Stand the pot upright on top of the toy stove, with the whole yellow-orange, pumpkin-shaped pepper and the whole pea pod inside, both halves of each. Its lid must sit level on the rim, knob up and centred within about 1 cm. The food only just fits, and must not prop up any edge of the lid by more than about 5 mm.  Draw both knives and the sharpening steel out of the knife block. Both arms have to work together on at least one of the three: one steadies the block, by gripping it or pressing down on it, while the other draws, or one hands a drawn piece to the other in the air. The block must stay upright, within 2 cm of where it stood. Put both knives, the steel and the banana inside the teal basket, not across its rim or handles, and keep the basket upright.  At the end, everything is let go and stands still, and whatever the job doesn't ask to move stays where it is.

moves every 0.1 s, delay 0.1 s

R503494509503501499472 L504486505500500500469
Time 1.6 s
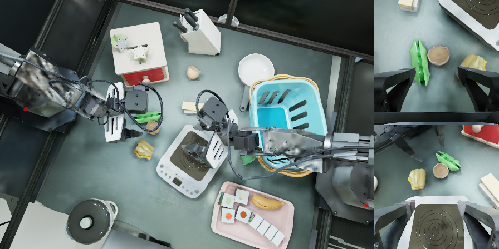C576 R500653279426565517453468418063 L466662290548588496494507600062

R506487518506502498472 L508473510500500500469
R508481526509503498483 L514460512499500498481
R504479521507502500500 L513466507499499497500
R504476520507501500500 L513470514499499497500
R504472521507501499500 L515470521500501497500
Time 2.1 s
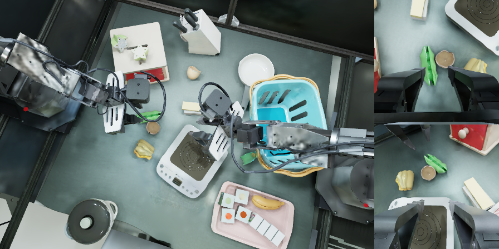C576 R504652286430567525450479416036 L467654295546589497495506600033

R506468525507501499500 L517468530500501496500
R503473518504502501500 L514474521499500496500
R504472516503501501500 L513477522499500496500
R506469515504498499500 L514477527500501496500
R508465516504497498500 L516475535500500495500
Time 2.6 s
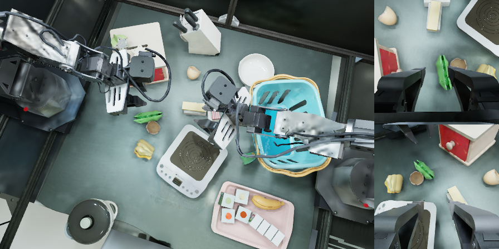C576 R508644293434569530451490413036 L471646307547588497498504600033

R505471514 L513479527500499496500
R504469509502497501500 L513481527500500496500
R504466506502493501500 L515481530501502495500
R506461506502492501500 L517482538501501496500
R504467506501496503500 L514486528500499496500
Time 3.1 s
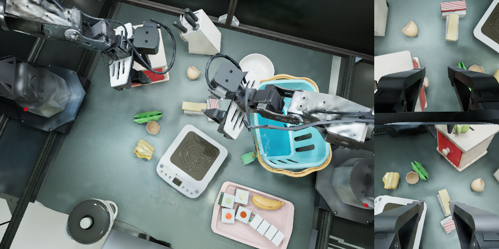C576 R512635298435571527459496409036 L475641321550586498500502600033

R502468503501495504500 L514489528500500496500
R500468499502492504500 L515490532501502496500
R501464499502491505500 L516490540501501496500
R500471500501494504500 L513491530500500497500
R499470499501494505500 L514493529501500497500
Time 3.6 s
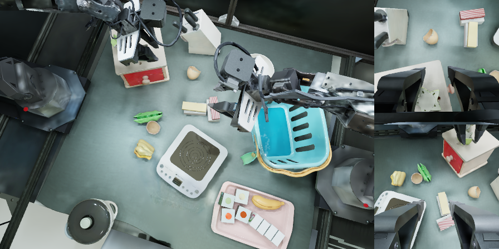C576 R514626298431570521469498405036 L479639335552585498501501600033

R499470496502492505500 L515495532501501496500
R500466497503492506500 L516495537501501496500
R499471498502494506500 L513494531501500496500
R499474498502495505500 L512494526501500496500
R498476498501496505500 L512494522501501496500
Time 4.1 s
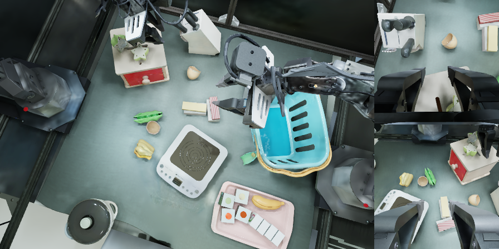C576 R515619296427567514481500402036 L483641347554584498504500600033

R498476498501496505500 L512494521501501497500
R498479499501497505500 L511493518501500497500
R498480499501497504500 L509493515501500497500
R498482499501498504500 L508492512501500497500
R498483500501498504500 L508492510501500497500
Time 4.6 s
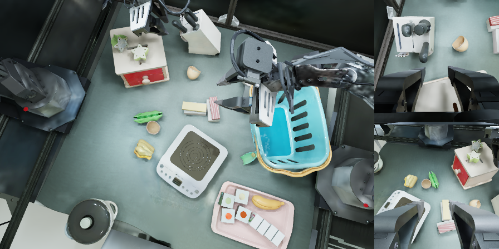C576 R515615296425565511486500401036 L485642354554584498505499600033

R498483500501498504500 L508492509501500497500
R498484500501499503500 L507492509501501497500
R498484499501499503500 L507492510501501497500
R498484499501499504500 L507491509501500497500
R498485499501499503500 L506491506501500497500
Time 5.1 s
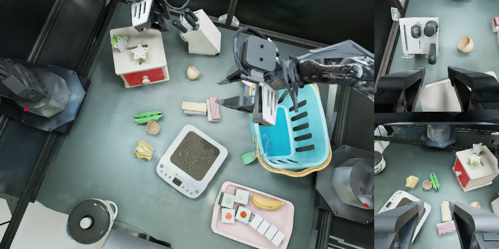C576 R515613295424564509489501401036 L486642357555584498505499600033

R498487501501500503500 L506491504501500497500
R498488501 L506491502501500497500
R498488501500500503500 L506490503501500497500
R498488501500500503500 L505490502
R499491501 L505490503501500497500
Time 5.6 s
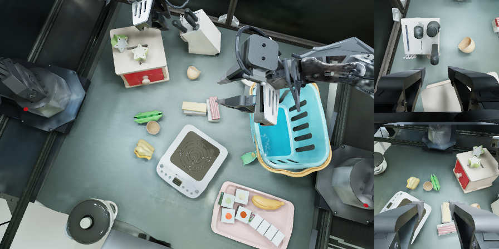C576 R515611295423563509489501401036 L486642358555583498506499600033

R499494500 L504493502
R499498500 L503494501
R499499499 L501496501
L500497500
L500497500
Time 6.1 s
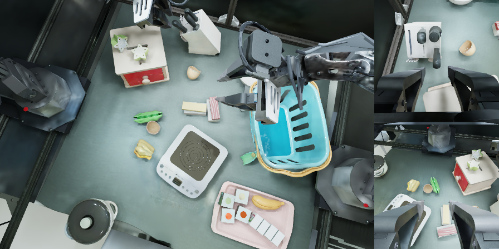C576 R514610295422562509489501401036 L487641358557582498506498600033

L500498499
hold
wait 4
L508510499
L515520499
L516523497
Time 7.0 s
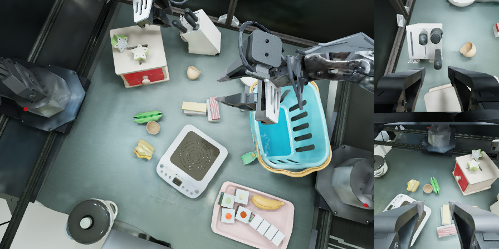C576 R514610295422562509489501401036 L489642359557582500504497600033

L514522495
L509514496
L505509498
L503506497
L502506497
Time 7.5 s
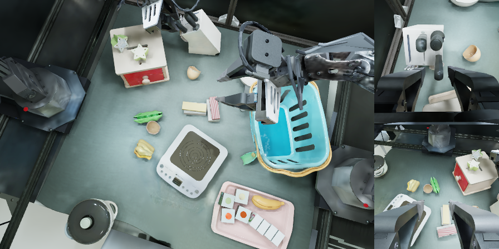C576 R514610295422562509489501401036 L492646359558582500504497600033

L501506497
L501506497
L501504498
L501503498
L500501499
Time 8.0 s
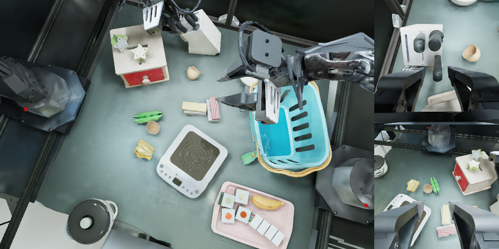C576 R514610295422562509489501401036 L492647358557582499505498600033

hold
L500500500500500500467
L500500500500500500467
L500500500500500500481
L500500500500500500489
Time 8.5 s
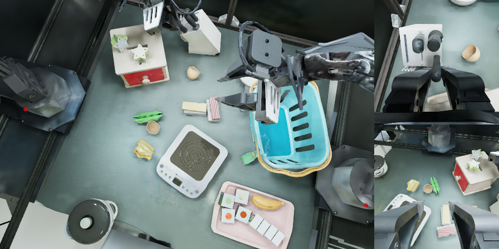C576 R514610295422562509489501401036 L492647358557582499505498600011

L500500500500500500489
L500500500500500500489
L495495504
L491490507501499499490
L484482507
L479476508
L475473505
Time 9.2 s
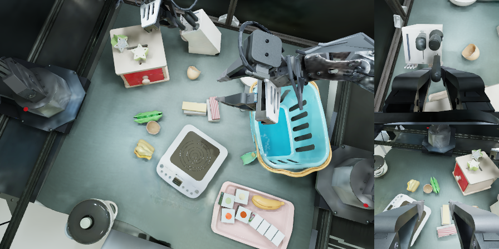C576 R514610295422562509489501401036 L489643359558582499505497600003

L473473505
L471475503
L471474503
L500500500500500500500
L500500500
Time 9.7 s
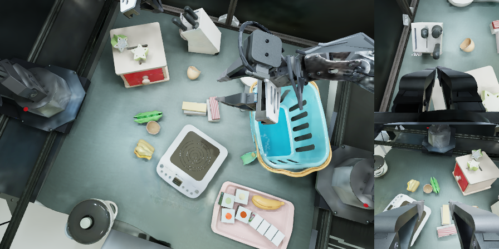C576 R514610295422562509489501401036 L481633361558581500505496600000

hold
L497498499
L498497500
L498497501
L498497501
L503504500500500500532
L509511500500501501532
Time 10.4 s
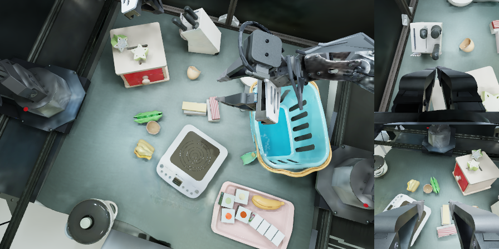C576 R514610295422562509489501401036 L482634360558581499506497600008

L515518499499502501523
L518522498499502501505
L520524498
L520525498
L517522498
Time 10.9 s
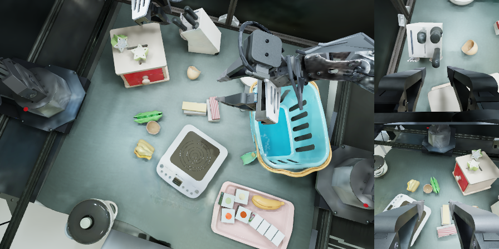C576 R514610295422562509489501401036 L488642360557582498507497600031

L513517499
L508510499
L505506499
L503503500
L502502500
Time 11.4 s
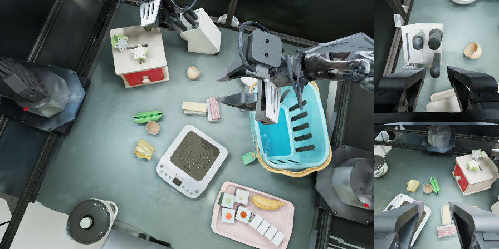C576 R514610295422562509489501401036 L491646360557582498507497600031

L502502499
L502502499
L502501499
hold
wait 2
L500500500500501500469
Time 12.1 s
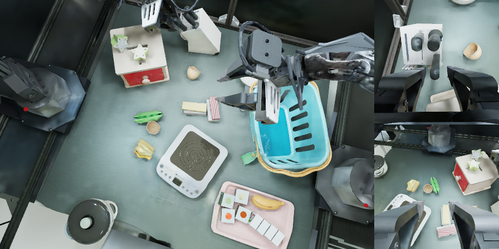C576 R514610295422562509489501401036 L491646360557582498507497600031

L500500500500501500469
L500500500499500500482
L499500501499500501489
L499501501500500501489
L499500501500500500489
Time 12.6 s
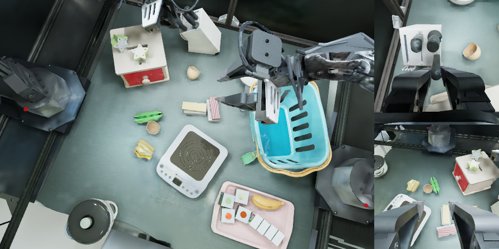C576 R514610295422562509489501401036 L492646360557582497509498600011

L495494503500499500490
L490489506500498499490
L484481506
L479475506
L476473505
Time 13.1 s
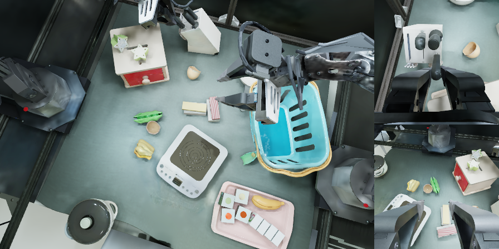C576 R514610295422562509489501401036 L488642361558582497508498600011

L474473504
L473474503
L473473503
L470470501
L468466500500500501490
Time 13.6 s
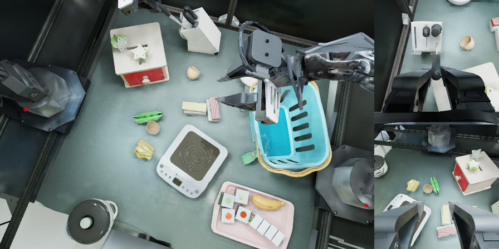C576 R514610295422562509489501401036 L478631361557582497508498600011

L478476500
L489487501
L496495501
L498496501
L498496502
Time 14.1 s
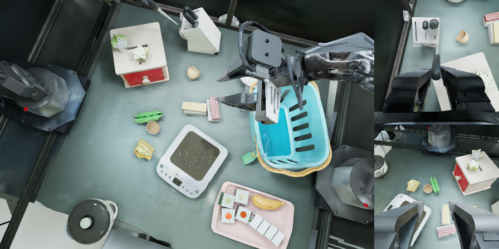C576 R514610295422562509489501401036 L473625361557582496509498600011

L499498502
hold
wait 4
L506497487500500498490
L512495473499500496490
L515495463499501495490
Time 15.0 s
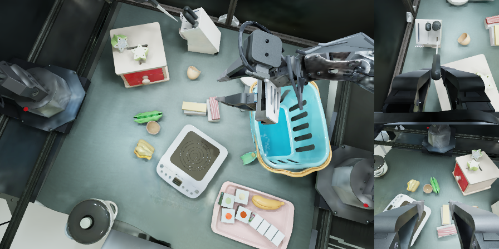C576 R514610295422562509489501401036 L474622360559580499506497600011

L517498457498502495490
L517499457498501496490
L516500458498501496490
L515500459499502496490
L515501459499502496490
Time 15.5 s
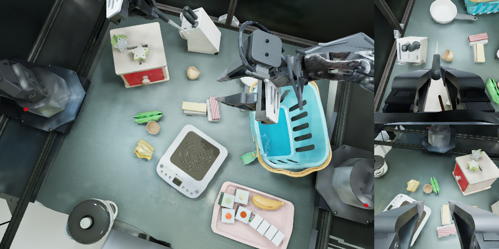C576 R514610295422562509489501401036 L482619343566575497506498600011

L515500460499501496490
L515500460499501496490
L515501460499501496490
L515501461500502496490
L515501460500502496490
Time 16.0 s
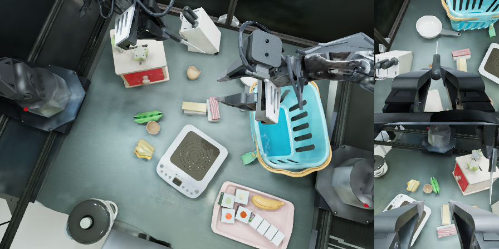C576 R514610295422562509489501401036 L489616327572569496505500600011

L515500459500502496490
L514501461500502496490
L514501461501502496490
L516502460501502496490
L516502461502502496490
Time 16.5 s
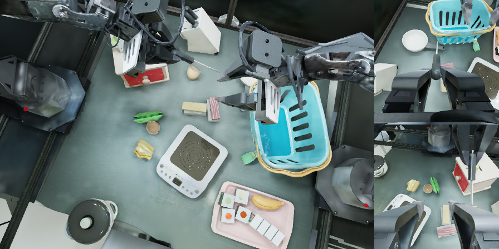C576 R514610295422562509489501401036 L496613311578563495504503600011

L518500460502502496490
L519497460502502495490
L518496461502503494490
R489509501 L512499474503503496490
R478517503 L507502487503503499490
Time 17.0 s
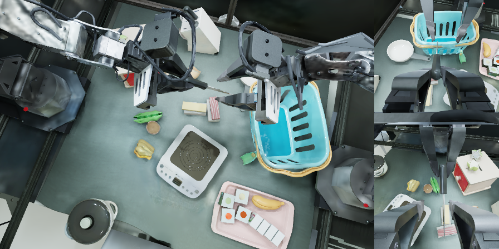C576 R514610296422562510488501401036 L502611296582557495504503600011

R475520503 L504503495503502500490
R478516502 L503503497
R487509502 L502504497
R493504502 L502504497
R497500501 L501503497
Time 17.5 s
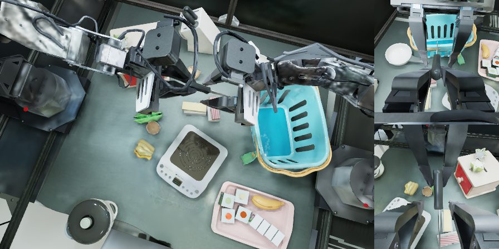C576 R507617296422562509488501401036 L503611296582557495505502600011

R497499501 L500502497
R497500500 L500501498
R498500501
R498500501501500500465
R499501501501500500465
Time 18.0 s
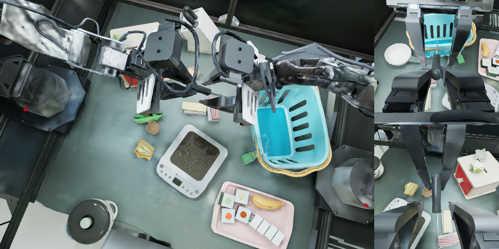C576 R506617296422562510489501401022 L503611295582557495506501600011

R499500500501500500478
R500500500500500500493
R500500500500500500493
R500500500500500500493
L500500499500500500521
L500500499500500500521
L500501499500500500517
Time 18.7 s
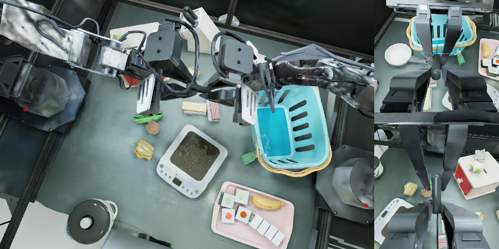C576 R506617296422562510489502401008 L503611295582557495506501600029

hold
hold
hold
hold
L487493506502502501500
L475486511503504501500
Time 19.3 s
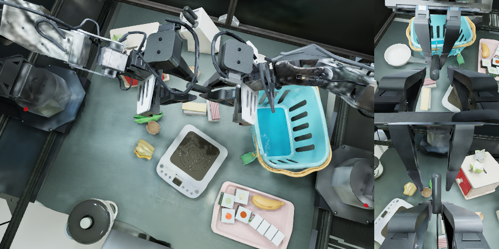C576 R506617296422562510489502401008 L503611295582557494507500600031

L472484512503503501500
R511505498498503496493 L481495523507506502500
R522510497497506493493 L489507531512511503500
R531512495497508491493 L494513539513513503500
R534514494497508490493 L496515540512513503500
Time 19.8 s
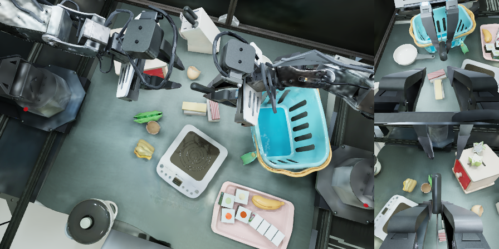C576 R511619296427567513482499402008 L496609304579560491523484596031

R535516493496508490493 L497515538512513504500
R535516494496508490493 L497517536512513504500
R536517494496509489493 L498518536512514505500
R536517495497509489493 L499516536512514504500
R536517494497508489493 L500514537513514503500
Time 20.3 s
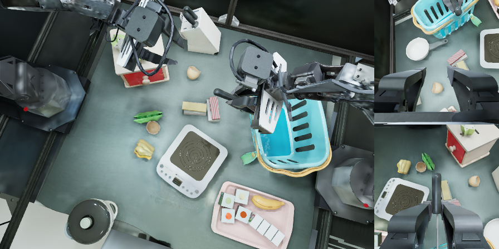C576 R525624294439578517469497405008 L494617320573568488547465581031

R536517494497508489493 L500512536513514503500
R536518494496509489493 L501511536513515503500
R536517495496509489493 L500511537513515502500
R536518494496508489493 L500512537513515502500
R537518495496508489493 L500512537513514502500
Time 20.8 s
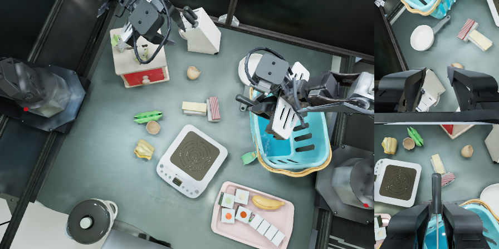C576 R539630292454587519457497410008 L494623336566574487566451556031

R537519496496509489493 L500512537514514503500
R537519496496510489493 L500511537514515503500
R527514498497507492493 L500505524508509501500
R525513499497506492493 L500505522507508501500
R525514499497507492493 L500505521508509501500
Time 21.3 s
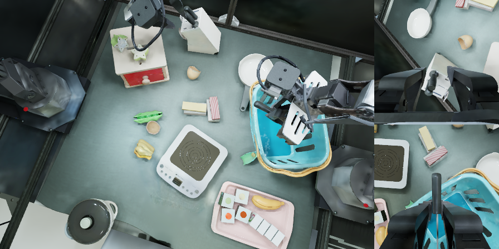C576 R550635290467592519448499415008 L494629349561579489577445532031

R526514499497507492493 L500505523509509501500
R519511499498505495493 L499502516505505501500
R517509499498504496493 L500502513504504501500
R516509499498504496493 L500501513504505500500
R517510500498504495493 L500501512504505500500
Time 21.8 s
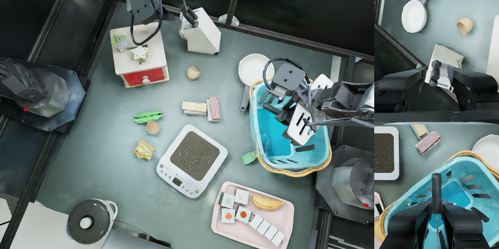C576 R556637289474595518443500418008 L494631355557581491581444517031

R515509500499504495493 L499501512503503500500
R514508500499504496493 L499500509502503500500
R513508499499503496493 L499499509502503500500
R513508499499503496493 L499499510502502500500
R513508499499503496493 L499499509503502500500
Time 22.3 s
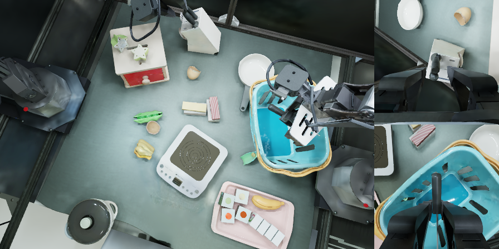C576 R559639288478596518440501420008 L494633359556582492583445510031

R511507500499503497493 L500498507
R509507500499502498493 L500498504
R507506501 L499497503
R507506500 L499497503
R506505501 L499497503
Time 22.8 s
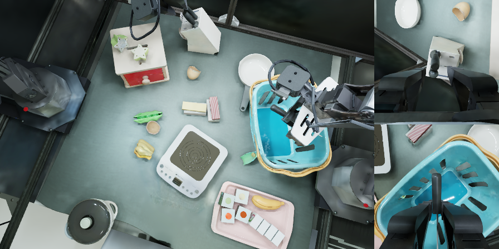C576 R560639288479596517439501421008 L493633360555583492583445507031

R506505501 L500497502
R505504501 L500498500
R503503500
hold
hold
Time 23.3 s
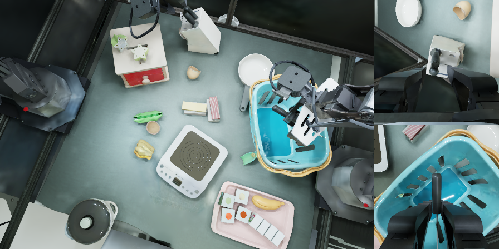C576 R562641288481597517438502421008 L493633361556583492583445508031

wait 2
R500512500 L507509499
R500524500 L514518499
R499532500 L515521497
R500535501 L513519495
R500536501 L508512494
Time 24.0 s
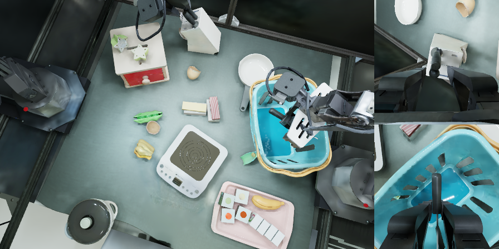C576 R562650288480596517438502421008 L497638362557582493582444508031

R500536500 L505508494
R500536500 L502505495
R501536500 L502504495
R501535500 L501505495
R501535500 L501504495
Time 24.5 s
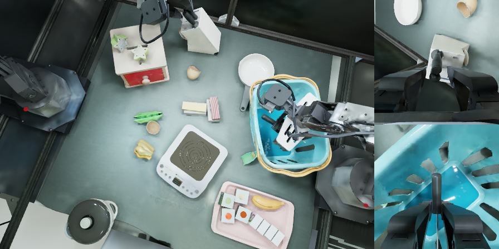C576 R562664288480596517439501421008 L498639362557582493582444508031

R501533500 L501504496
R501530500 L500503497
R501519499 L499503498
R501510499
R501504499 L499501499500501500469
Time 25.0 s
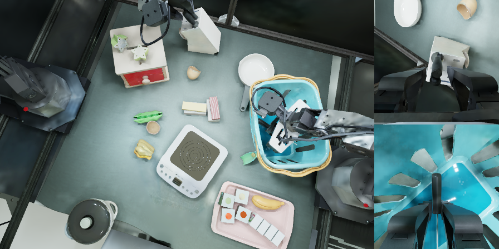C576 R562674289480596517438501421008 L498639361556582493583444508031

R502503499 L500501499500501500469
R502503498 L500500500500500500482
R502502499 L499501500499500500486
R502502499 L499501500500500500486
L499501500500500500486
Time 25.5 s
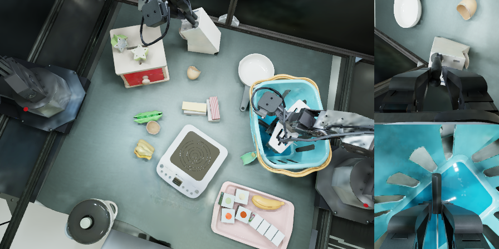C576 R562675288480597517438501421008 L499639361557582492582444507015

R501501500500500500529
R500500500500500500529
R500501500500500500522
R500500501500500500505
hold
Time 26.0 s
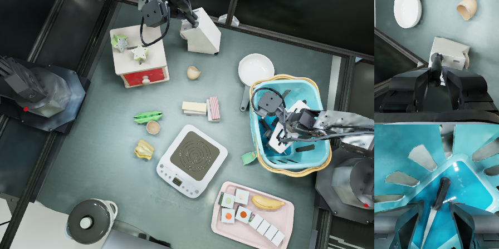C576 R562675288481597517438501421036 L499639361557582492582444507015

hold
hold
R499488500
R499476500
R497466501 L497494503
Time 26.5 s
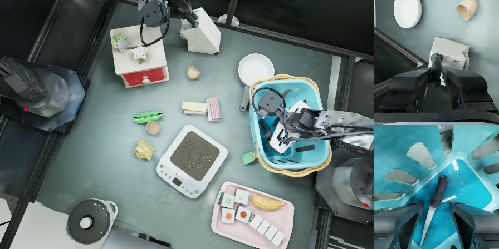C576 R563673288482597516438502422036 L499639361557582492582444507015

R496462502 L494487505501499499490
R496462502 L490478504
R495461502 L486468505
R495462502 L484463505
R495461502 L484461506
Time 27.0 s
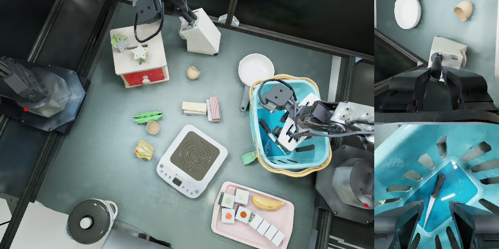C576 R564659288482597516438502422036 L494634360556583492583445507015

R495461502 L485459507
R495460502 L485458508
R495461502 L481454506501499499490
R495461502 L477451505
R496473502 L484463504
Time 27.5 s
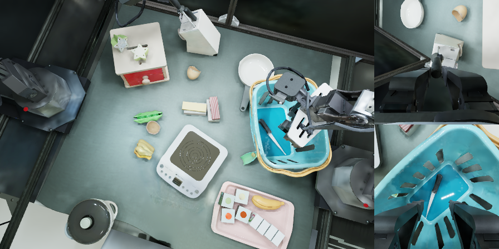C576 R563645288483597516437502422036 L486620360555583491584446507015

R496483502 L492478504
R496490501 L499488504
R496493501 L500489505
R495493502 L500489504
R495493502 L500490505
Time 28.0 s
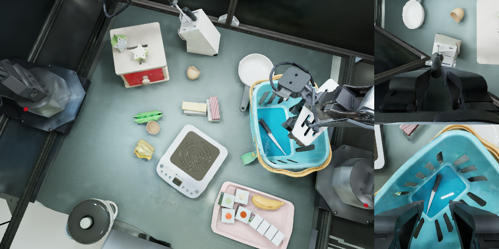C576 R563642288482597516438502422036 L485616360555583491583445507015

R496495501 L500492504
R498497501 L500495502
R499499500 L500497502
hold
hold
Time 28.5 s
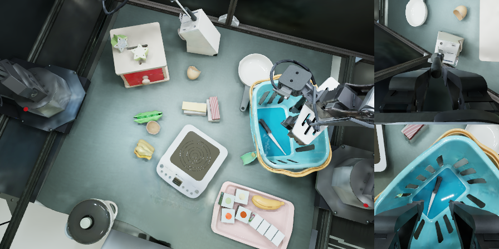C576 R562641289481597517438502422036 L484614362556582493583444507015

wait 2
R490494501502497503500 L504500485496498498490
R480488502503493507500 L508499470493495496490
R472483503504491509500 L511500458492493495490
R480488503503494507500 L509503465494496497490
R480489503503495507500 L508505466494496497490
R477488504503493508500 L508506464492494497490
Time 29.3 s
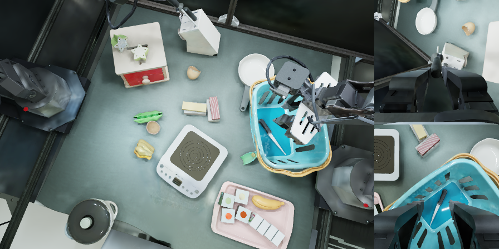C576 R554635290469593520445500416036 L488612351563578492577440520015

R472485504503491509500 L510505457491493496490
R479489503502494507500 L508505465494496498490
R479489503502495507500 L507505466494496497490
R476487503503493508500 L508507465493494497490
R472485504504492509500 L510506458492493496490
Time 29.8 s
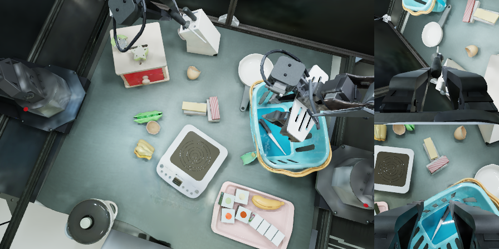C576 R544629291456588520456498410036 L492611336569572491570438535015

R479490503502495507500 L507506467494496498490
R479489503502494507500 L507506468495496498490
R476487503503493508500 L507507467493494497490
R472484505504492510500 L510506457493493496490
R479488504502495507500 L507506467495496498490
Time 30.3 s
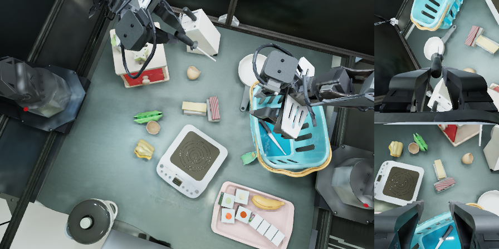C576 R534623293444581518467498406036 L496611321574566491561438550015

R480489504502495507500 L507505468496497497490
R477487504502494508500 L507506468495494497490
R473483505503493510500 L509505459494493496490
R480488505502495507500 L506506467497497498490
R480488506502496508500 L507507468497498497490
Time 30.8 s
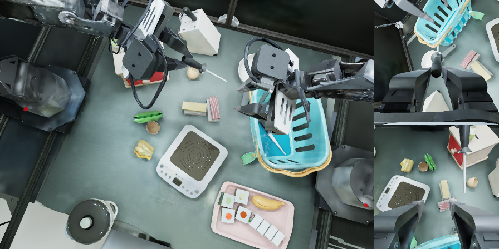C576 R524617293433573515478500402036 L500610307579561492552440561015

R476486506502494509500 L509508467496495497490
R473484507502493510500 L511509458494494496490
R481488507501496507500 L507510466498498498490
R477497507501498506500 L504509482
R469505508501498505500 L502508496503502501490
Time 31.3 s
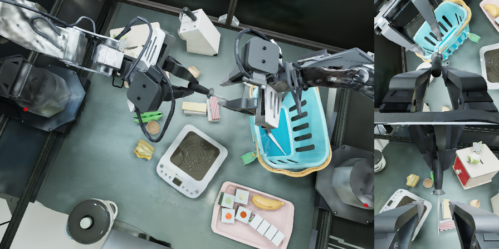C576 R514613295425565511487502401036 L503610295583556494544444570015

R473507506500499504500 L502508498
R478509502 L502508498
R481510501 L502507499
R488507501 L501505499
R494502501 L500504499
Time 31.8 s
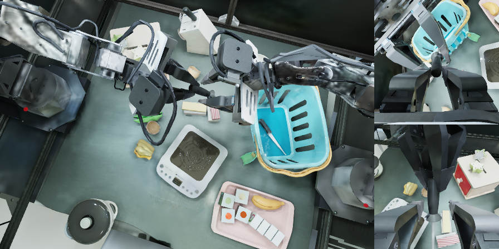C576 R505617296423563510489502401036 L503611295582557494545443569015

R498499501 L500502499
L500502499
L499502499
hold
R499499500500500501464
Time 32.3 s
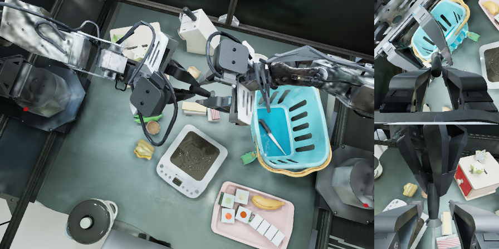C576 R505617296423562510489502401036 L504611295582557494545443569015

R499500500500500500464
R500500500500500500477
R501500502500500500489
R501500502500500500489
R501500501500500500489
L500500499500500500518
L500500499500500500518
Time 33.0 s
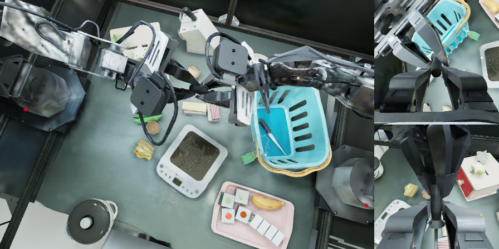C576 R504617296422562509489502401012 L504612295582557494545443569017

L500500499500500500515
hold
hold
hold
hold
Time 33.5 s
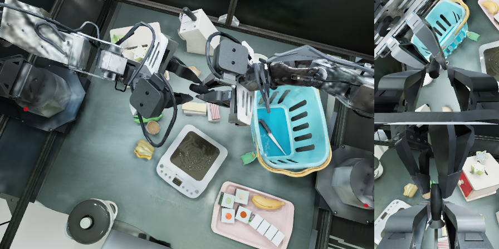C576 R504617296422562510489502401012 L503612295582557494545443568031

L488493506499499500500
L475486512498498501500
L473483512
R512505500498504497490 L483494524497495502500
R524510500497509494490 L492506535495492504500
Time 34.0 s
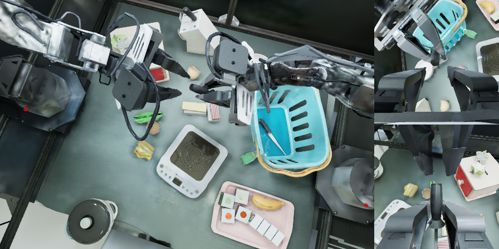C576 R505617296423563510488501401012 L496608297581558494545445570031

R530512499497510493490 L496510539494491505500
R532513498497510492490 L498512540493491505500
R534514497497510491490 L499513539493491505500
R532514497497509491490 L500513537493491505500
R533514498497509492490 L500517537493491506500
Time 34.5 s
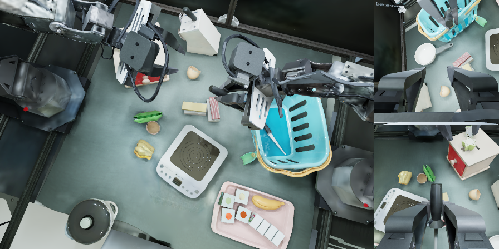C576 R518622296433572518472497404012 L495613314578563499538455581031

R534516498497510491490 L500518538493491506500
R533515498497510491490 L500515537493492505500
R533516498497510491490 L501515538493492505500
R535517498496510491490 L502514539493491505500
R533516498497510491490 L502511538493491504500
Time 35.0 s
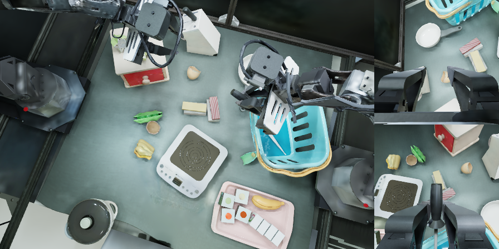C576 R531627295445580523457496410012 L494621330571570501531467589031

R534517499497510491490 L502510538493492504500
R535518498496510490490 L503510539493492504500
R533516499496510491490 L503509537494492504500
R534517499496511491490 L503509538494492504500
R534517499496511491490 L503509537494493504500
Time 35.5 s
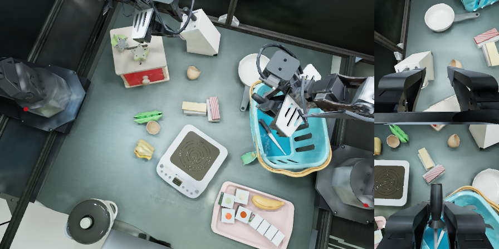C576 R545633295459587526443497418012 L494628345565576502522479595031

R532516499497510491490 L502509537495493504500
R523512499498506494490 L502503526497495502500
R519511499498505494490 L502502521498496501500
R518511499498505495490 L503501519497496500500
R518511499498505495490 L502501520497496501500
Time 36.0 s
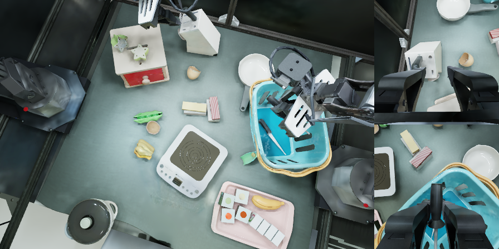C576 R554637294469591526435499424012 L494633355561579502515486598031

R516509499498504496490 L502500518498497501500
R514509499499504496490 L502498515499498500500
R511508500499503496490 L502498513499498500500
R510508499499503496490 L502497512
R510507499499503496490 L502497511499498499500
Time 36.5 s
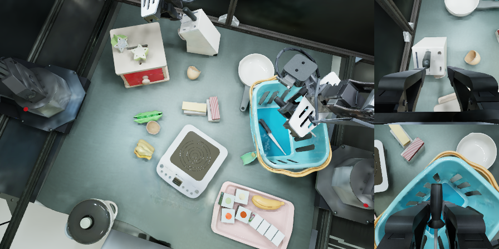C576 R559638294473593526431500428012 L494635360559581502512489599031

R510508500499503497490 L502497511
R510507500499502497490 L502497511499498500500
R508507499499502497490 L502496508
R506506499 L502495506
R504505499 L501494505
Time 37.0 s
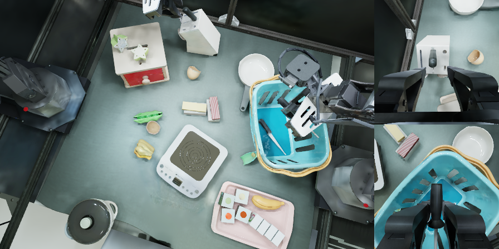C576 R561639294476593526429501430012 L494636363558582502510491599031

R504505499 L501494505
R503505499 L502494504
R503505500 L501495503
R502504499 L500497502
R502503500 L500498501
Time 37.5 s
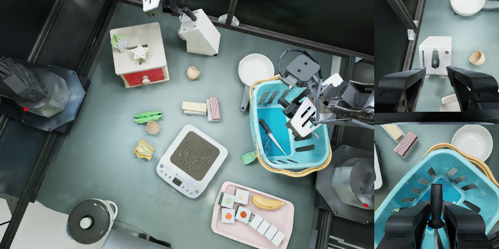C576 R562640294477594526429502430012 L494634364558581502510491599031

R501502500
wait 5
R500511500 L508509500
R500523500 L514519500
R499531500 L516522499
R500532500 L514519498
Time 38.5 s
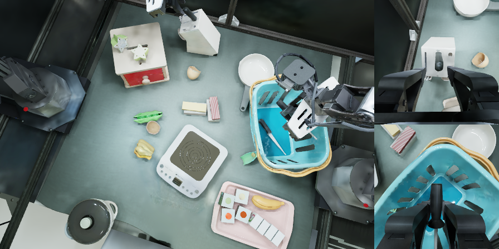C576 R562646294478594526429502430012 L497638365559581503508491599031

R500533500 L509512497
R500533500 L505506498
R500533500 L503503497
R500532500 L502502497
R500532500 L502502497
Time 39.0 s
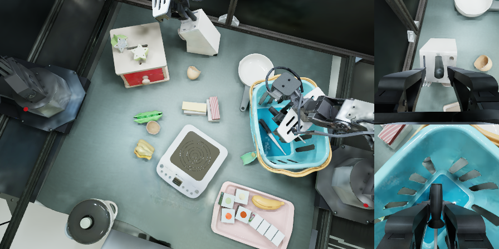C576 R562660294477594526429502430012 L499641365559581503508491599031

R500532500 L502502497
R500529500 L501502498
R500526500 L501501499
R501516499
R501507500
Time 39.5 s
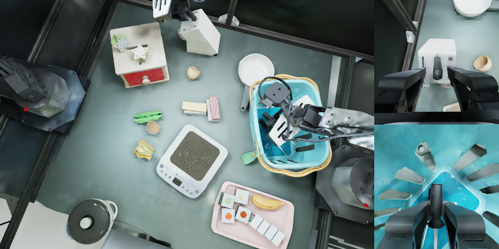C576 R561672294477594526429502430012 L499641365559581502509491599031

R501502500 L500500500500500500468
L500500500500500500468
L500500500500500500481
L500500500500500500489
L500500500500500500489
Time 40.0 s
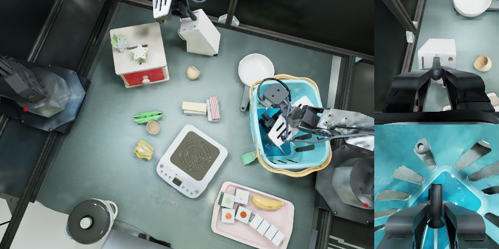C576 R562672294477594525429502430012 L499641364559581502509490599011

L500500500500500500489
R500500500500500500525
R500500500500500500525
R501500500500500500520
hold
hold
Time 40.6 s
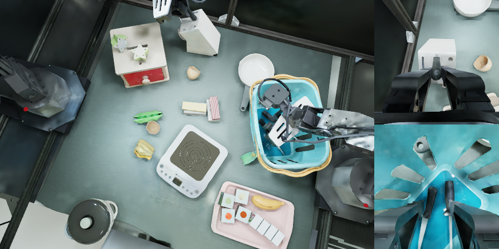C576 R562673294477594525429502430036 L499641365559581502509490599011

hold
hold
R499486500
R500474500
R498464501 L497493503500499499490
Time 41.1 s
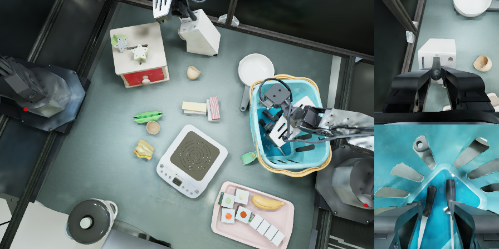C576 R563670293478594525429502430036 L499641365559581502509490599011

R495459502 L495487505501499498490
R495458503 L489478506
R496458502 L484470507
R496458502 L480465508
R496458502 L479464508
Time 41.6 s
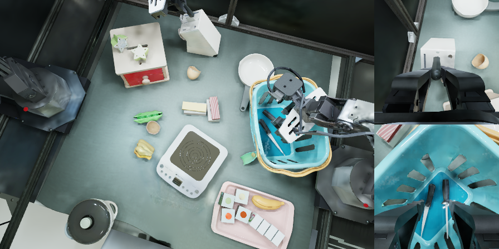C576 R563654293479594525428502430036 L496635365559581502510490599011

R496457502 L479463507
R496457502 L479463506
R496470502 L481469505
R496483502 L484475504
R496492501 L487482503500499500490
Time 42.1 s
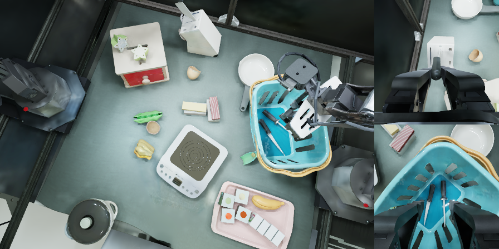C576 R563642294479594525428502430036 L489623366560580502510490599011

R495493502 L489486503
R495494502 L491487502
R496494502 L492488502
R497496501 L492489503500498500490
R498497501 L492489504
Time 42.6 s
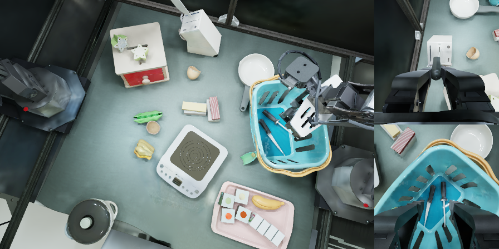C576 R562641294478594526428502430036 L487619365559581501511490599011

R498498500 L492489503
L494490503
L495493503
L496494503
L496496503
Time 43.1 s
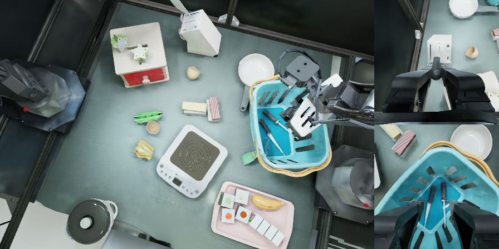C576 R562640294478594526428502430036 L485617365559581501511490599011

L496496503
L497497503
L498499502
hold
hold
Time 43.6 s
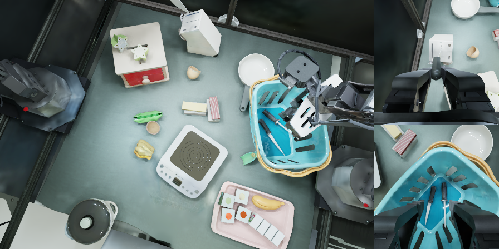C576 R562640294478594526429502430036 L484616366559581503509490599011

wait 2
R491494501501496503500 L504499485499500498490
R482489501503492506500 L507498471498500496490
R477486501503491507500 L510500460497501496490
R475485500503491508500 L512501455497502496490
R474485500503490508500 L512502455497501495490
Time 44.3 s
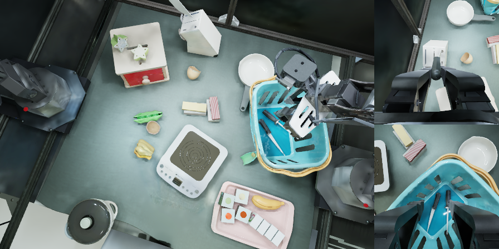C576 R555636294468591526436500423036 L487614357563577502507491599011

R475486501504491508500 L511504457497501495490
R474485501504490508500 L510504457497501496490
R473484501504490508500 L510504456498501496490
R475485501503491507500 L510505457498501496490
R475485500503491508500 L510504457498501496490
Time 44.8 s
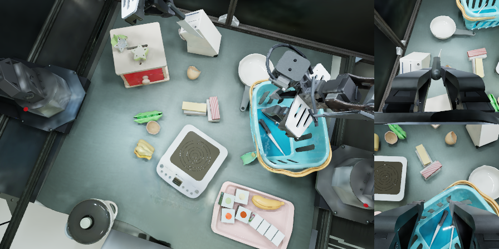C576 R544629295454585526449498414036 L492613339570571500506494600011

R473485500503491508500 L510504457498501496490
R474485500503491508500 L510504459498501496490
R474485500503490508500 L510505458498502496490
R474485501503490508500 L510505457499502496490
R475484501503491508500 L509505458499502496490
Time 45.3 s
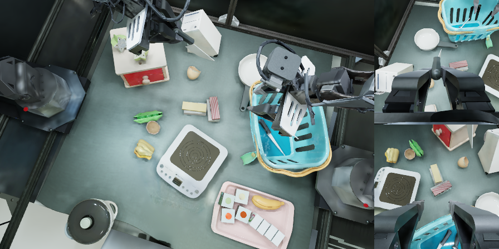C576 R533623294441578522464499407036 L497611322576565498505498600011

R475484502502492509500 L509505458499502496490
R474483502502492509500 L510505457499501496490
R475484503502492509500 L510504459500501496490
R475484503503492508500 L510506458501502496490
R475484503503492509500 L511508457501503497490
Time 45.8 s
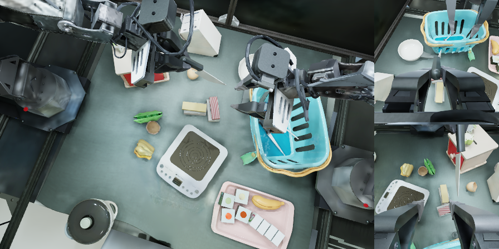C576 R522617294430570515479500402036 L501609305581558496504502600011

R476484503502492508500 L510510458501503497490
R470494504501494507500 L507509472502503499490
R465502506501496506500 L504507486503503500490
R474505505500498504500 L503508496
R480506502 L503507497
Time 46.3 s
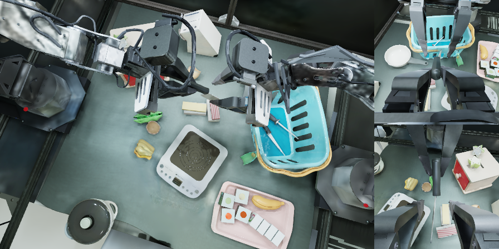C576 R510615296423563510489502401036 L503610295583556494506502600011

R483507501 L502507497
R488505501 L502507497
R494502500 L502505498
R498498501 L501503498
R499498501 L500502499
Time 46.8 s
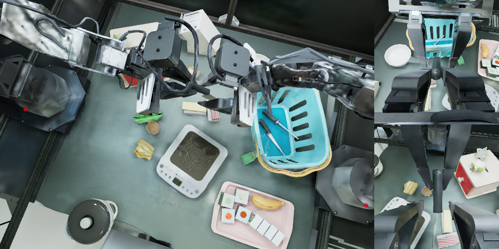C576 R506618296423563510489502401036 L504611295582557495506501600011

R499497501
R499497501
R500498500500500501464
R500498501500500501464
R500499501500500501478
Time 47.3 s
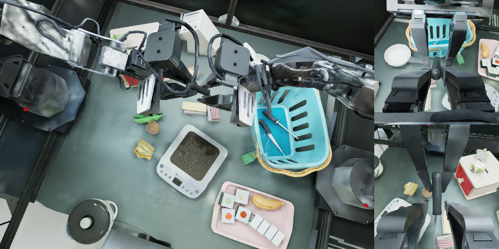C576 R505617296422562510489502401008 L504611295582557494506501600011

R501500500500501500493
R501500500500501500493
R501499500500500500493
L500500500500500500521
L500500500500500500521
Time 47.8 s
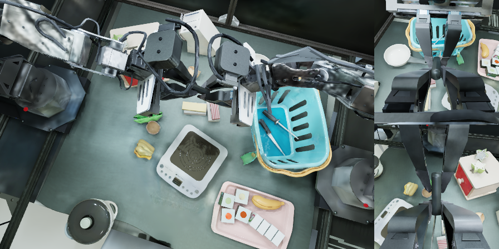C576 R505617296422562510489502401008 L504611295582557494506501600014

L500500500500500500517
hold
hold
hold
hold
L487493498500500500513
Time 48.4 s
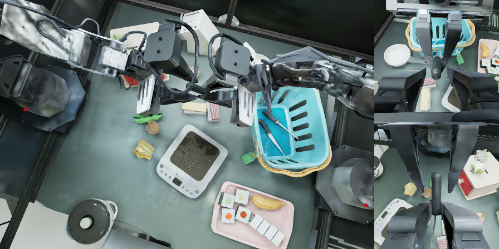C576 R505617296422562510489502401008 L504611295582557494506501600031

L473487497500500501513
L468484496500500501508
R508504500499503498493 L468497488500500503500
R516508500498505496493 L470510481501500505500
R521511499498506494493 L469518474501501507500
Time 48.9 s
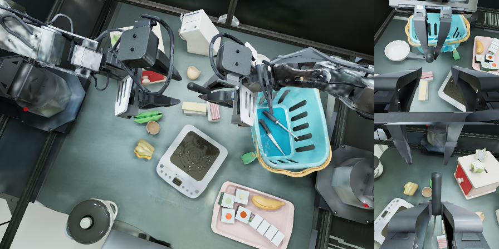C576 R507617296423563511487501401008 L493608291581559494506502600043

R516510499498504495493 L478514482502501505500
R517511499498504495493 L480513483502500505500
R520512500498506494493 L478517482502499506500
R523514500498507493493 L473520475502501508500
R517511500498505495493 L480515482502501506500
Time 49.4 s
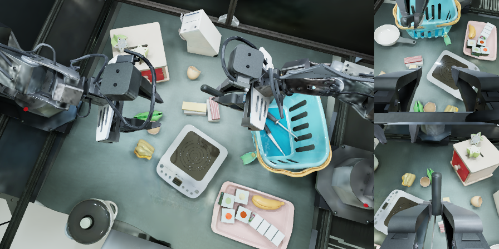C576 R515620295429569515478499402008 L483615280575566493507502600043

R517512500498504495493 L480516483502500505500
R520513500497505494493 L478518481502499506500
R523514500497506493493 L474522475502501507500
R518512500498505494493 L481518482503501506500
R517512500498505494493 L481518483503500506500
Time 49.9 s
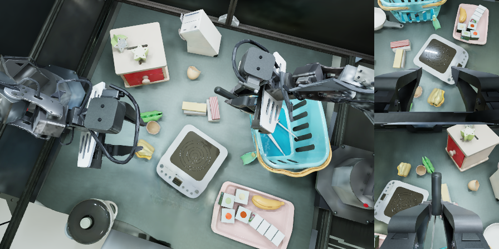C576 R523623295435574518472498404008 L474620270570571492509502600043

R520513500498506494493 L479521481503499507500
R523515500497506493493 L475522476502500507500
R517513500498504494493 L482516483502501505500
R518513501498505494493 L482516484503500505500
R520514500497506493493 L479519481503499506500
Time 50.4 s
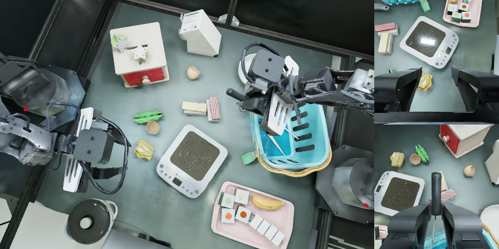C576 R530626295441579520465498406008 L466627261563577494508502600043

R524515500497507493493 L474521475502500507500
R518513500498505494493 L482513481502501505500
R518513501498505494493 L483512481501500505500
R520514501497506493493 L481514479501499505500
R524516500497507493493 L476517473501500506500
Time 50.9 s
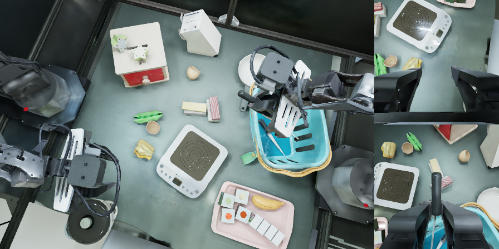C576 R538629294449583522457498410008 L457634252556583495508501600043

R518513501498505494493 L482512480501501504500
R518513500498505494493 L483512481501500505500
R521514500497506493493 L481514479501499506500
R524516500497507492493 L477517474502499506500
R518514501497505494493 L482512481502500504500
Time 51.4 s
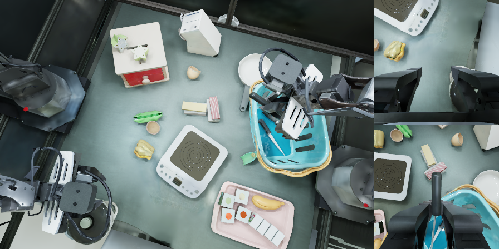C576 R546633294457587523450499413008 L448641241548587495509501600043

R518513500497505494493 L482511481501500504500
R521514500497506493493 L481513479501499505500
R523515500497506492493 L478515476501499506500
R518514500498504494493 L482512481501500505500
R516513500498504494493 L485509484501500504500
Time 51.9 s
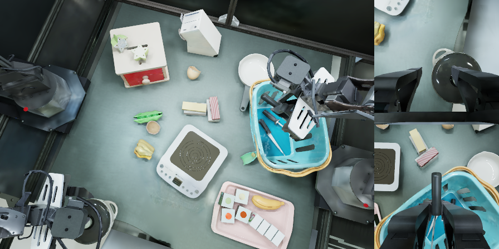C576 R553636294465591523444500417008 L439647231541591495510501600043

R515512500498504495493 L487508487501499503500
R514511500498504495493 L488508487501499503500
R513511500498504495493 L489506489
R511511500498503496493 L492504491500500502500
R509509500498503496493 L494503493
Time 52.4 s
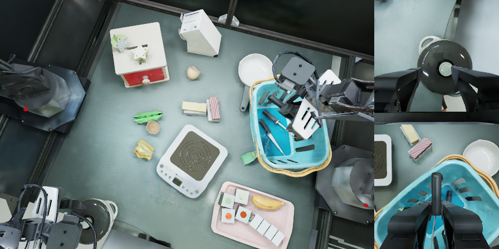C576 R558638293470592523441501420008 L434651226537593496510501600043

R508509501498503496493 L495502495500499502500
R507509500498502497493 L495501495
R507509500499502497493 L496501495
R508509500499502497493 L496502496
R507508500499501497493 L496502497501500501500
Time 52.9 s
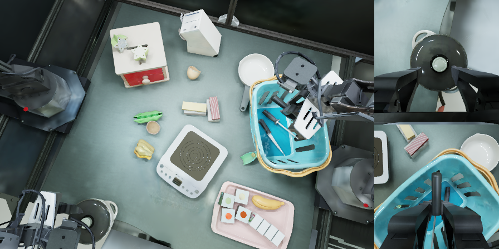C576 R560638293472593524439501421008 L432653223535594496510501600043

R505507500499501497493 L498500498
R505508500498501497493
R504507500499501497493 L500498500
R503507501 L501497500
R502507500
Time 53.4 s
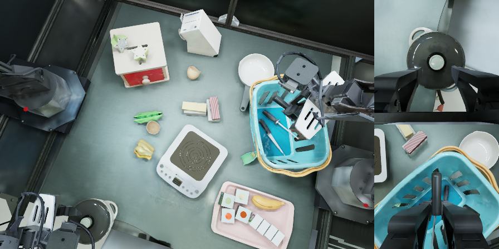C576 R561639293473593524438502422008 L432653222534594496509501600043

R502507500
R501505500
R500503500
hold
hold
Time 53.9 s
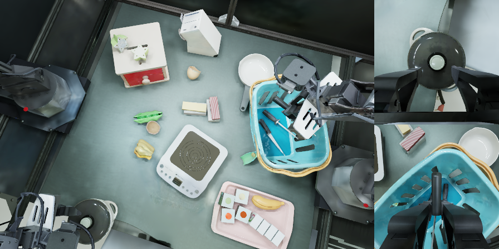C576 R561640293475594523438502422008 L432653223534594496509501600043

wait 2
R500515499 L502508499
R500530500 L505516498
R500532500 L506518498
R499534500 L506517501
R499537500 L506516504
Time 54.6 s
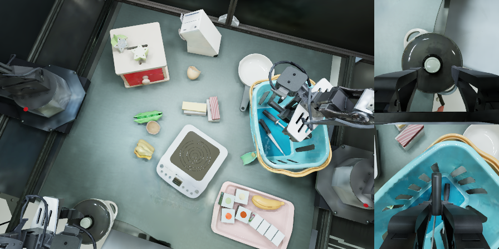C576 R561651293475594523438502422008 L433656220535594494512501599043

R499533500 L505513505
R500534500 L504510506
R500538500 L503507506
R500529501 L503506506
R500522500 L503506507
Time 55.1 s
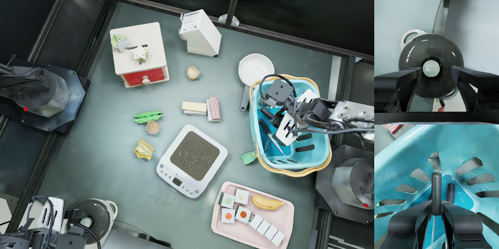C576 R561666293475594523438502422008 L433658220535594495512501599043

R500519500 L503505506
R500513500 L502505506
R501506500 L502504505
R501502500 L501502503500499500460
L500501502500500500460
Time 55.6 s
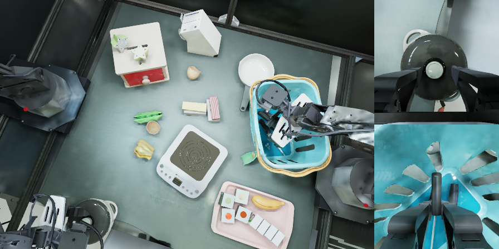C576 R561671293474594523438502422008 L434660221534594496510501599030

L500500501500500500470
L500500500500500500475
L500500500499500500475
L500500500500500500475
R500500500500500501529
R500500500500500500529
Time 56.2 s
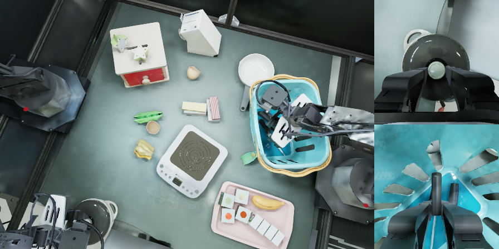C576 R561671293474594523438502422014 L434660222534594496510501599026

R500499500500500500522
R500499501500499500505
hold
hold
hold
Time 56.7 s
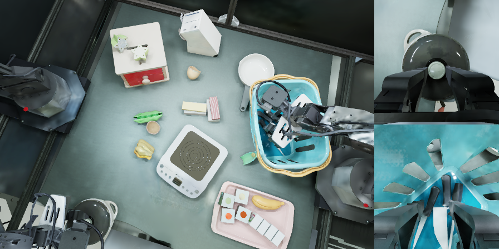C576 R561671293474594522438502421036 L434660222534594496510501599026

R499484500
R499469500
R498461501
R497458502 L500495500
R498459501 L500491500
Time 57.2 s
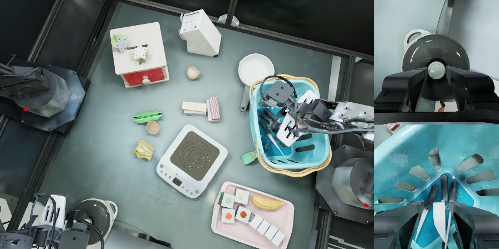C576 R562661293475594522438502421036 L434660222534594496510501599026

R497461502 L500487500
R497473501 L500488498
R497464501 L501475496
R498452501 L501463496497501499490
R497461502 L501467495497501499490
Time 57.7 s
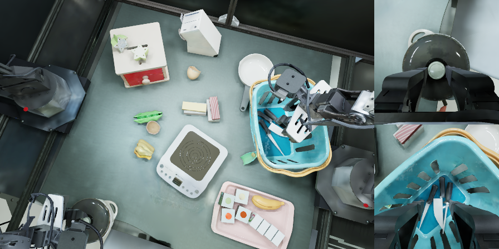C576 R562645293475594522438502422036 L434655223534594498509498600026

R497480501 L500479496497501499490
R497492501 L500488496
R497495502 L500490496497501500490
R497495502 L500490496497501500490
R497496501 L500491496
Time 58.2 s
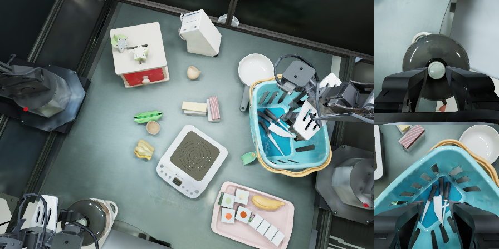C576 R562641293475594522438502422036 L434652222534594498509499600025

R498497501 L500493497
R499499501 L500496498
L500498499
hold
hold
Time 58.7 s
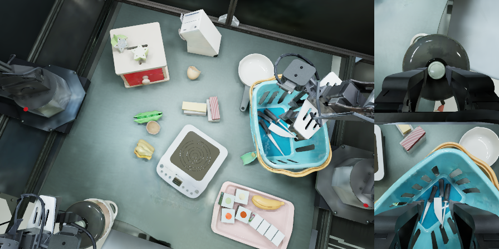C576 R561640293474594523438502421036 L434650222534594495510501599025

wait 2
L497501515
L494502529
L492505539
R500500491500500500511 L491506543
R500499482500499501511 L491506545
R499499475500498501506 L492507545
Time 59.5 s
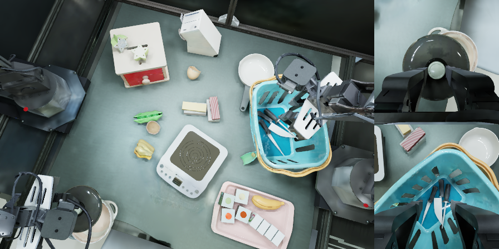C576 R561639292473593523438502422046 L431649235535594493511503599025

R501501472500497500500 L492510545
R503503471 L491512545
R503502472500497499500 L491513543
R504503472 L493525536
R504503472500497499500 L494536529503499500490
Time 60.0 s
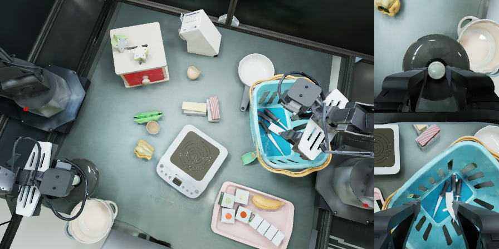C576 R560638281471593523440501420046 L427651252535593493511504599025

R504503474 L495541525503499500490
R504504472501497500500 L496544519503500500490
R504504469501497500500 L496548515504500501490
R504504474500497499500 L497541512504500501490
R504504473501497498500 L497533510504500501490
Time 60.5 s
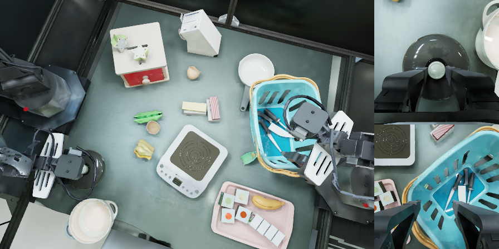C576 R560637269467592522444500417046 L426666257536593492510505599025

R504504470501498499500 L498529510505500501490
R504504464501496499500 L498521509505500501490
R504504463501495499500 L498515510504500501490
R504505464502496499500 L498511510504499501490
R504505465502496499500 L498510510504499501490
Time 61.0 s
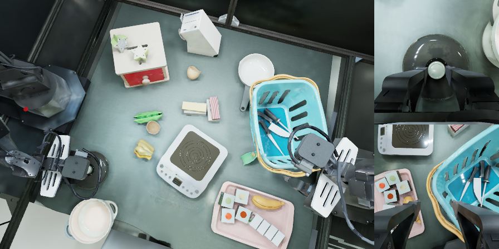C576 R559636254465591521446498416046 L426671256536593492511505599025

R504507465503495499500 L497510510504499501515
R503510466503495499500 L497510510504499501515
R502516469503495500500 L498507508503499501513
R502522472503495500500 L498504504
R503530479504495500500 L499488502
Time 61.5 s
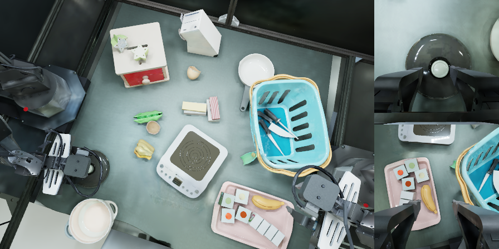C576 R560640239462590519451498413046 L426673258535593495510502599039

R503535483504495500500 L499473501
R503535490503496501500 L502463487499496502493
R503534495503496500500 L504462474498492504493
R503530498503497500500 L505467471498491505495
R503530500503497500500 L506476466498489506500
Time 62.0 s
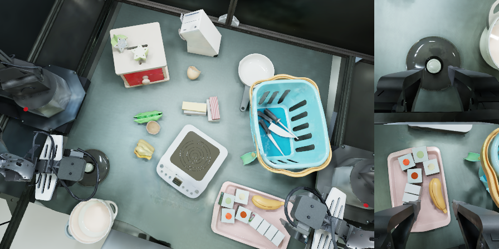C576 R559652233459589519456498410046 L426662254531595499503501600033

R503531501503497500500 L507484463498488507500
R503528502503497500500 L506489465498489506500
R504524503503497499500 L506496470498490505500
R505520504503497499500 L505499474498492504500
R505518504503498499500 L505500478498493503500
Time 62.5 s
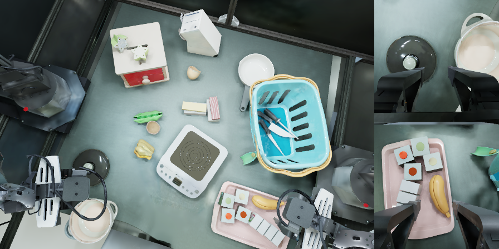C576 R559661232457589518458499409046 L428660242523597503488500599033

R505515504503498499500 L504500482498494502500
R505513503503498499500 L504499484498496502500
R505511504 L503498486498497501500
R505510504 L504497487498497501500
R506510504 L503497488498497501500
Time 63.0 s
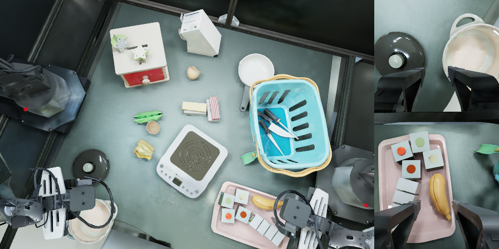C576 R559664232457588518460499408046 L429662238519598504482499598033

R506510504 L503497488498497501500
R506511504 L503497488498497501500
R505509504 L503496490498497500500
R506507504 L503495493
R506505505 L503494494
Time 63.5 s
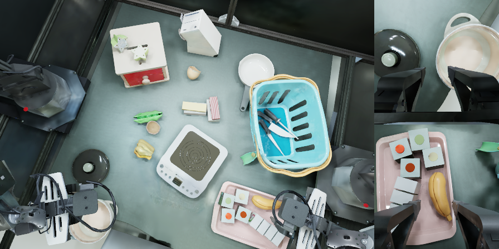C576 R559666232457588518460499408046 L429663236518598505479499598033

R506505505 L502494494
R505505504 L503494494
R505505504 L502494495
R505504504 L502495496
R503502503 L501496498
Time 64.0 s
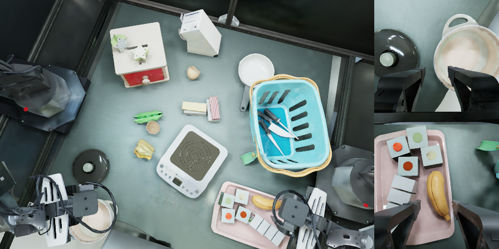C576 R560667233457588519460501408046 L429662235518598504479500598033

R501501501 L501497498
L500497499
L501497499
L500498499
hold
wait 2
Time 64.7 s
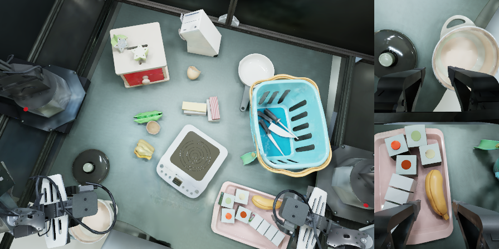C576 R560668233458588520460501408046 L430661234518598503478501598033

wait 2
R495511502 L502512502
R489523504 L504524503500499500500
R488524505 L504528504
R490520506 L503527506
R495511504 L501518505
R498505502 L499512505
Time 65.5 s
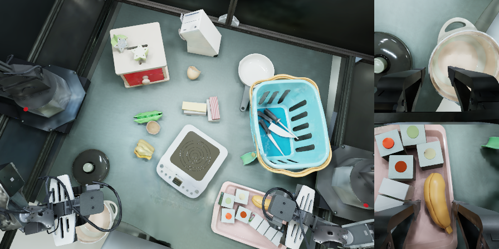C576 R557676234458589519461501408046 L432667233519598501477503597033

R500501502 L498509506
R500501502 L498508506
R501501502 L498508506
R500500502 L498508506
R501500502500500500468 L499506505502500501467
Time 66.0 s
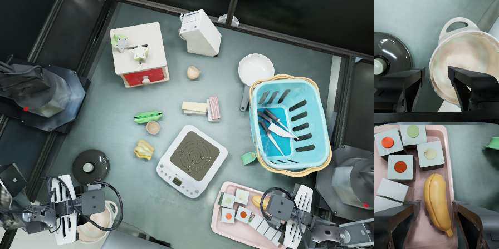C576 R556676234457588519461502408046 L431668234519598502477502597033

R501500502500500500468 L499504503501500501467
R501500501500500500480 L499502501500500501481
R500500499499500500486
R500500499499500500486
R500500499500499500486
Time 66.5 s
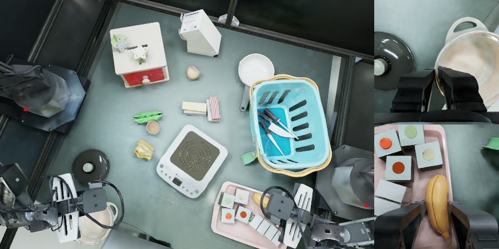C576 R556676234457588519461501408029 L432669235518598503476502597002

R505492498 L499488500
R509483496 L499475501
R514470493 L499457500
R517462490 L502442496
R514467490 L502456495
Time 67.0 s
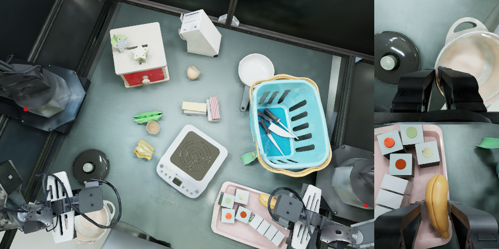C576 R561668234458589520461503408029 L431660236517598505477499597002

R508474491 L501475495
R504481493 L502488495
R502484493 L502490495
R500486493 L502491494
R499487493 L502493496
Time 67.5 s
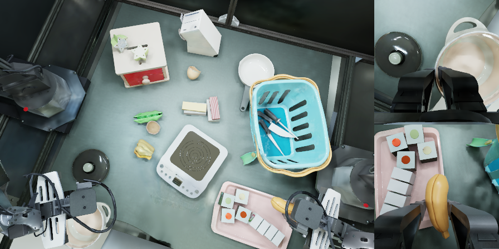C576 R565661232459589520460502408029 L431654235517598504477500597002

R499488494 L501496498
R498488494 L500498499
R499488494
R497489494
R497492494
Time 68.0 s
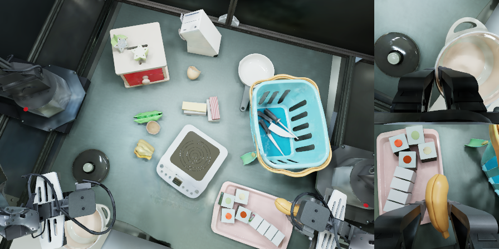C576 R567659232459589520460502408029 L431653235517598503477501597002

R496494494
R496495495
R496495495
R496495495
R496495496
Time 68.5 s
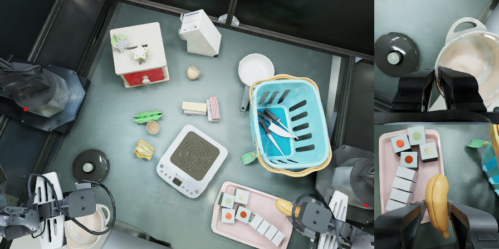C576 R566658231458589520460502408029 L431653235517598503477501597002

R498497498
R498498499
hold
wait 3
R500489507499502499490 L513500508
R500478514499503498490 L526500515
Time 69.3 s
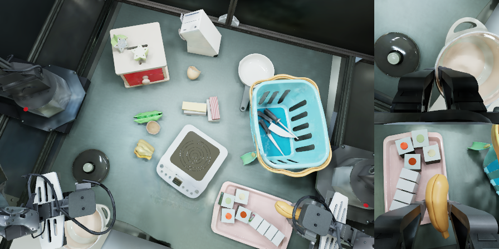C576 R566656231457588519462502407029 L432653235517598503478501598002

R499471519498505498490 L535501522
R499471522497506498490 L537503526
R499471523497506498490 L536505527
R499472524497507497490 L534505526502499500499
R499473525497507497490 L534505526
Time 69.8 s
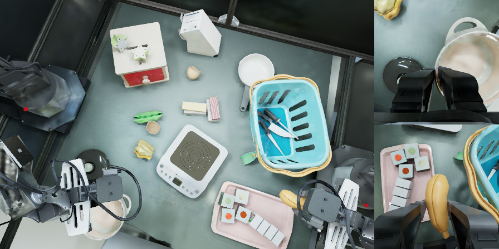C576 R565644240462590520457502410029 L448652244518598502478502597002

R498475527497506498490 L535505526
R498476527497506498490 L535506525
R499480531497506498490 L536507525
R499484533497506498490 L536506524
R498486533496507498490 L536505522
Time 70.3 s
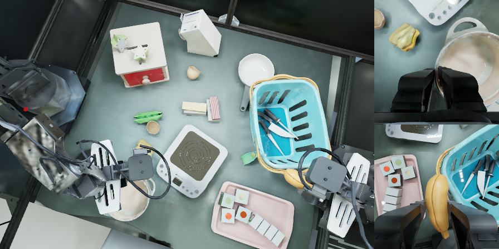C576 R565635253468592520452503412029 L462653254519598503478501598002

R497491534496507498490 L536505522
R497495535497506498490 L536505523
R497499535497506498490 L536505523
R496501535497506499490 L537506523
R496503536497506499490 L537505523
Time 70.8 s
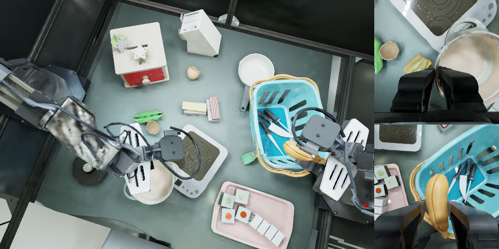C576 R564633268474595519447503415028 L477653264519598503478501598002

R495503535497506499490 L536505522
R495507534498506499490 L536505523
R495510534498506500490 L536505524
R496512533498505500490 L535505524
R496519532498505500490 L534508522
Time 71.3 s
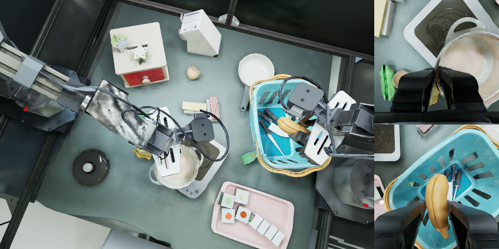C576 R564637283479596518442503418028 L493654273519598503478501598002

R496525529498505500490 L533512521
R496524523498504500490 L527512518
R499531514498503500490 L516514511
R500538507 L507515505
R501537503 L503515501
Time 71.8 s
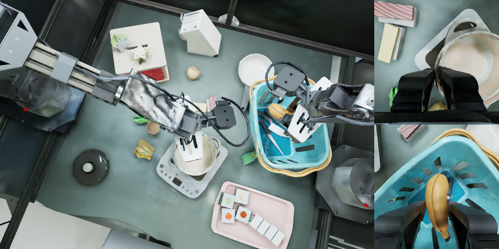C576 R562649292481597518440503420028 L502658280518598503477501597002

R501537501 L501511501
R502541500 L499508502
R503537499 L498507502
R503533499 L498507502
R504531499 L497507502
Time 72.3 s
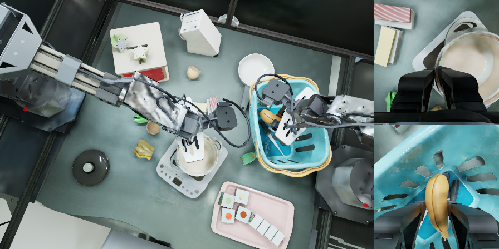C576 R561664292480597517440502420028 L503659279519598503477502597002

R504521499499503500490 L498505502500500501529
R504511499499503500490 L498504502500500501529
R504505499499503500490 L499502502500500500521
R504503499
R504502499
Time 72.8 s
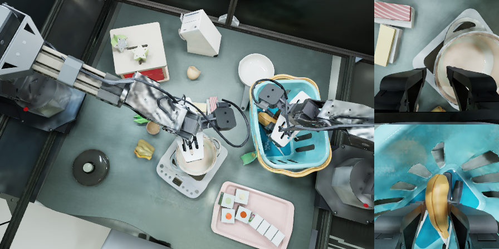C576 R561668292481597517440503420028 L502660280518598503477502597029

R504502498
R503501499
R501500500500501501515 L497485502500500500516
R501500500500501501515 L493470504499500500516
R500499501500500501511 L494469503498500499509
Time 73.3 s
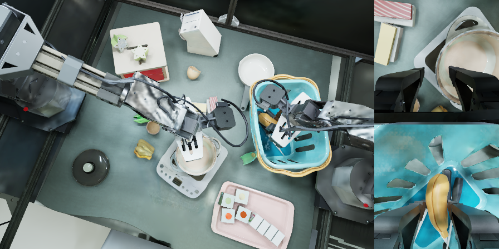C576 R563669292481597517439502421040 L501659280516599503477500597043

R499489500 L486472507495500498500
R500480500 L476478511493501498500
R499473501 L467480515492500499500
R497478503 L476484512494500499500
R496477503 L475494511494500500500
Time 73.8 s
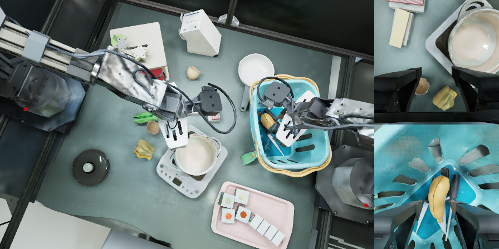C576 R564663291481597516438501421042 L491651286517598496478508597044

R496474502 L471502512493501500500
R496469503 L465505515491501500500
R496477502 L475503511493500500500
R496477502 L477509510493499500500
R496474503 L474516509493500500500
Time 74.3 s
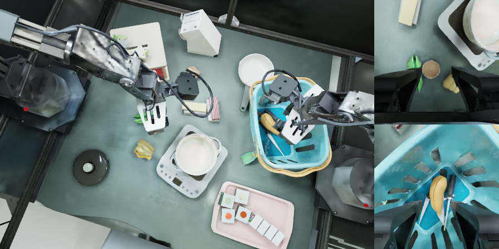C576 R564655291482597516438501422042 L479653291516598486480517596044

R496471502 L472519512492500500500
R496476502 L479514509494500500500
R496479502 L482514507494500500500
R496481502 L485513505495500500500
R496482503 L486513505495499500500
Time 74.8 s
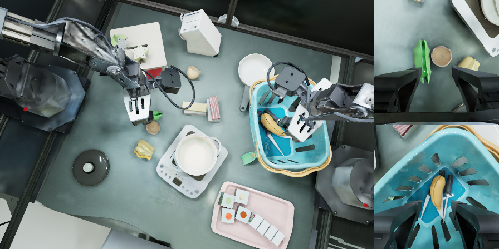C576 R564646291482597516438501422042 L469661295515596477482526595044

R496484503 L488511504496499501500
R495486502 L491509503497500501500
R496488502 L492507502
R496489502 L494506501498499500500
R496490502 L494506501
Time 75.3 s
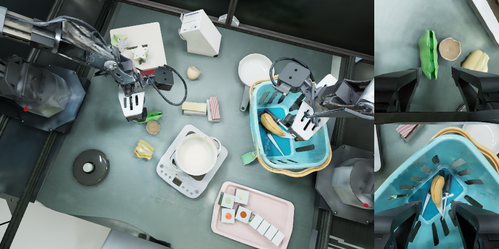C576 R564642291482597516438501422042 L465664297515595474481529594044

R496490502 L495505501498500500500
R496490502 L495505501
R496491502 L495504501498500501500
R496492502 L497503500
R496493502 L498502499
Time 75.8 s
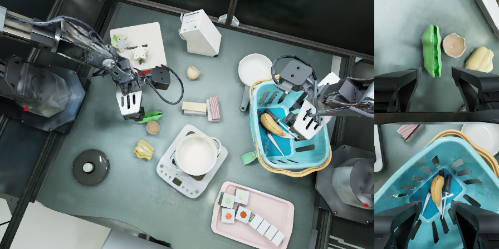C576 R564641291482597516438501422042 L464666298515595472482530594044

R496495502 L498501498
R495495502 L498502499
R496495502 L498502498
R497496502 L499501499
R498498501
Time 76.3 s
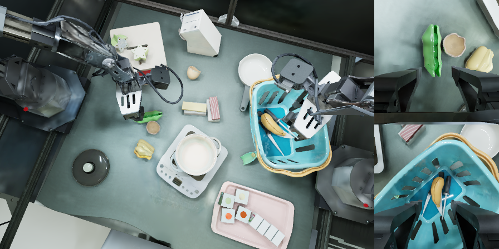C576 R563639292481597517438501421042 L463666298515595472481531593044

hold
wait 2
L500513496
L502524493
L503525492
L502521491
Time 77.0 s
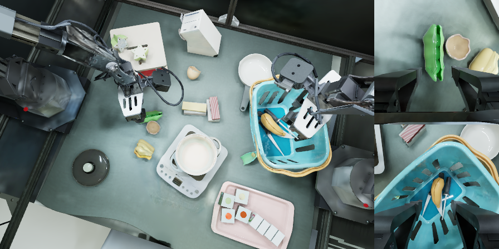C576 R563639292481597517438501421042 L464672297514595471480531593044

L501511493
L500505495
L499501497
L500500498
L500500498
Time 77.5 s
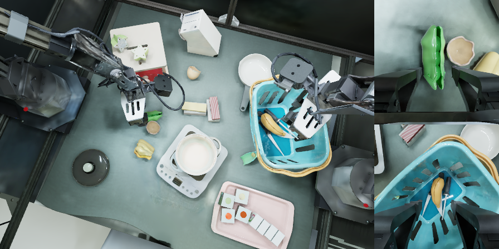C576 R563639292481597517438501421042 L464675296514595472480531593044

L500500498
L499500498500501499475
L500500498500500500475
L500500499500500500485
L500499499500500500489
L500500499500500500489
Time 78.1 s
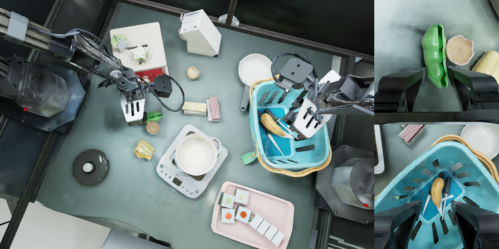C576 R563639292481597517438501421042 L464675295514595471481531593031

L500500500500500500489
L499493502
L498486505
L498473508
L499464512
L501459515
L502457515500498497490
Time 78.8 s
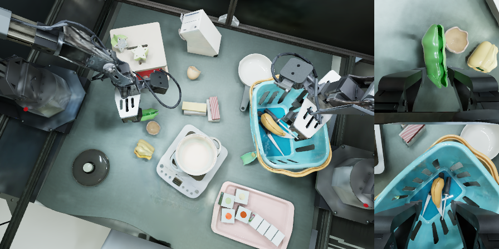C576 R563639292481597517438501421042 L461666297512595471482531593031

L503470511
L504484507
L505493505
L506494504
L506494504
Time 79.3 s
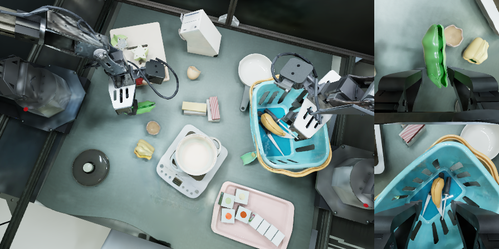C576 R563639292481597517438501421042 L460660299513595471482531593031

L507494503
L504496503
L502498501
L502498501
hold
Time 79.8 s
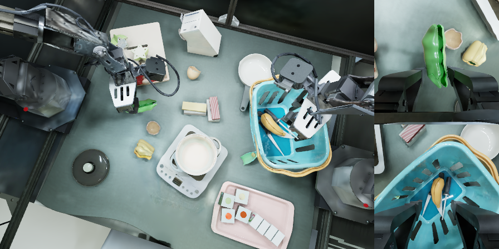C576 R563639292481597517438501421042 L461659300515595471482531593031

hold
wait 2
L508492492504503501490
L518483484509505501490
L521481478511508501490
L523482475512510501490
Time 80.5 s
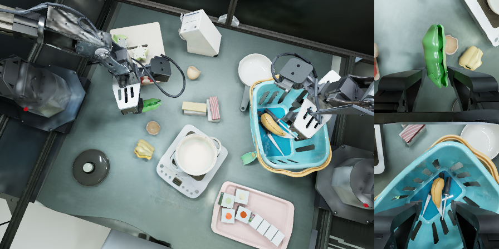C576 R563639292481597517438501421042 L467653297514597478484524596031

L525483476513510501490
L524484477513509501490
L525486476513509501490
L527488476514509501490
L525490477513508501490
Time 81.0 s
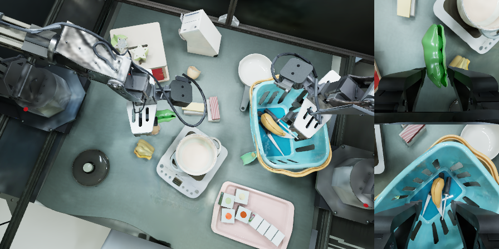C576 R563639292481597517438501421042 L478646288511599495495506600031

L527493476513508501490
L529496474513509501490
L527498474512508501490
L528501473513508501490
L530503473513508500490
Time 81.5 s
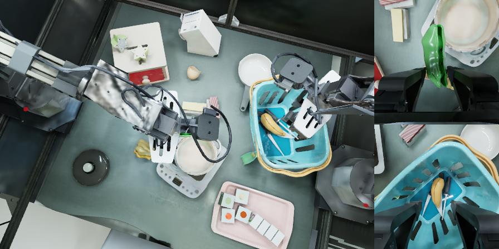C576 R563639292481597517438502421042 L490644278509599512506488599031

L527504475513508500490
L522514478512507500490
L520523481511507500490
L515521487508505500490
L507522493505503499490
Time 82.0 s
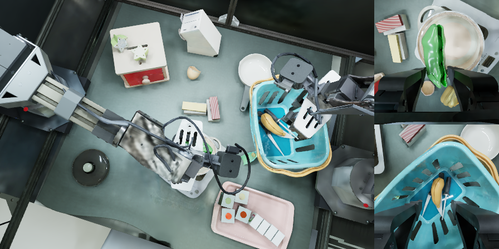C576 R563639292481597517438502421042 L500651269509596527517472595031

L503524498502502499490
L501524502
L498523505
L498519506
L499517509
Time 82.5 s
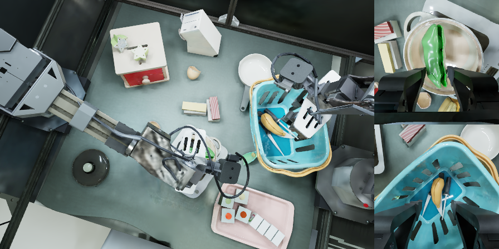C576 R563639292481597517438502421042 L501660269511596527518471594031

L499511508
L499506506
L498503504
L498503503
L498502503
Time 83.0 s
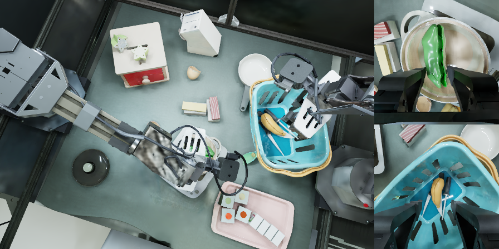C576 R563639292481597517438502421042 L502662270511596527518471594031

L499501503
L499500502501500500514
L500500501500500500509
L500500501500500500506
hold
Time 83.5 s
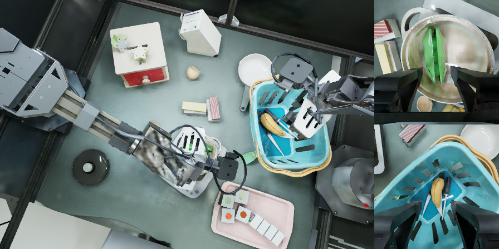C576 R563639292481597517438502421042 L501663271511595528518470594041

hold
hold
L499485495
L498472491
R485498497500500500522 L494461487499501498500
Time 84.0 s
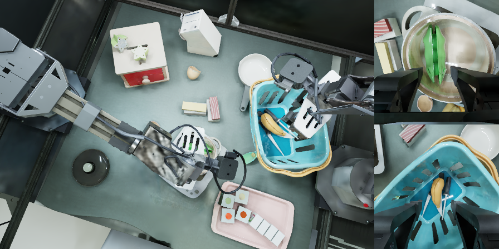C576 R563639292481597517438502421042 L500661271508595530517469594041

R471496494500500500522 L490455486497502496500
R460495491500499500513 L486452484495504495500
R471495494 L490465488496503496500
R472496495 L480475491496505496500
R468496495 L469481493495506495500
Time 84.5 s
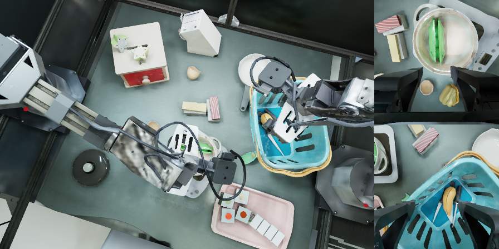C576 R550638289481597516438501421062 L496648268513596526518472594041

R461496492 L462479491493507494500
R472496493 L472484491494505495500
R471495494 L471490492494504495500
R468495495500500500500 L465494493494504495500
R461496493 L459494493493505495500
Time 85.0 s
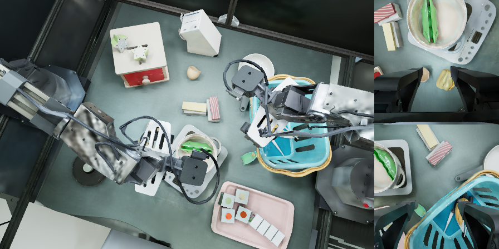C576 R536637287481597516438501421062 L482643267521596517521478595041

R471496494 L469495491495505496500
R471497494 L469499492495505496500
R467496494 L464502493495505495500
R461497493501499500500 L458502493494506495500
R471496494 L469501493495506496500
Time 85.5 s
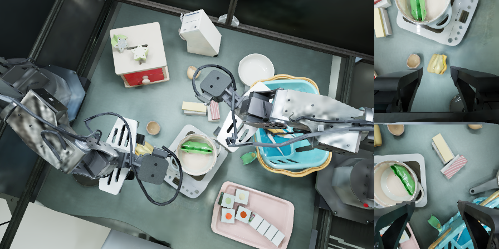C576 R521638284482597516439502421062 L467642265528596508525485595041

R472499494 L470505494495506496500
R468501495 L467511494495505496500
R462504493 L461513493494506495500
R472501493 L470510493496506496500
R473504494500499502500 L471514494496506496500
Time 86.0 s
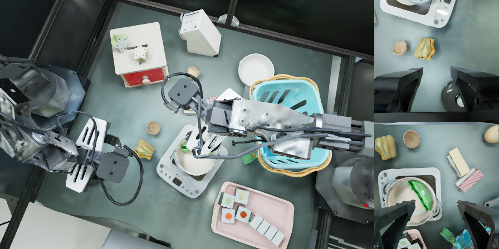C576 R508641281483597516440502420062 L453645263535594498531491595041

R471508495 L469518495496505496500
R465512494 L463521494495506495500
R474507494 L472516494497506497500
R475509493 L473519495497507497500
R474513495501499502500 L472524496496506496500
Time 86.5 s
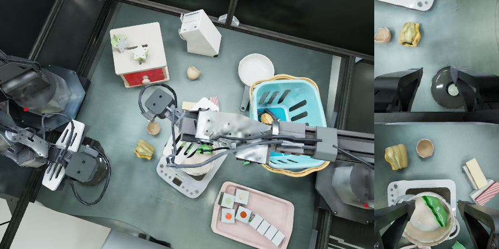C576 R497648279483597515440502420062 L441651262541591490534496594041

R471516495 L467527494496507496500
R477510495 L474521495498507497500
R481508496 L478519497499506497500
R483506498 L481517498499505497500
R484506498 L481517498499505498500
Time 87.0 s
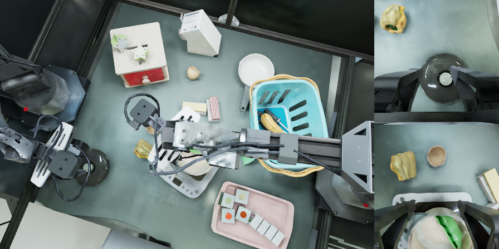C576 R488657277483597515441502419062 L431660260545587481538500593041

R486503498 L484515499500505498500
R489500498 L487513500501504498500
R490497498 L489511500501504498500
R491496499 L490510500502504499500
R492494499 L491511501502503499500
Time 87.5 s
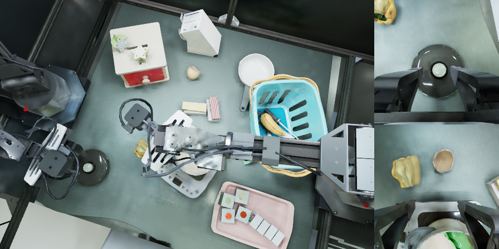C576 R484662276483597515441503419062 L426663259547585477541503591041

R493494498500500502500 L492511501502503499500
R493494498 L492510501502503499500
R493495498 L492510501503503499500
R495493499 L494508501503503499500
R496490499 L496507502503503500500
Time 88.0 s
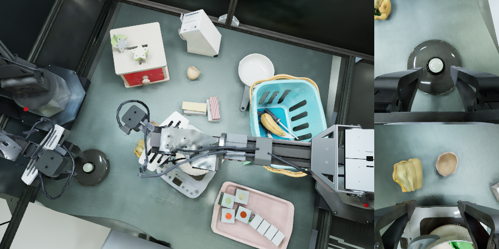C576 R482664276483597515441503419062 L423665258547584475542504591041

R497489499 L498506503503502500500
R497488499 L498506503503501500500
R497489499 L498505502503501500500
R497489499 L499505503503501500500
R498490499 L499504501
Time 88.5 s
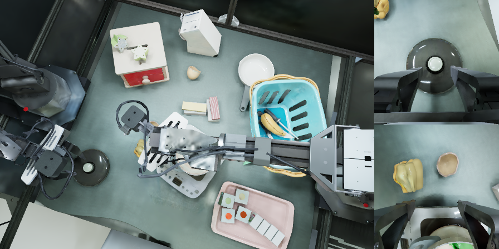C576 R482664276483597515441502419062 L423665259547585475542503590041

R498491499 L499503501
R499491499
R499492501
R499494501
R500497500
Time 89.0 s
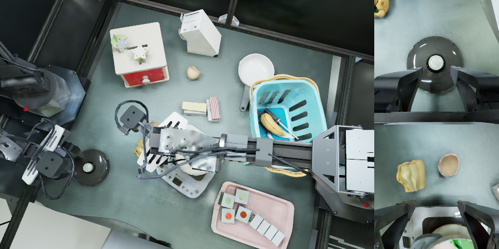C576 R482662276482597515441502419062 L423666259547585476543502590041

hold
hold
hold
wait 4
R486505496 L504508497
R473508491 L508517495
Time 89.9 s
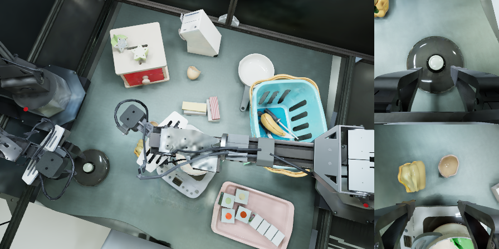C576 R480661276481597515441501419062 L423667259547585476544501590041

R472512490 L509516495
R474522490 L509514498
R473528493 L508512499
R479535499 L506508500
R487538502 L504504501
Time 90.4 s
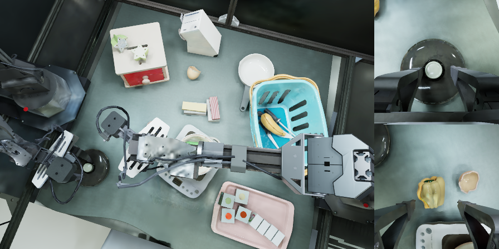C576 R468667272480597515441501419062 L426673256546585476545501589041

R493533504 L502501502
R496527504 L501500502
R498519504 L501500502
R499512504 L501500502
R499509504 L501500502500499500460
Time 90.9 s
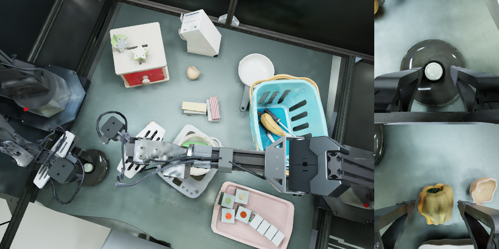C576 R466674272481597515442501419062 L426673257546585476545501589041

R499508503 L501500501500499500460
R500509504 L501500501500499500474
R500506503 L501500501500499500475
R500503503 L500500501500500500475
R500501502 L500500501500500500475
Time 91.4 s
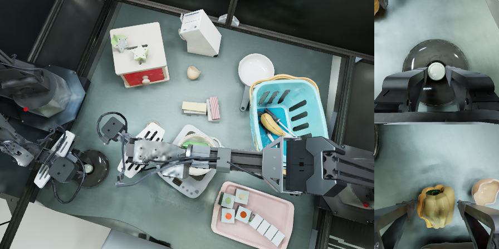C576 R466676272481597515442502419062 L426673257547585476544501590025

R500500502500500500475
R501500502500500500475
R500500501500500500485
R500500500500500500490
R501500500500500499491
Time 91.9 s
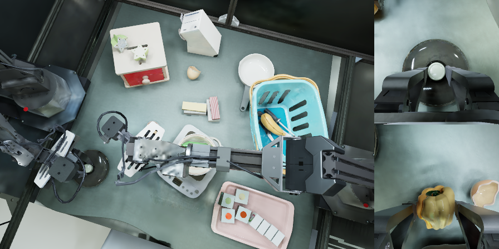C576 R466676273481597515441501419047 L426673257547585476544501590025

R501500499500500499491
L500491500
L500482500
L501469498
L501460495
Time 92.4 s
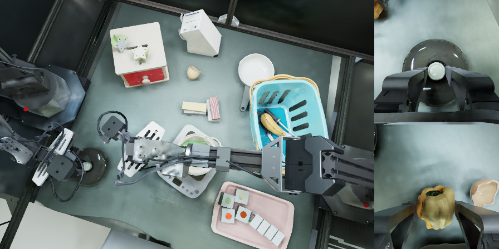C576 R466676273482597515441502419047 L426669259546586477545499589025

L501468493
R501491499 L500467494
R501480498 L500461494
R502466497 L501453493
R503453497 L501450493
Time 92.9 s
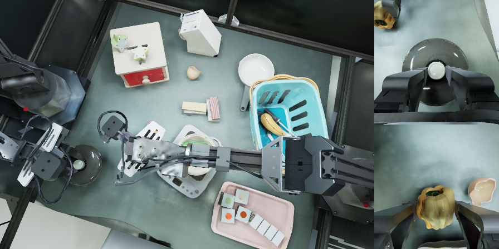C576 R468675273485598515441504420047 L426654259546586478544499590025

R501451496500499503490 L500465493
R499457496500499504490 L500480493
R498467495500499503490 L501491493
R499473495 L501492492
R498474495500499503490 L501493493
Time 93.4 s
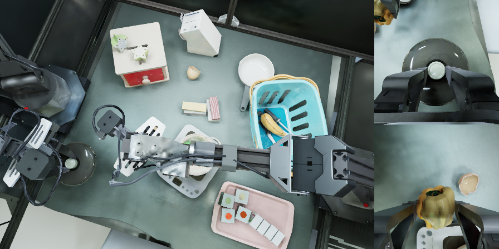C576 R469664273485598516440503420047 L426647259546586478543500590025

R498476495500499503490 L501493492
R497476494500498503490 L501495494
R498477494500498503490 L500497496
R498476494500499503490 L500498498
R498479494500499503490
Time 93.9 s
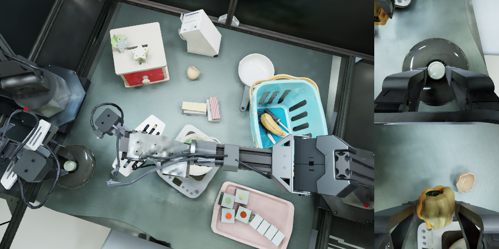C576 R469660273485598516440504420047 L426645257546585476544501590025

R497481494500499503490
R497483494500498503490
R497484494500498503490
R497485494500499503490
R497485494500499503490
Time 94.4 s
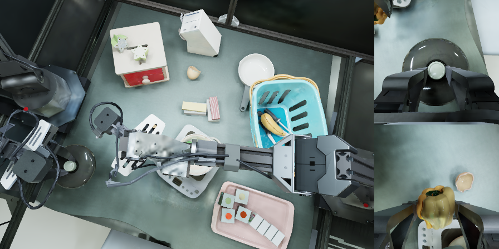C576 R469658273484598516440503420047 L426645257546585476544501590025

R498488495
R498493497
R499497499
hold
hold
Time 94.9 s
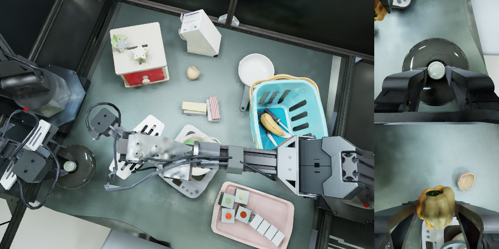C576 R468655272482597515441502419047 L426645257546585476544501590025

hold
R513494499499494499490
R526487496497489498490
R533484495496487497490
R537487497496487497490
R541491498496487496490
R538495499496488496490
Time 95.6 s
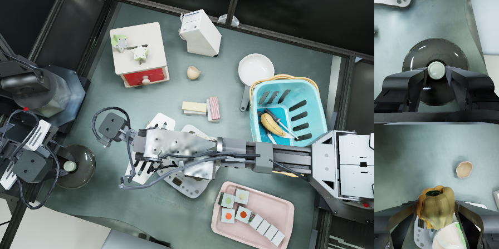C576 R480647268482598507459499409047 L426645257546585476544501590025

R540500498496488495490
R543505496495487495490
R540508496495488495490
R539516496496488495490
R539524496496488495490
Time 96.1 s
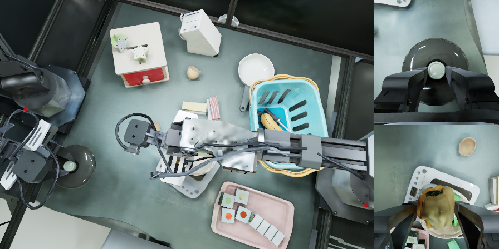C576 R496645266485599499479496402047 L426645257546585476544501590025

R533525496496491495490
R520532498497496496490
R510540498498499497490
R506540499499500497490
R506538499499501496490
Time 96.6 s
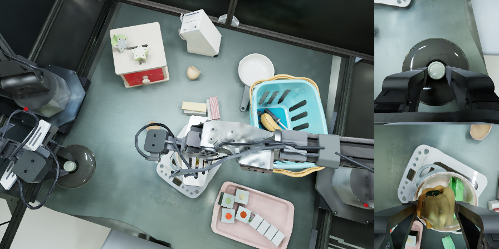C576 R502653265485599496488494401047 L426645257546585476544501590025

R507532499498501495490
R507525500498501495490
R507521499499500495490
R507520500499500495490
R508520500499500495490
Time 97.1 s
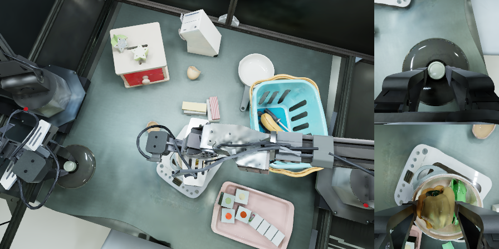C576 R502656264484599495488493401047 L426645257546585476544501590025

R508520500499501494490
R506515500499501496514
R504509500499500498509
R502504500499500499506
R501502501
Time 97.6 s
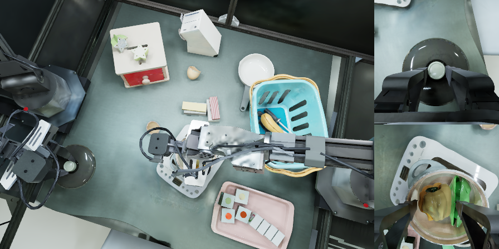C576 R504661264488599494487493401056 L426645257546585476544501590025

hold
hold
R501487500
R500473501
R507456496501500502500
R513443492502500505500
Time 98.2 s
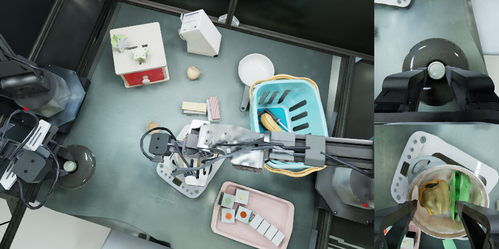C576 R506657264492599494488493401056 L426645257546585476544501590025

R524440484503500508500
R535447476504499508500
R541453471504499509500
R542455471504499509500
R542456472503499509500
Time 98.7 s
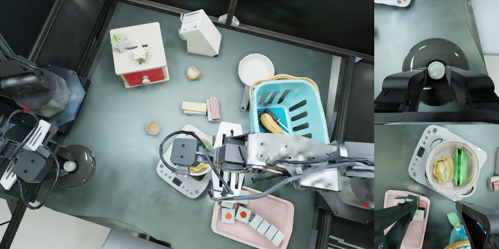C576 R520635256481598499488496401056 L426645257546585476544501590025

R543458473503499508500
R544460473504498508500
R544461473504498508500
R544461473504498507500
R544461474503499507500
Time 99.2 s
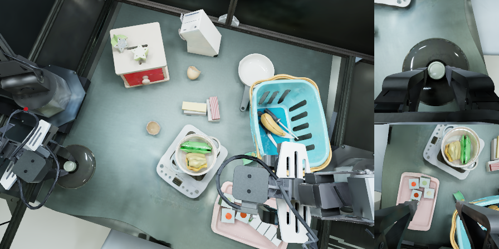C576 R539618245470595503489500401056 L426645257546585476544501590025

R529476483502499504500
R513489492
R502499499
hold
hold
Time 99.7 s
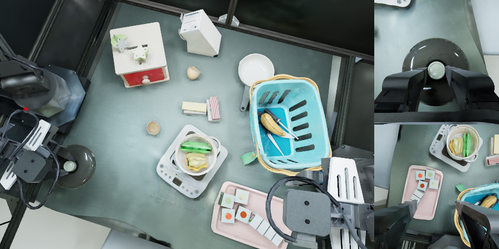C576 R546611241466594504491501400056 L426645257546585476544501590025

hold
hold
hold
hold
L515501502
L530500503
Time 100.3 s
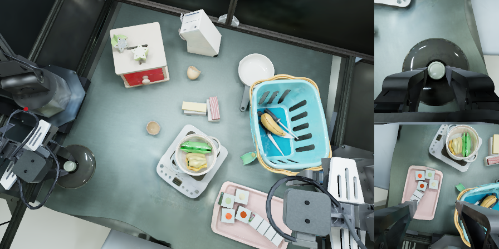C576 R546611241466594505490501401056 L427645257546585475546501589025

L540500505
L542499504499497500490
L541499503
L540499503
L541499503
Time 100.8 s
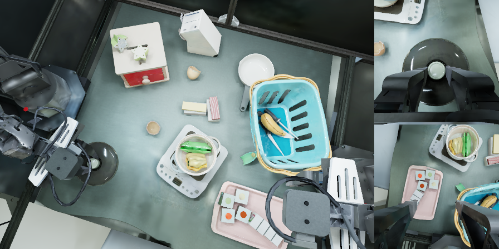C576 R546611241467594505490502401056 L444645259547585477545500589025

L542499502
L541499503
L542498503
L542498503
L541498503
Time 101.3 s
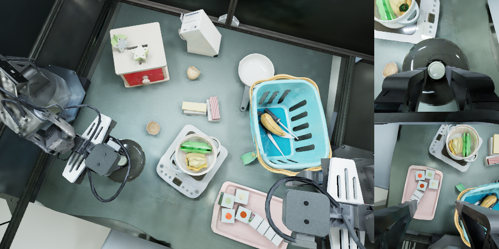C576 R546611241467594505490502401056 L462646261546585477545500589025

L542498503
L543497503
L542497503
L543496503
L543496503
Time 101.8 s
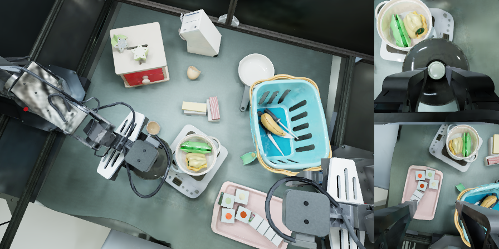C576 R546611241466594505490502401056 L479646263546586477545500589025

L542496504
L540496504
L536495504
L532495503
L527494503
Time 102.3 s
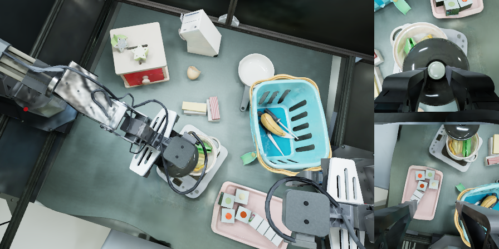C576 R546611241466594505490502401056 L495646265546586477544501590025

L520494502
L515497502
L513500501
L512500501
L511498502
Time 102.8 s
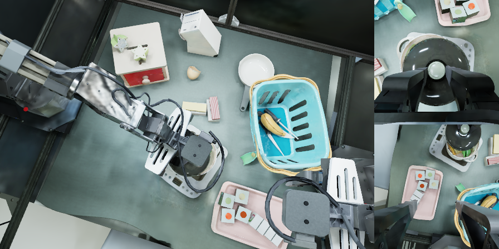C576 R546611241466594505490502401056 L501648265545586477544501590025

L510497502
L510497502
L510497502
L510496502499499497490
L508495500
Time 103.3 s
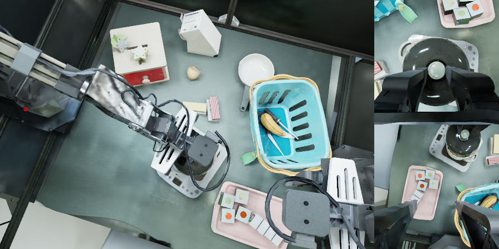C576 R546611241466594505490502401056 L504650265545586477544501590025

L506493501
L505493501
L504493501
L504493501
L503493501
L503494501
L502495501
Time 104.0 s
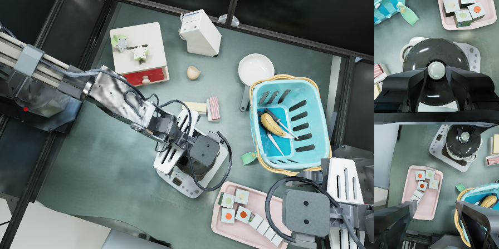C576 R546611241466594505490502401056 L505650266546585477544500590025

L501495500
L500496499
L500496500
L501496499
L500497500
hold
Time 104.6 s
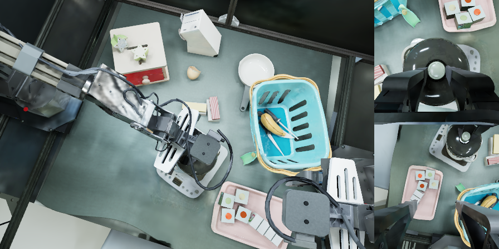C576 R546611241466594505490502401056 L505649266547585476544501590025

hold
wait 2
L499503501
L497506501
L498509501
L496513502
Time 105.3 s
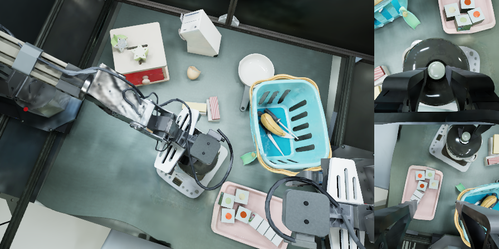C576 R546611241466594505490502401056 L506648266549584476544501590025

L497512502
L496511502
L496510502
L496510502
L496510502
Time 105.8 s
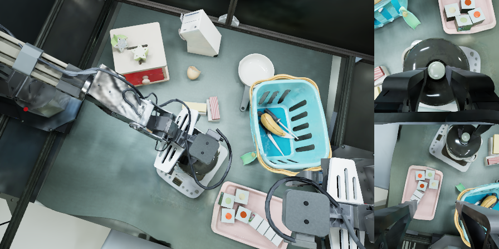C576 R546611241466594505490502401056 L506649266549584476543501590025

L496510502
L497508502
L499506501
L499505501501500502517
L500503501500500501517
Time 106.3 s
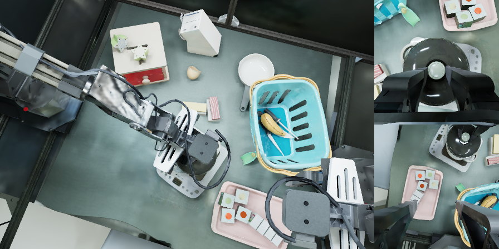C576 R546611241466594505490502401056 L505651266548585476544501590026

L500501500500500500515
hold
hold
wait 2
L500488499
L499475499
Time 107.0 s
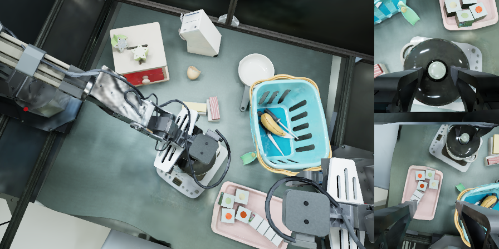C576 R546611241466594505490502401056 L504651266547585476544501590041

L492459501
L485445502
L472444505
L463449506
L456455507
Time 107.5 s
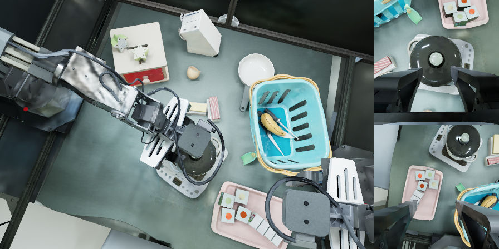C576 R546611241466594505490502401056 L496635269547585477543501590041

L452460507
L451462507
L451463508
L452464508
L452464508
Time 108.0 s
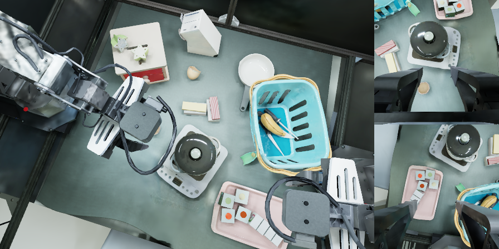C576 R546611241466594505490502401056 L476618273548584476543501590041

L468478505
L484491502
L495499499
L497500498
L498500498
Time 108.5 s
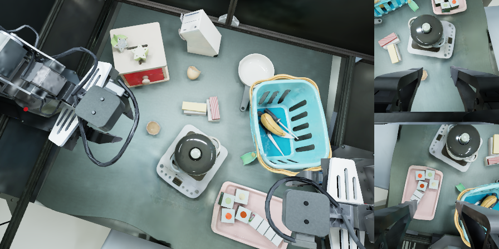C576 R546611241466594505490502401056 L468612274548584476543501590041

hold
hold
hold
hold
hold
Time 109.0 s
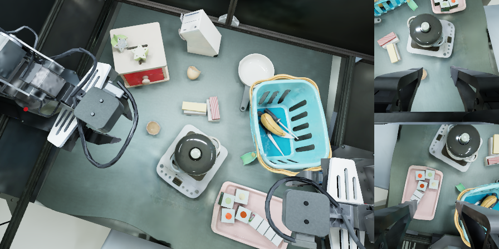C576 R546611241466594505490502401056 L468613274548585476544501590041

hold
hold
hold
hold
hold
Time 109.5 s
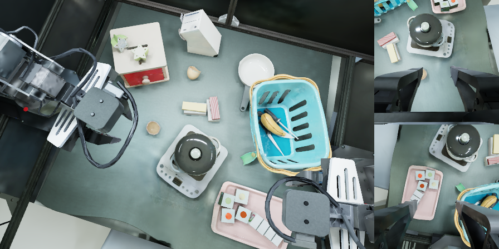C576 R546611241466594505490502401056 L468613274548585476544501590041

hold
hold
hold
hold
hold
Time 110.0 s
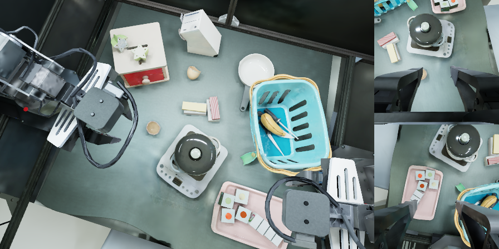C576 R546611241466594505490502401056 L468613274548585476544501590041

done
